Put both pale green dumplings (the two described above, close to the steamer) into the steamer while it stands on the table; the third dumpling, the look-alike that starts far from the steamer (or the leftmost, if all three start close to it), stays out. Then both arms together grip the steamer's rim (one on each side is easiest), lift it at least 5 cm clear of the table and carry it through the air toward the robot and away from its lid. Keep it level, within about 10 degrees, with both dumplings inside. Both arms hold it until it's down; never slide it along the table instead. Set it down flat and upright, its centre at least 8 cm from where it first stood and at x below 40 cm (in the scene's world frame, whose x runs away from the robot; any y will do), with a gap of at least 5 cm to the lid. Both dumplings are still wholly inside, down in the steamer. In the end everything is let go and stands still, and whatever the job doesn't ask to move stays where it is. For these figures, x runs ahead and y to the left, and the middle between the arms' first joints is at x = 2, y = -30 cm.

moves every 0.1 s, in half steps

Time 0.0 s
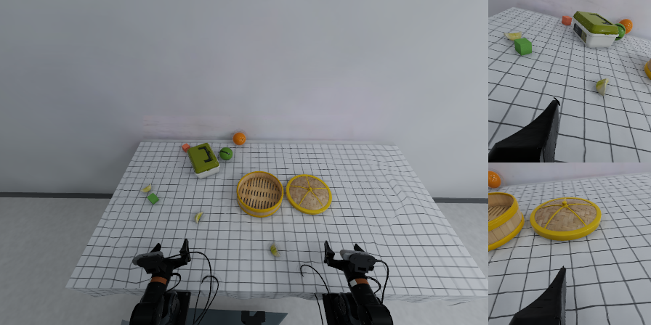C550 R587687306507540591599506490100 L433684309498532595598481508100

L500502500492502502500
L501504498485502505500
L503506499470506510500
L504506500461508513500
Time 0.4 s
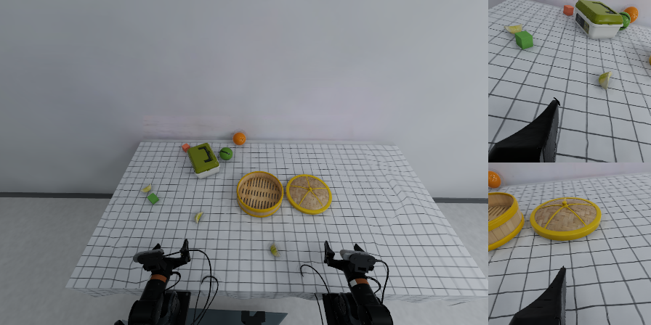C550 R587687306507540591599506490100 L433685309498542591598485509100

L507502504455512515500
L507500507454514516500
L509498513454516516460
L509498515454518516460
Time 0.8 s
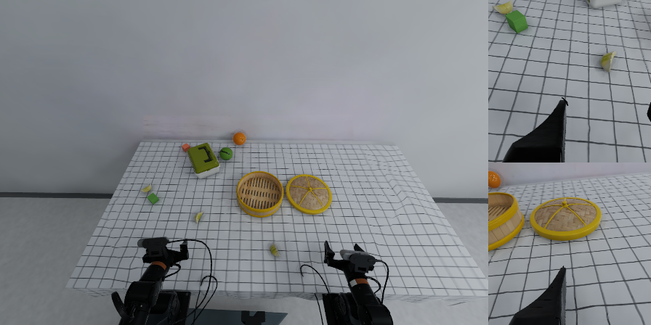C550 R587687306507540591599506490100 L434684310499562579600493506085

L511496524455522515467
L514496530457524513486
L518496539456524510500
L518496547457524508500
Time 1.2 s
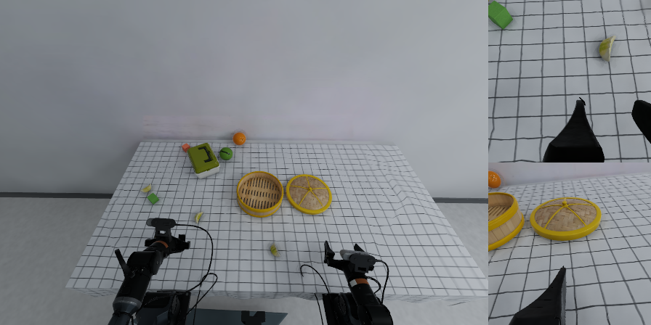C550 R587687306507540591599506490100 L435683316501581558600503493052

L522498556457528508500
L525500563457530508500
L527506571461530506500
L526512568465528504500
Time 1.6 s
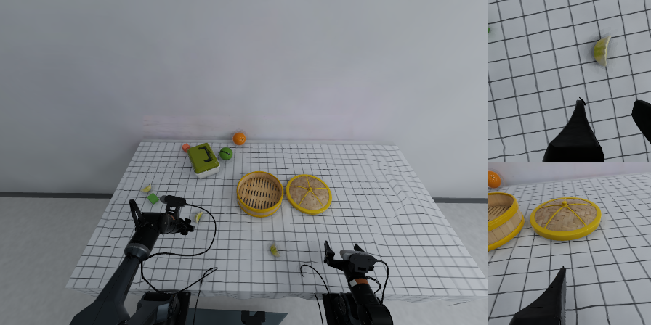C550 R587687306507540591599506490100 L438683327504593537597505477052

L523514554471524501500
L520512543478520501500
L518514535481516500500
L516512531486512500500
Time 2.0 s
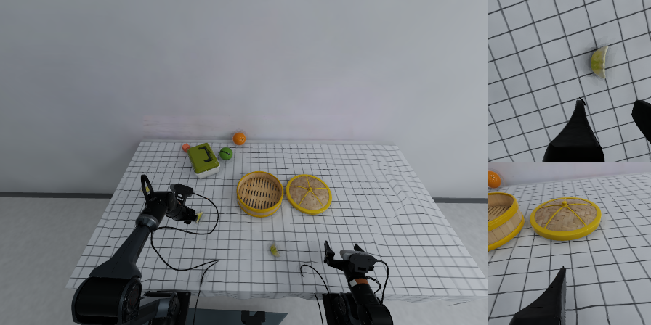C550 R587687306507540591599506490100 L440685335506597525594503467052

L515512526487510499500
L513510520489510498500
L514508516491508499500
L513508513492508497500
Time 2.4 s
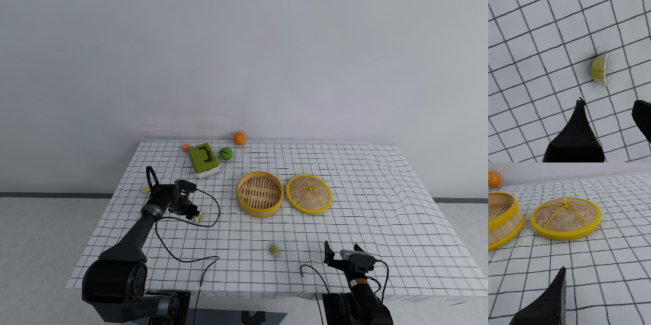C550 R587687306507540591599506490100 L441686339506598521593502463052

L513508513492508497500
L510508514491508499500
L510506511491506499500
L508504505494504499500
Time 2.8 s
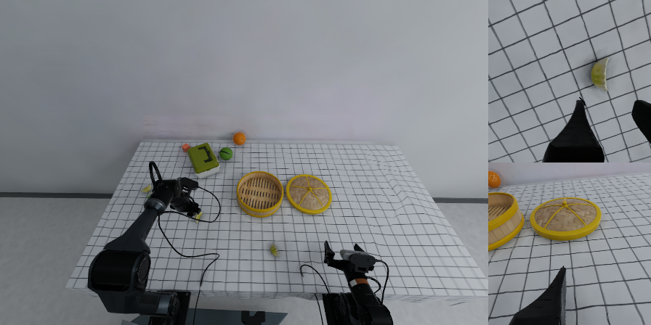C550 R587687306507540591599506490100 L441687342507598517592501460052

L509504501
L508502498
L508502498
L508502498
L508502498
L508502498
L507502497
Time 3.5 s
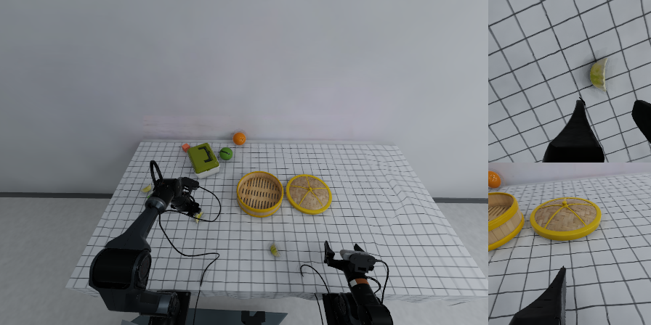C550 R587687306507540591599506490100 L442687342507598516591500460052

L506502499
hold
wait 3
L502514504500498500500
L505530510500496500500
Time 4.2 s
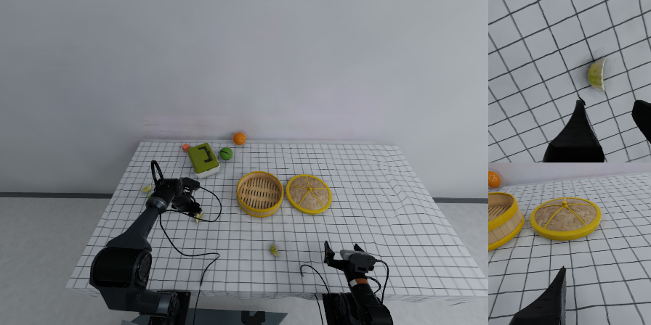C550 R587687306507540591599506490100 L442688342508599515591499459052

L507554519500492500500
L506566520500490500500
L505558515500490500500
L503550511503494499500
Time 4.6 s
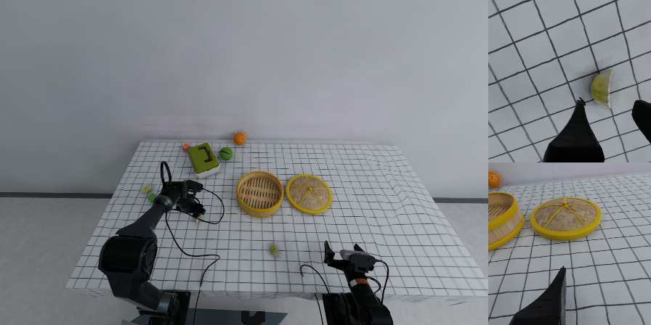C550 R587687306507540591599506490100 L444697345507599515592499462052

L502544508
L500542507
L501536506
L502530504
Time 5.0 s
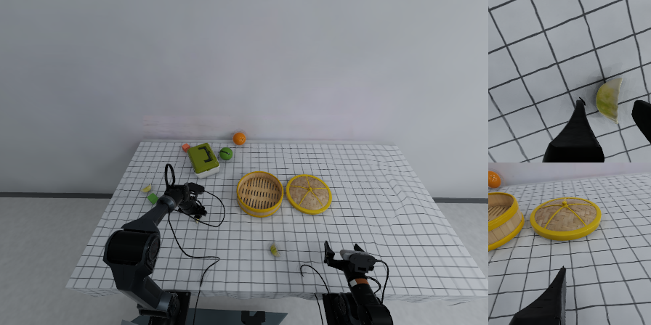C550 R587687306507540591599506490100 L444703346507599516593499463052

L501524503
L501522503
L499522502
L500522500
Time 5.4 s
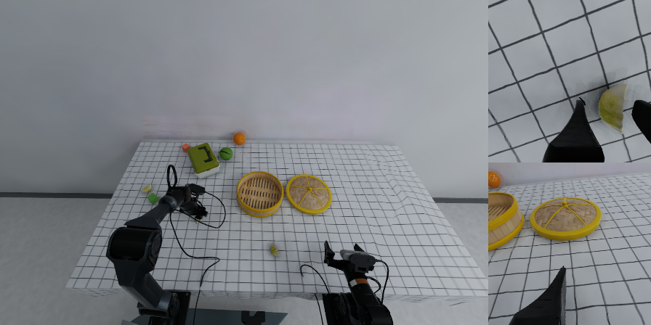C550 R587687306507540591599506490100 L444706347507598516593499463052

L500520500
L500516500
L498510499
L499506497
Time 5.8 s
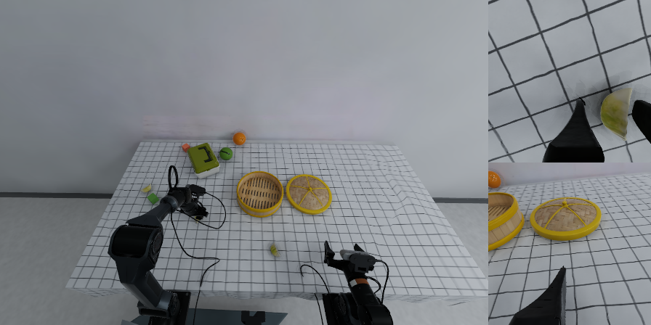C550 R587687306507540591599506490100 L445708347507598516593499463052

L499504497
L499504497
L499504497
L499504497
L499504497
L499504497
hold
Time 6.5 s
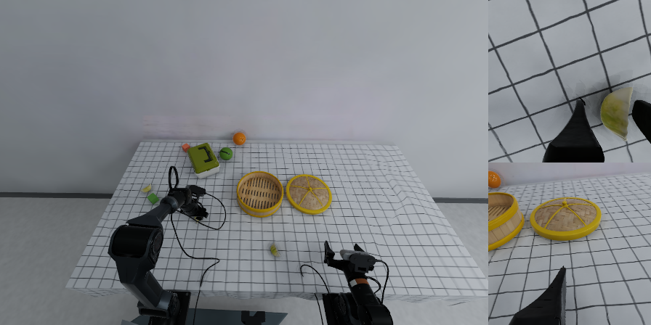C550 R587687306507540591599506490100 L445709347507598516593499463052

hold
hold
hold
L500500500500500500460
L500500500500500500460
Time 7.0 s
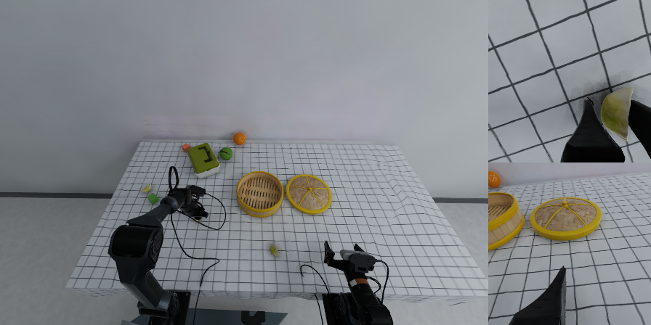C550 R587687306507540591599506490100 L445709347507598516593499463030

L500500500500500500463
L500500500500500500477
L500500500500500500478
L500500500500500500478
L499484497
L498470496
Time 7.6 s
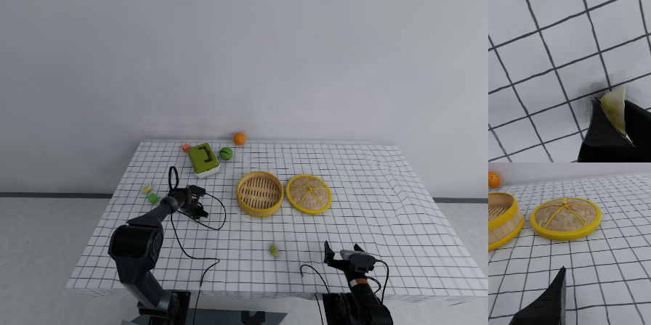C550 R587687306507540591599506490100 L445708347507598516593499463023

L508440498
L520414506
L545404519
L560404528
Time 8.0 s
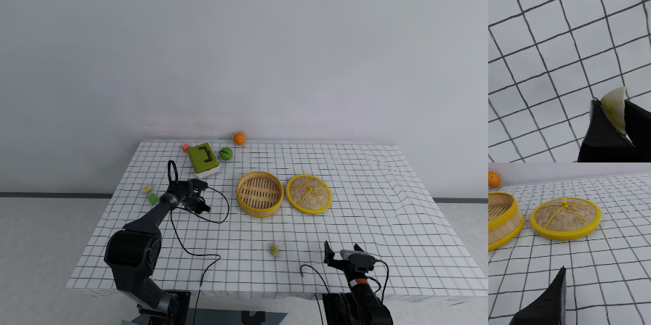C550 R587687306507540591599506490100 L450696348509598516593498463023

L568424531502498501490
L567444532504498500490
L561464531
L563478532503498499490
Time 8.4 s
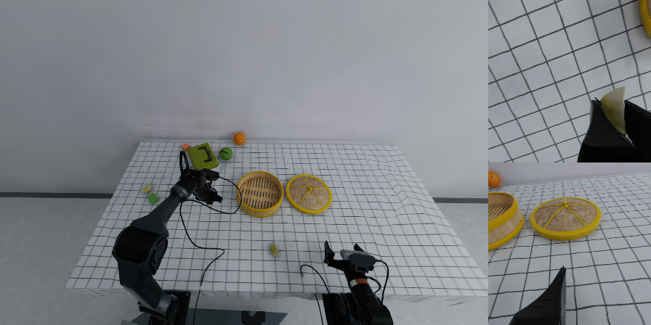C550 R587687306507540591599506490100 L463688354510598518593498463023

L565484536504498498490
L567488537506498499490
L568492538506498499490
L570492539508498498490
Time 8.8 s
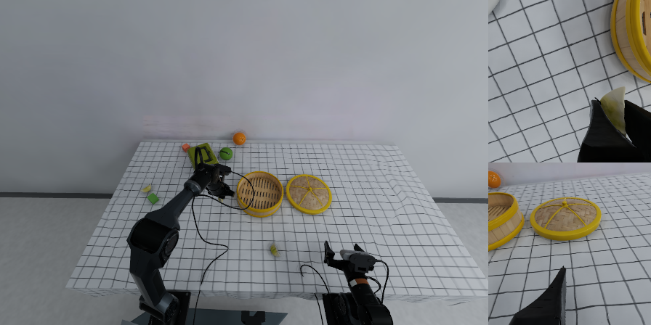C550 R587687306507540591599506490100 L475687360512597521593497463023

L566492539508498498490
L567492540508496498490
L570490543508496498490
L567492540507498497490
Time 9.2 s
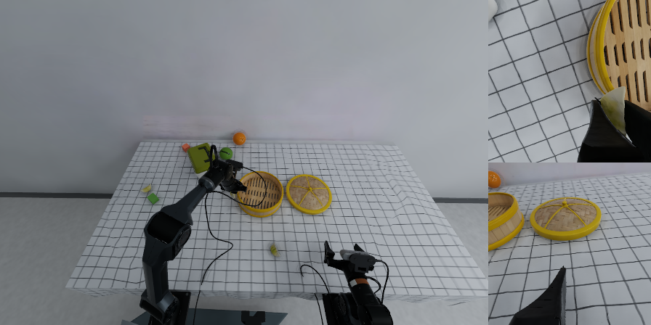C550 R587687306507540591599506490100 L488687367514596525593496463023

L567492540507498497490
L569492541508498498490
L567490540508498498490
L566502539508498498490
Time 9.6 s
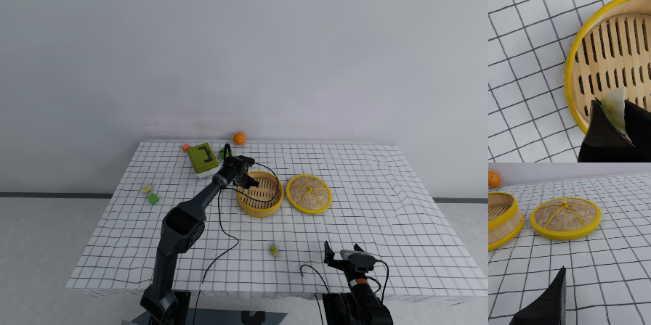C550 R587687306507540591599506490100 L501687373517594529593495462023

L562514536506498499490
L549518531
L528530520
L508534510
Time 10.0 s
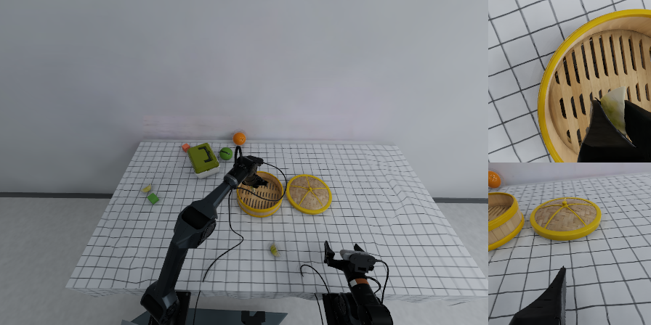C550 R587687306507540591599506490100 L509693377517594529592495462023

L499532509501496503490
L497530508
L497524508
L496520507
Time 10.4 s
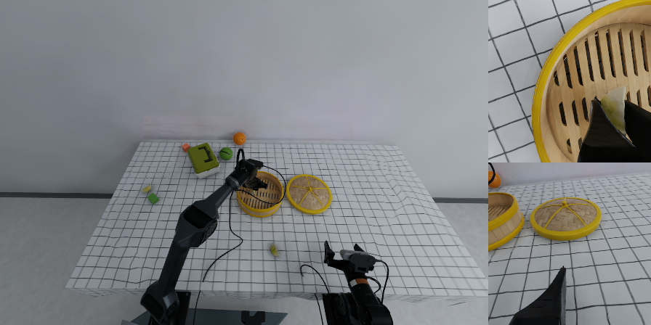C550 R587687306507540591599506490100 L509698377516594529593495463023

L499516506
L499514506
L497512505
L496514507
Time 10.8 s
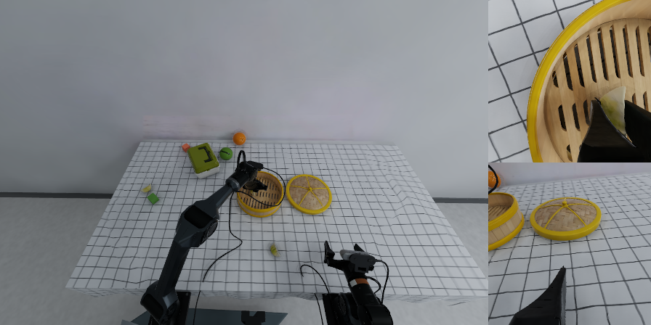C550 R587687306507540591599506490100 L509701377516594529593495463023

L496510507
L496504507
L496500507
L496496507
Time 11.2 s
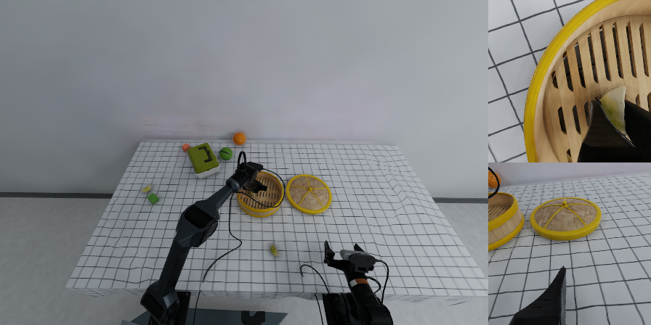C550 R587687306507540591599506490100 L509703377516594529593495463023

L496496507
L496496507
L496496507
L496496507
L497496505
L498496503
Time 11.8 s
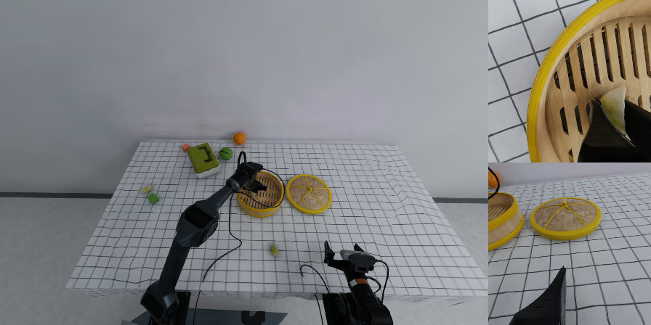C550 R587687306507540591599506490100 L509703377516594529593496464023

L499496502
L499496502
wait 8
L500498500499500502520
L500498500499500502520
L500498500500500500515
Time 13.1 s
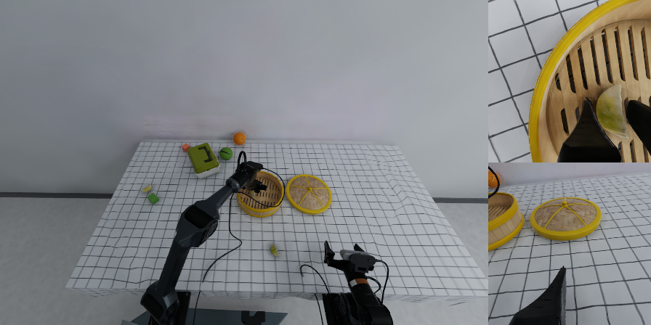C550 R587687306507540591599506490100 L509702378515594530593496464040

hold
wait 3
L499486497
L498470496
L501444475497496501500
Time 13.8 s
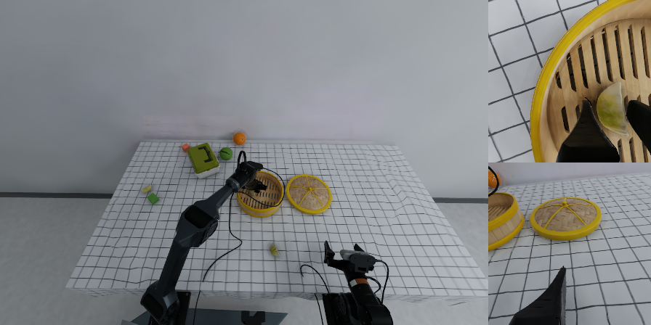C550 R587687306507540591599506490100 L508701377515594529593497464041

L507418455497490498500
L517412428498482496511
L523420406496478495511
L524446402492476497505
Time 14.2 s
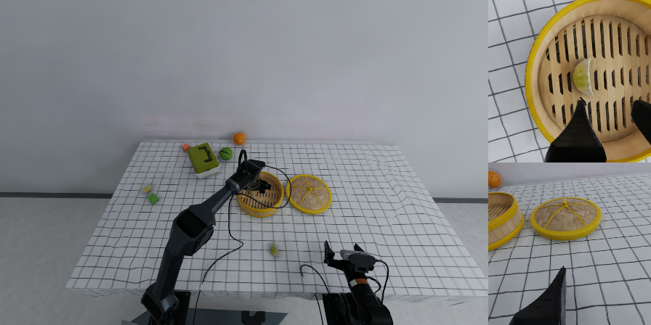C550 R587687306507540591599506490100 L511688368515594530596494472051

L522466405491478499500
L517478416493480500500
L516488418493480500500
L517496416493480500500
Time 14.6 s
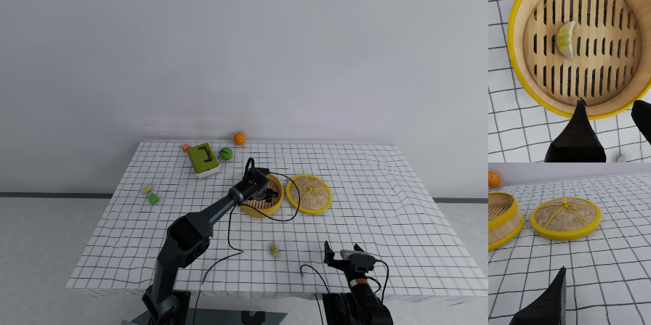C550 R587687306507540591599506490100 L515683352512595528598492485051

L520500416493480500500
L520502416494480499500
L521502414494480499500
L521502417494482499500
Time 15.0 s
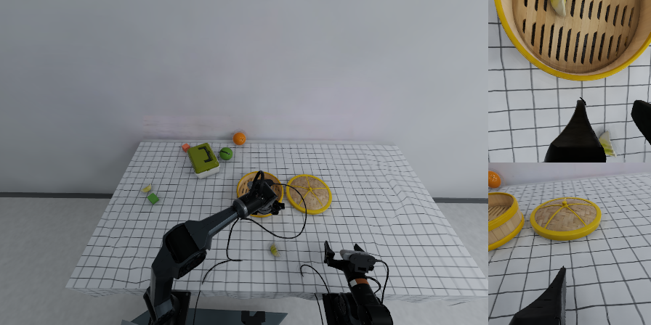C550 R587687306507540591599506490100 L519683339510596527599491495051

L521502417494482499500
L520504416493482500500
L517506421494482501500
L517510421494482501500
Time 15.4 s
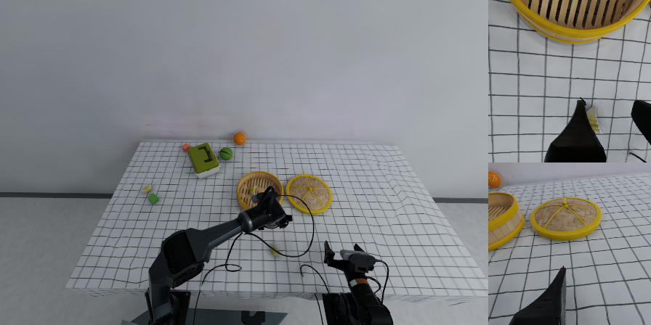C550 R587687306507540591599506490100 L524684324510596525599489506051

L514510424494482501500
L511510429493484503500
L505506451496488502500
L503506462498492503500
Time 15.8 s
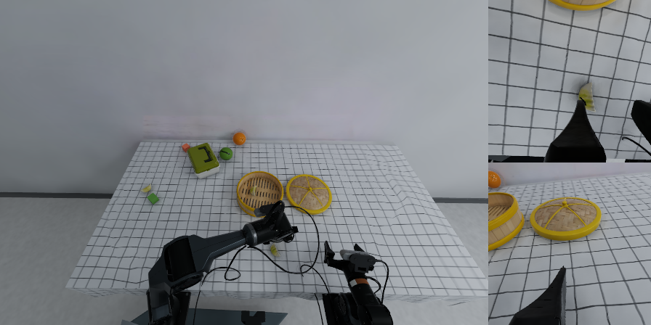C550 R587687306507540591599506490100 L527685314508597523598488514051

L501506465498492503500
L502506466498494503500
L500506469498494503500
L497506475498496503500
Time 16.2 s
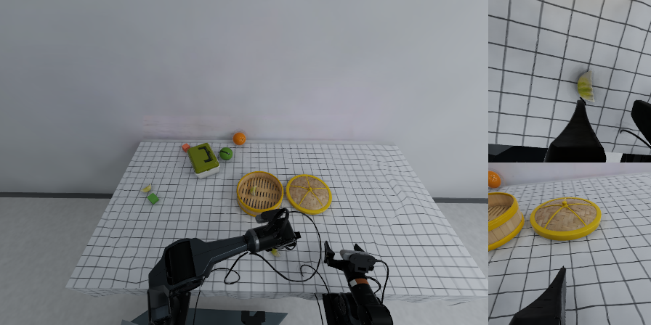C550 R587687306507540591599506490100 L528686309508597522598488517051

L497506479497496505500
L497504479498496503500
L498504480
L499506478498496503500
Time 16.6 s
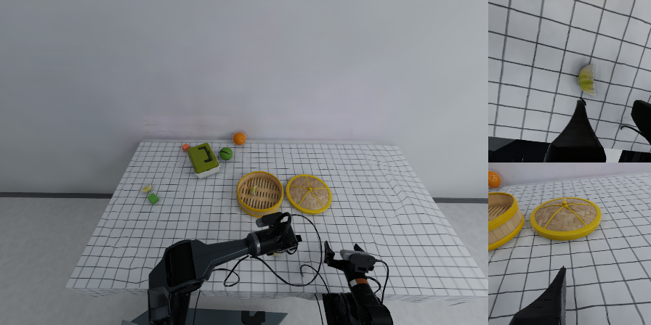C550 R587687306507540591599506490100 L529687306507597522597489520051

L498504485
L496504491
L494504494
L493504496
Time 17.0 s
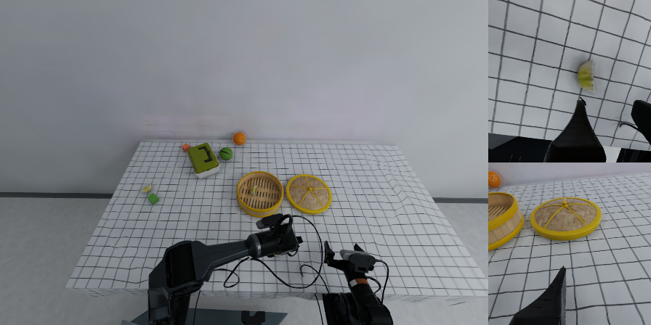C550 R587687306507540591599506490100 L529687305507597522597488521051

L493504496
L493504496
L493504496
L493504496
L495504497
L497502498
hold
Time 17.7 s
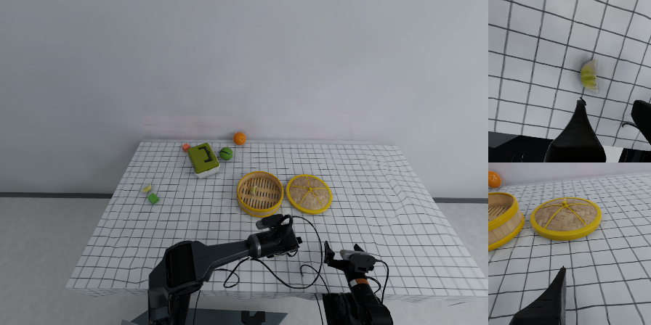C550 R587687306507540591599506490100 L528687304506598521597490521051

hold
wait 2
L498516503499496502500
L496532507500492504500
L496556514499488506500
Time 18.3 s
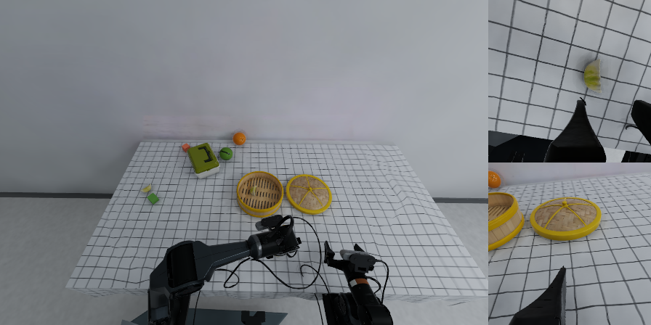C550 R587687306507540591599506490100 L528689304503598521597492523051

L494568520499488506500
L497558520499490502500
L500550519500492500500
L503542518
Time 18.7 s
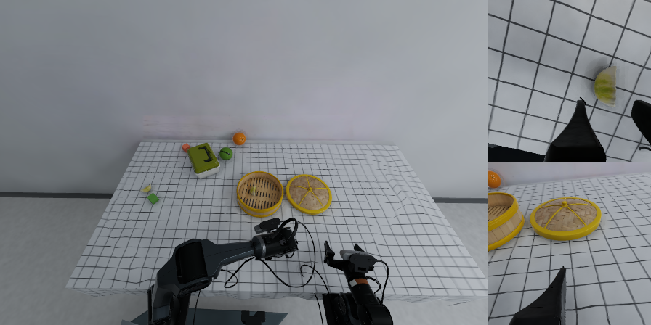C550 R587687306507540591599506490100 L527699306499598519596496527051

L502540515
L502536515
L501528513
L501524513
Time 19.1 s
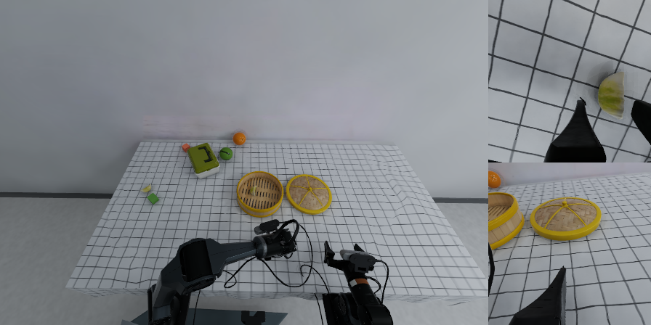C550 R587687306507540591599506490100 L527703307499598520596496528051

L503522511
L503522511
L503520511
L501520510
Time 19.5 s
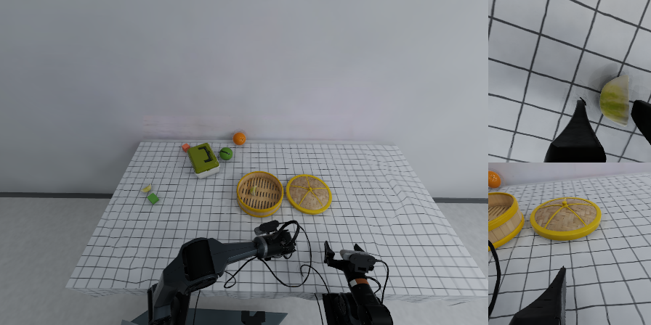C550 R587687306507540591599506490100 L527707307499598520596495528051

L501514510
L501508510
L502506508
L500504507
L500504507
L502504508
L502504508
L502504508
L502502508
L502502508
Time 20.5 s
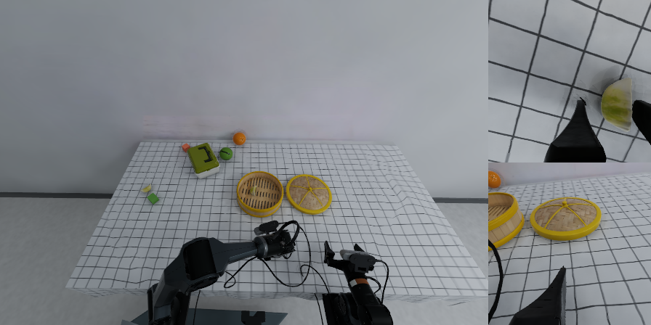C550 R587687306507540591599506490100 L527708308499598520596495528051

L500502507
L501502506
L501502506
L500502504
L501502503
L501502506
L501502506
L500502504
L500502504
L501502506
L501502506
L500502504
L501502503
L502502504
L501502506
L500502504501500498460
L501502506501500498460
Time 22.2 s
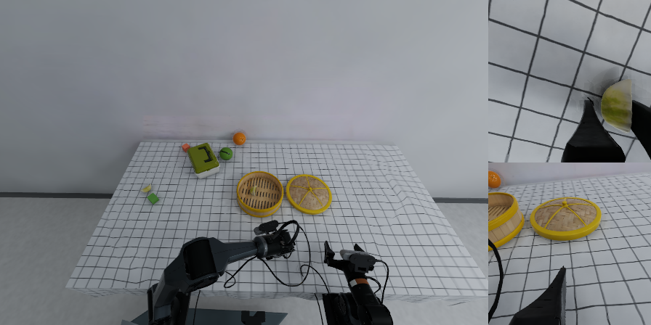C550 R587687306507540591599506490100 L527708308499598520596495528031

L500502504501500498463
L501500503500500500476
L501500503500500500476
L500500504498500499476
L502484501
L503470499
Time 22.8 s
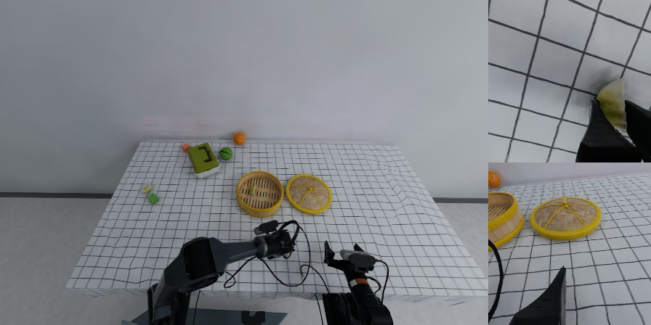C550 R587687306507540591599506490100 L527708308499598520596495528025

L500436512500498496490
L496406526503498492490
L489394555505502489490
L485398578505506489490
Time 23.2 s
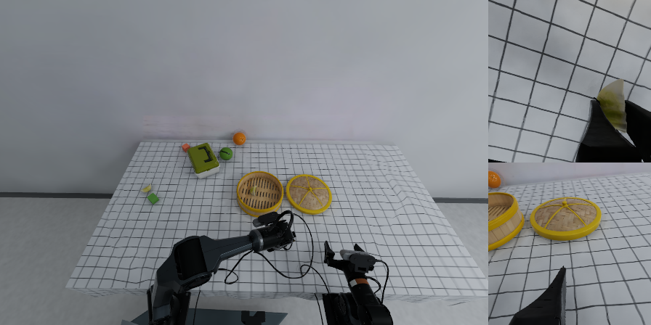C550 R587687306507540591599506490100 L526695314502598522596492528024

L481424587505512492490
L480446584506518494490
L482460581505522496490
L485472580505528496490
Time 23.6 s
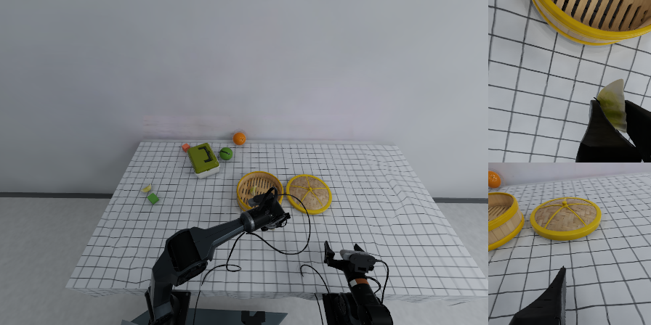C550 R587687306507540591599506490100 L522687329506597525598489519024

L486480583504530498490
L485492585503532499490
L491496556501524498490
L491496556501524498490
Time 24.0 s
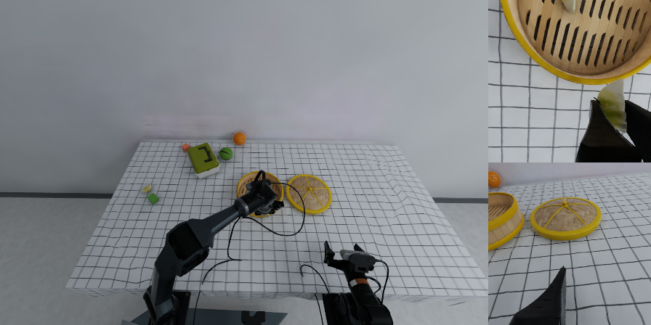C550 R587687306507540591599506490100 L518686341509596525599489505024

L492494566504526498490
L491492579504532498490
L492492559504524498490
L490502557503524499490
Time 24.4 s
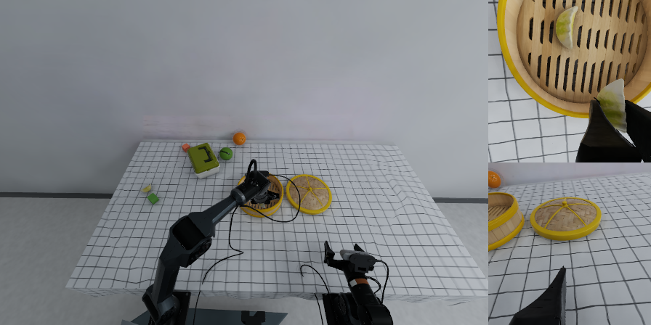C550 R587687306507540591599506490100 L516686352512596525599490491024

L491510563503526499490
L491514567503528499490
L494530548500520500490
L497538527498512499490
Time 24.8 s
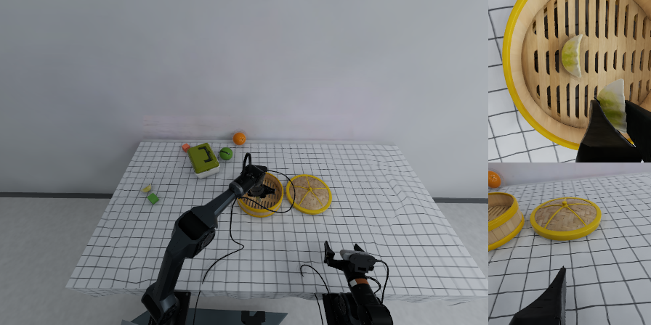C550 R587687306507540591599506490100 L513691362514596524597492479024

L504538512497506498490
L509534508
L507528504
L507522504
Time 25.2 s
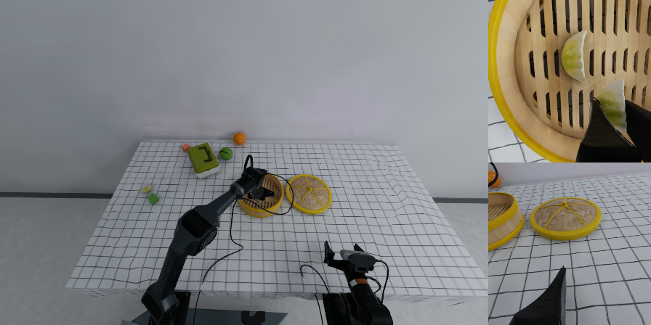C550 R587687306507540591599506490100 L514697362513597522597492477024

L507518504
L507516504
L505516503
L505516503
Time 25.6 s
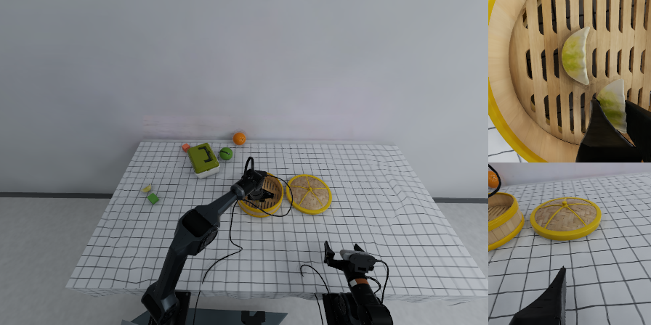C550 R587687306507540591599506490100 L514700362514597522597492477024

L505516503
L506508506
L506502506
L505498503
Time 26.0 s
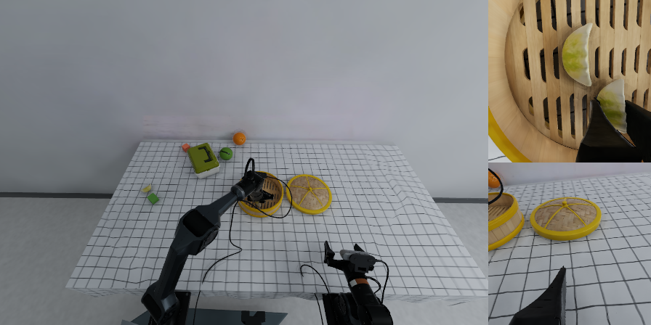C550 R587687306507540591599506490100 L514702362514597522597492477024

L507496504
L507496504
L505496503
L504496505
L504496505
L505496503
L505496503
L507496504
L507496504
L505496503
L507494504
L507496504
L505496503
L505496503
L507494504
L507494504
L505494503
L507494504
L507494504
L505494503
L505494503
L507494504
R502494501493502503500 L507494504500500496518
R503490502487504506500 L505494503500502496518
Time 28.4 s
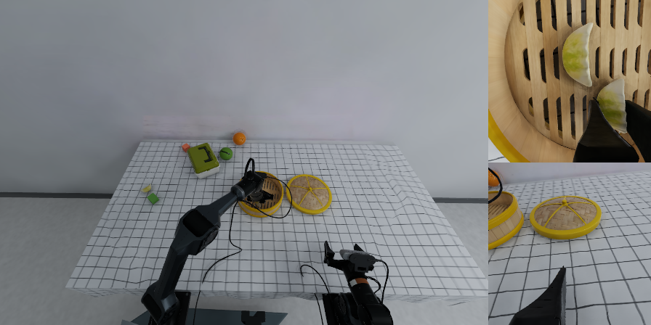C550 R587687306507543590599506489100 L514703362514597522597492477033

R505476508475508510500 L505486503500502496514
R506464513467510512500 L502480504
R500458526461510513500 L501464503
R493456538458508514500 L498450503
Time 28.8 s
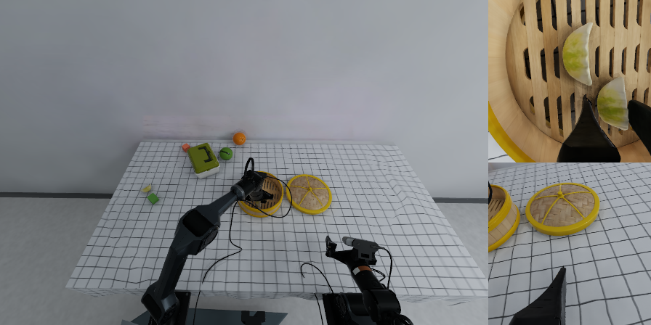C550 R588682309507560580598510483100 L513701362513597521597492476040

R482460552459506512460 L494442506502500497500
R471462562462504512460 L490438508505500496500
R476470553471504505460 L492448509
R474478557475502503477 L487454513506502499500
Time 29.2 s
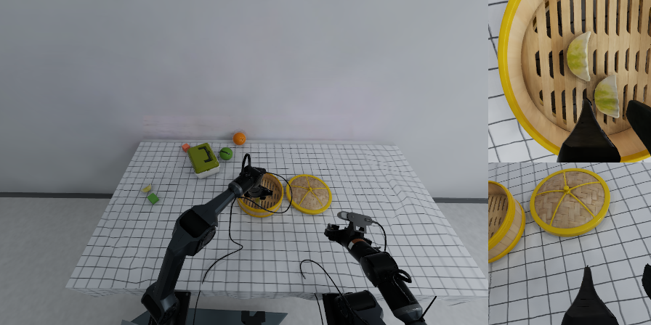C550 R583676318504575566597514479048 L512695362514597522597492477040

R466484561476500501490 L483454515506502499500
R461484566476500501500 L478454517507502500500
R456488567479500499500 L473456521508502498500
R453492565480500497500 L471458524510504499500
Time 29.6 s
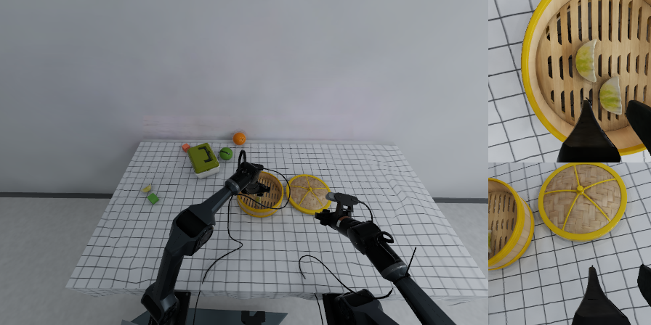C550 R576674329502584555597512478043 L509690364513596523597492476040

R451496564480500497500 L470462526510504499500
R449502563483500497500 L469470528509504501500
R447504561486500496500 L468476529511502502500
R447506559487502494500 L468478529511502502500
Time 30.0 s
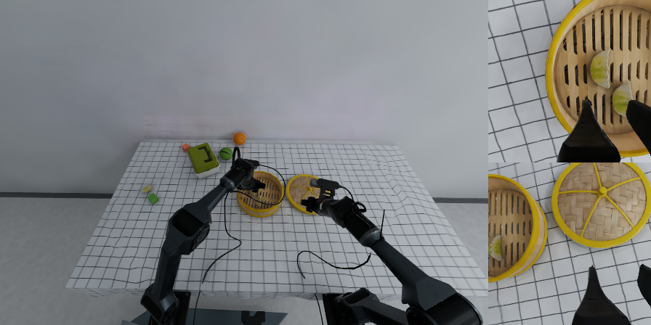C550 R566675340503589546597509477043 L504688368512596526597495475040

R445512558487502494500 L467480531511504502500
R443514557489504495500 L467484531512504500500
R446516553490504494500 L467488531510504499500
R446520553490504494500 L467490531510504499500
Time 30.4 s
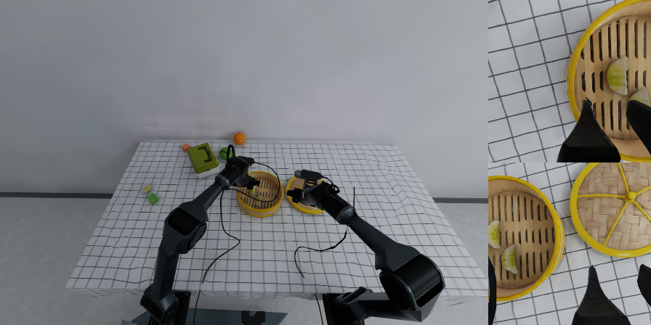C550 R556678349505592539597505476043 L498687372511595529596497474040

R447524552493506493500 L468490532512504500500
R450524546493506493500 L473488528510504499500
R465516533496504495500 L482486522510502499500
R474514526496504495500 L484486518508502498500
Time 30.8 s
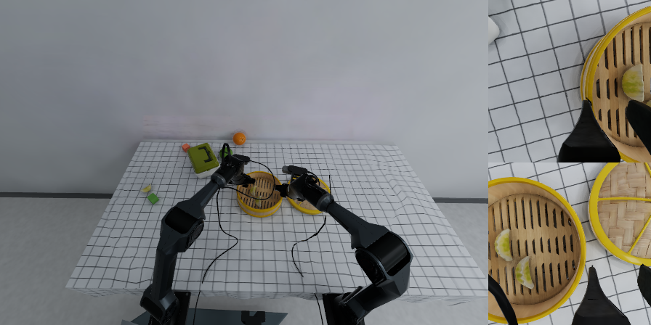C550 R548682356507593536596503473043 L494688375510594532596499473040

R478512524499504494500 L485486517508502498500
R478512524499504494500 L485488517507502500500
R482510522499504494500 L488488516507502500500
R487508518499504494500 L489488514507502500500
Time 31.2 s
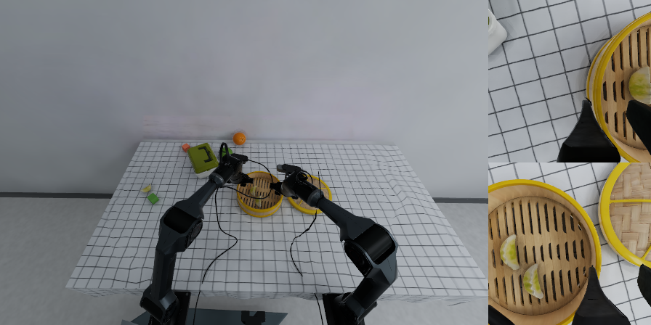C550 R544685360509594534596501472043 L491688377510594533596500473040

R490504515 L492488514507502497500
R493504512 L493488512507502497500
R493502512 L493486512507502497500
R493502512499504497500 L494486510506502499500
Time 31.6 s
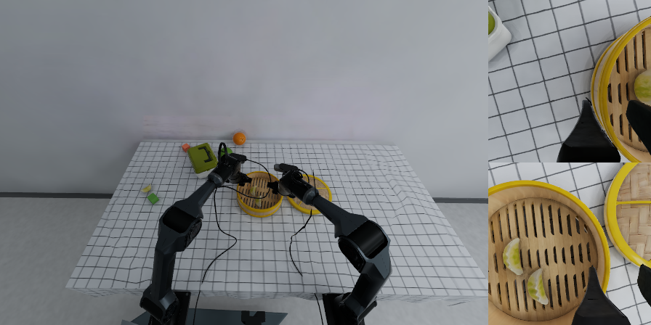C550 R542687362510594533596500471043 L490688378510594534596500472040

R493502512 L495486508506502499500
R497500508 L497486508506502499500
L497486508
R502496501 L497486508
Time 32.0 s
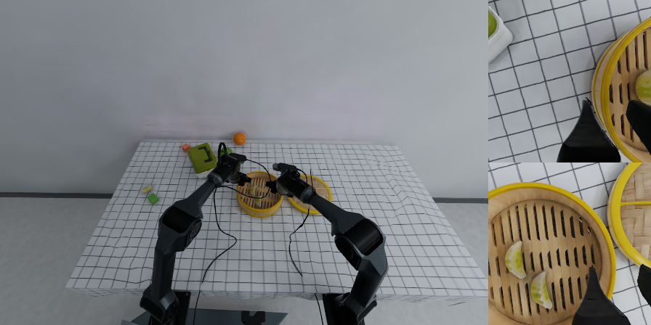C550 R541688363510594533595500470043 L490688378509594534596501472040

R502494501 L499486506505502496500
R502496501 L499486506505502496500
L500486507
L500486507
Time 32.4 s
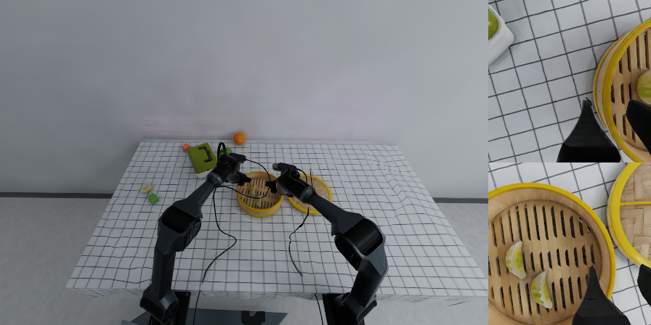C550 R541687363511594533595500470043 L489688378509594534596501472040

L500486507
L500486507
L503486507
L503486507
L501488506
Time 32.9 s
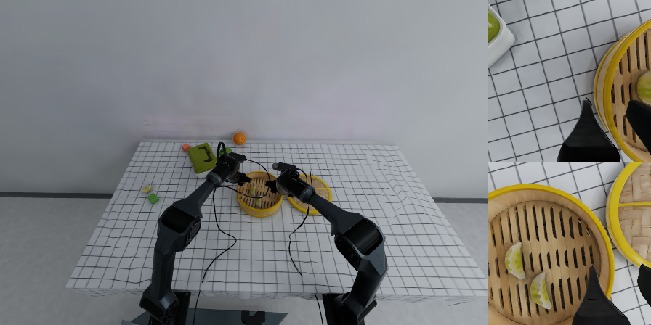C550 R541687363512594533595499470043 L489687379510593535596501471040

L502488504
L502488504
L502490504
L502490504
L502490504
L502492504
L503494502
L503492502
L503494502
L503494502
L503492502
L503492502
L503494502
R505510496 L507504504
R508520491 L512514507
R510536492 L514532511
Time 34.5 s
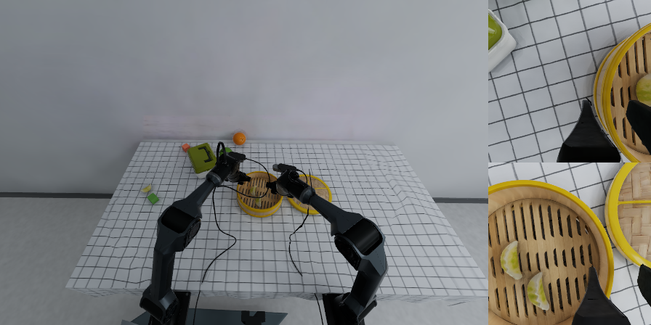C550 R541689362513594532595498469043 L489687380511592537596501471040

R509542496 L514546511
R506532501 L511546509
R505530503 L507542507
R504530505 L507536504
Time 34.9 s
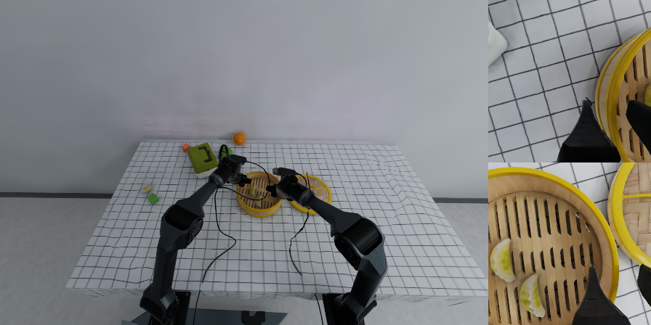C550 R542694362512594533595498470043 L490694381511593536596500470040

R506532506 L507532504
R507528504 L505528503
R507524504 L505524503
R507522504 L505522503
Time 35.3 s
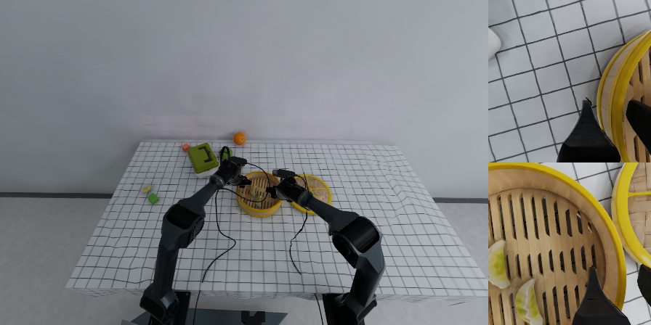C550 R542697362512594533595499470043 L491697382511592536596500470040

R507522504 L505524503
R508524503 L503526502
R506520501 L503522502
R506514501 L502516501
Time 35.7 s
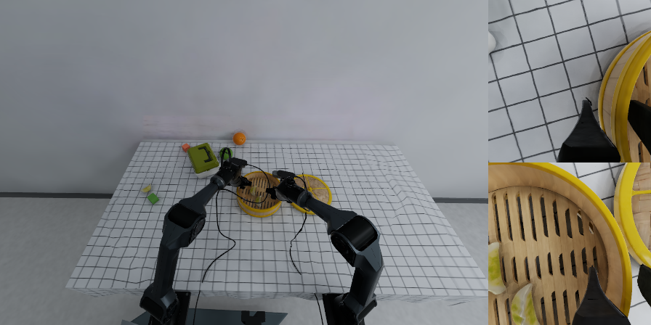C550 R542700363512594533595498470043 L491700382511593536596500470040

R504510500 L502510501
R506508499 L503508499
R506508499 L503508499
R506508499 L503506499
R506508499 L503508499
R504508500 L503508499
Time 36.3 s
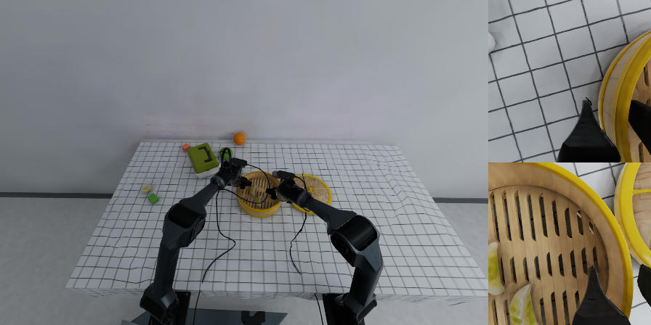C550 R542700363512594533595499470043 L491700382511592536596500470040

R504506500 L503508499
R504504500 L503508499
R504504500 L503508499
R504504500 L501506498
R504504500 L501504498
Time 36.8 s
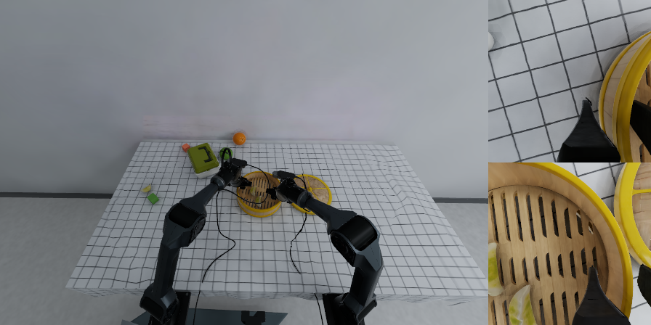C550 R542700363512594533595499470043 L491701382511593536596500471040

R503502499
hold
hold
hold
R500500500500500500460 L502500501500500500460
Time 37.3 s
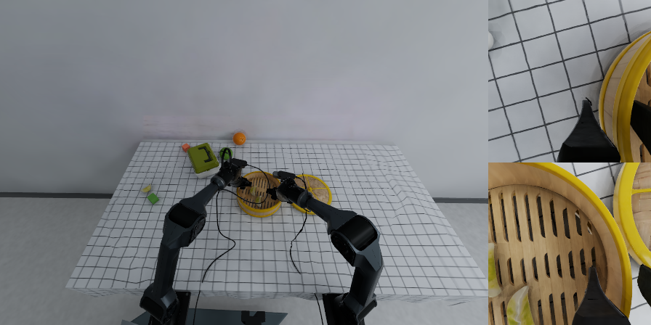C550 R543701363512594533595499470035 L491701382511593536596500471033

R500500500500500500460 L502500501500500500460
R500500500500500500474 L502500501500500500475
R503500499499500497491 L496498502502498501490
R504500498499500497491 L496498502500498500490
R504500498498500499491 L496500502500498500490
R502492497 L496490502
R504482498 L496482502
R504456498 L496454502
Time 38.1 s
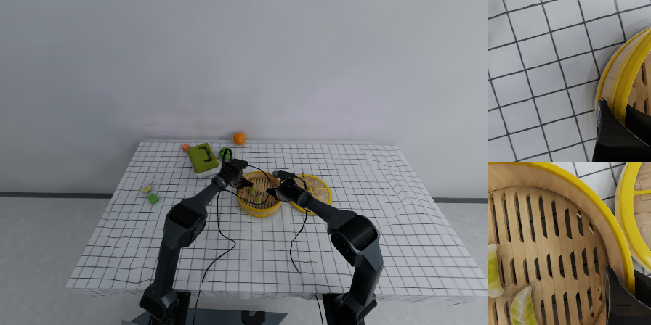C550 R542700363511594534595500470010 L492700382511593536595500470010

R501428498 L496428502
R501406498 L496408502
R499398497 L496398500
R495406478 L488404481
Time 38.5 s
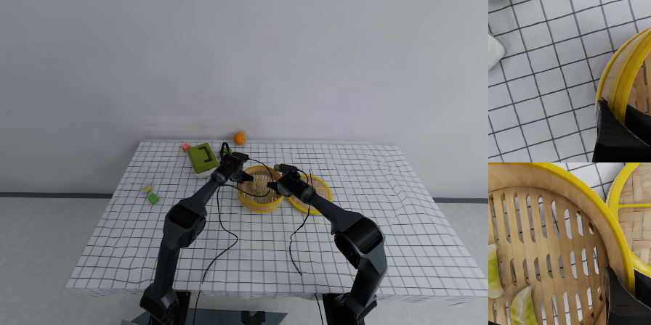C550 R543689364512594533595499469010 L493689382511593536595500470010

R489416460 L484414462
R484444436 L477442439
R477468420 L473466422
R483484433 L479484440
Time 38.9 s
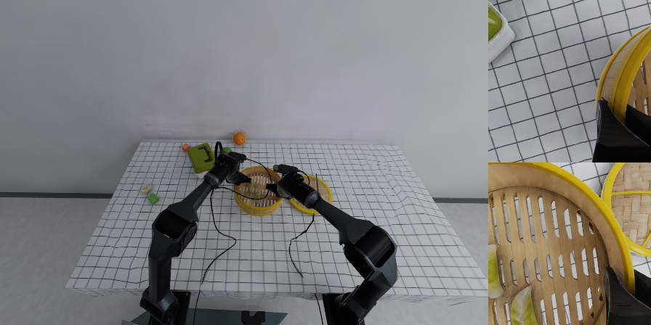C550 R539681354511594533596500470010 L489682373511593534595500470010

R485490434 L479490442
R483490428 L479490435
R488488440 L481488448504496500491
R487490438 L480490445504496500491
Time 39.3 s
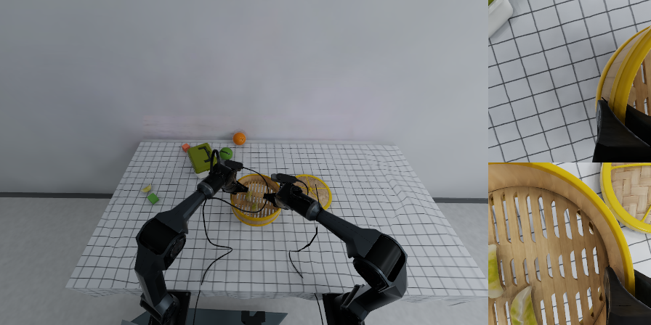C550 R537681344511594533596499470010 L486682362511593534595500470010

R485494429 L478494437506496499491
R488494440 L482494449
R494516454 L487516464
R496538465 L491538473
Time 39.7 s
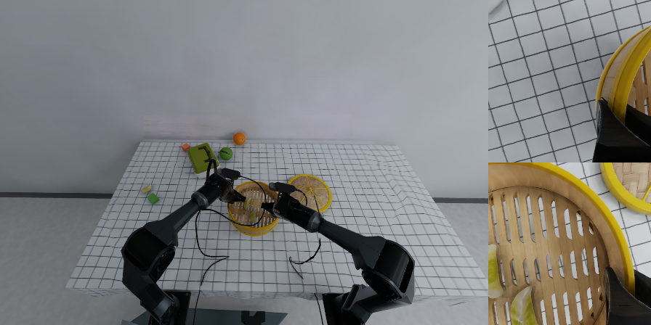C550 R534684335511594533596499471010 L484684353511593535595500470010

R499556476 L493554484
R499556487 L493554496
R498544496 L493540503
R498538499 L496534507
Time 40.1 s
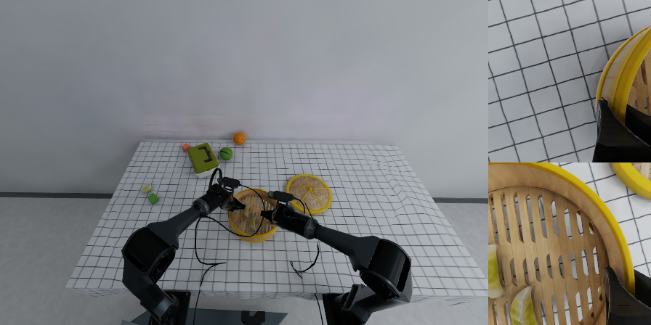C550 R534693333511593534596499471010 L484693351512593535595500470010

R501532498 L496530507
R501528498 L497526508
R501524498 L497522508
R499520497 L496518507
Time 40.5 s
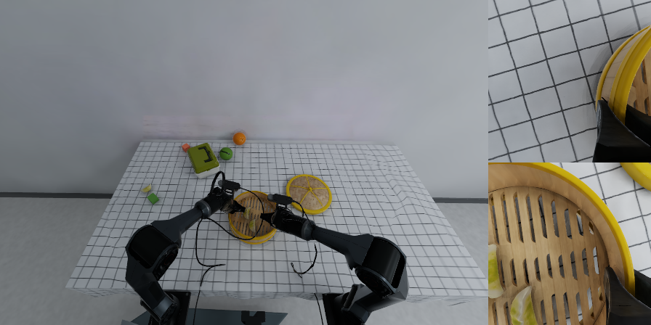C550 R534698333511593534596499471010 L484698351512593536595500470010

R501514498 L496512507
R501512498 L496510507
R501514498 L496512507
R500516496 L496514507
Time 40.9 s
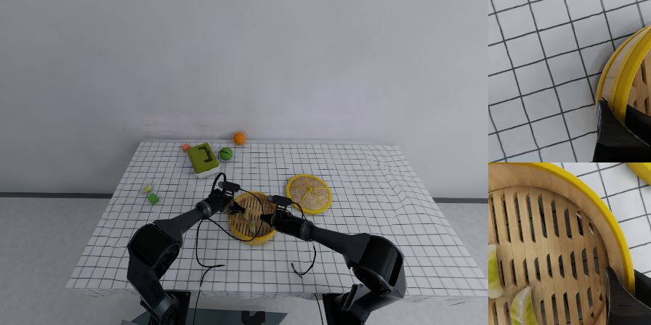C550 R534700333511593535596499471010 L484700351512592536595500469010

R500512496 L496512507
R500510496 L497510505
R503510495 L495510504
R503510495 L495510504
R503510495 L495510504
R503510495 L495510504
R503510495 L495510504
R503510495 L495510504
R503508495 L495510504
R505508496 L495510504
R505508496499502497537 L495510504498494499537
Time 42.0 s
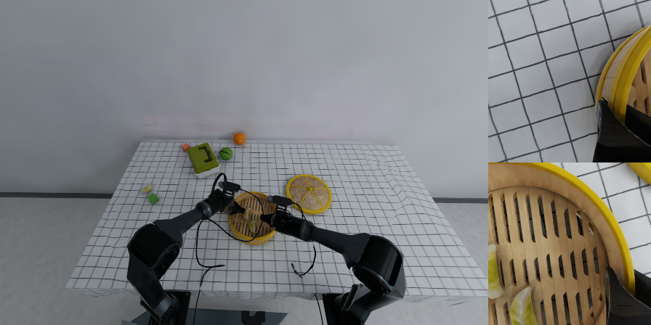C550 R534701333511593535595500470015 L484700351512592537595500469014

R502508497498502499537 L495510504498494499537
R501502498498500499527 L495510504498496499527
R497494501500498500507 L496504502500498500507
R494492501 L497502501
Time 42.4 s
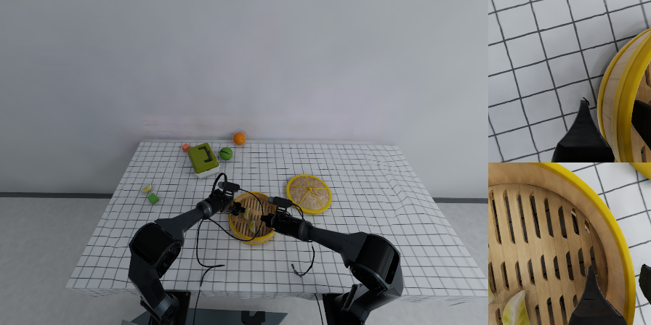C550 R535702333513593533595498468046 L484701352511592537596500471045

R494492501 L497502501
R496492502 L496502500
R494476499 L495490497
R493464496 L496476495
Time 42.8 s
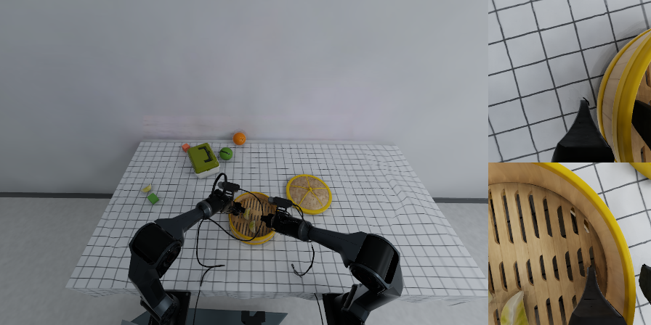C550 R535703332514593533595497468046 L484701352511592537596500472045

R491438492 L494450491
R487414490 L491428487
R501402487502496504500 L481412493
R516400482 L469410497
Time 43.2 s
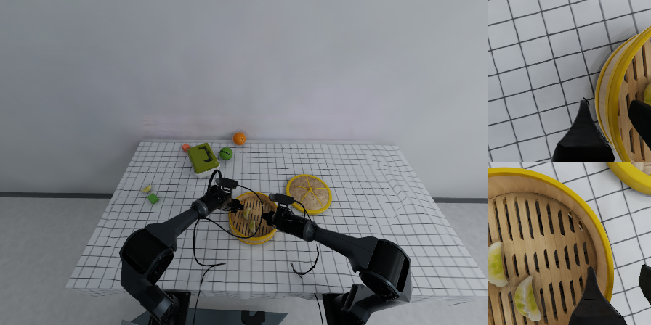C550 R536692331514593533595497468046 L482691350510592537596500472045

R540406478 L451416507
R554412477 L435422514
R540438485 L454448509
R521464489 L477470502
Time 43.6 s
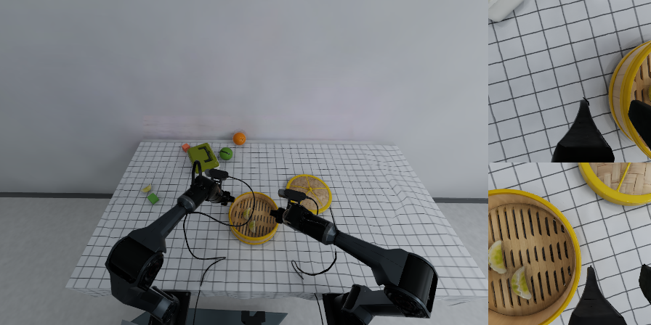C550 R542681328513593534595498469046 L473681353510592537596501473045

R506482494 L495484497
R500488496 L499488497
R500488496 L501488498
R500488496 L501488498
R500486496 L501488498
R500486496 L501488498
R500488496 L501488498
R500488496 L501488498
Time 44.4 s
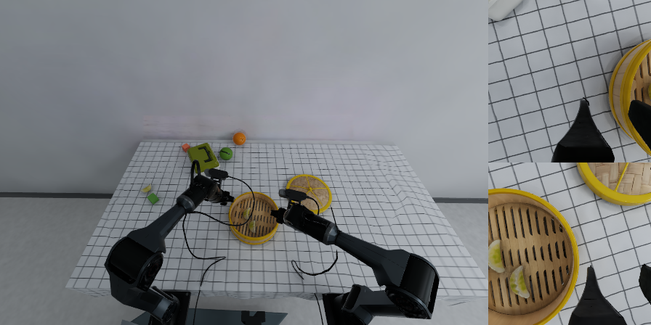C550 R543681328513593534595498469046 L473681352510593536596500472045

R499486497 L501490498
R499486497 L500494500
R499486497
R499488497
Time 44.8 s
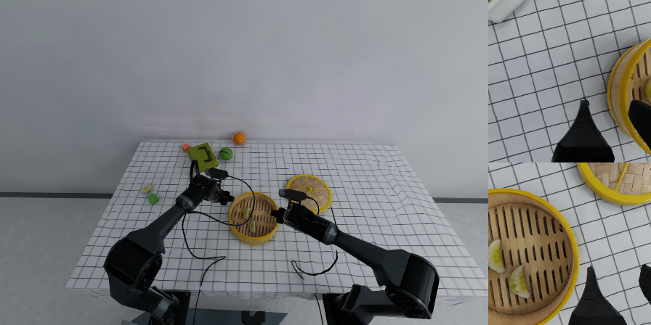C550 R543681328513593534595498469046 L473680352511592537596500471045

R500486496
R501488498
R501490498
R500490500
R498490499
R498490499
R498490499
R498490499
R498490499
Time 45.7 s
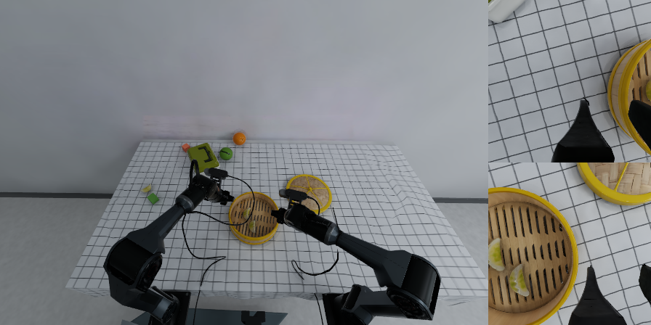C550 R543680327513593534595498470046 L473680352511592537596500472045

R498492499
R499492502
R499494502
R499496502
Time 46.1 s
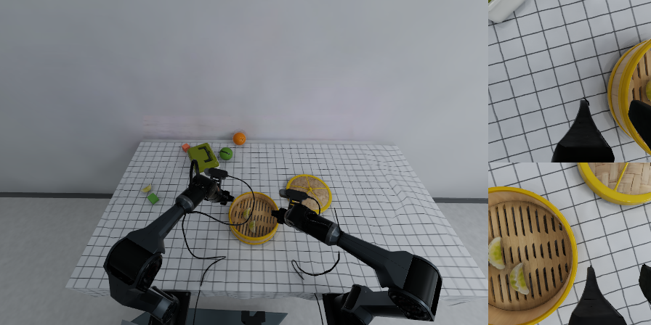C550 R543680327512593534595498470046 L473680352511592537596500472045

R499496502
R499496502
R499496502
R499496502
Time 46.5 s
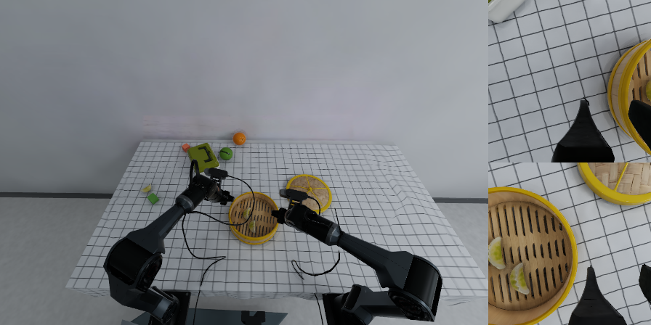C550 R543680327512593534595498470046 L473680352511592537596500472045

R499496502
hold
hold
hold
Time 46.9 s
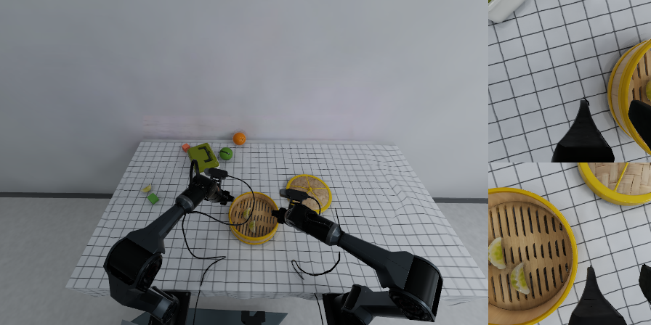C550 R543679327512593534595498470046 L473680352511592537596500472045

hold
hold
hold
hold
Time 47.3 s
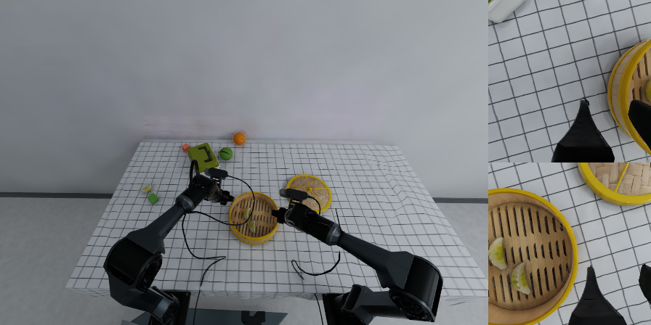C550 R543679327512593534595499470046 L473680352511592537596500472045

done
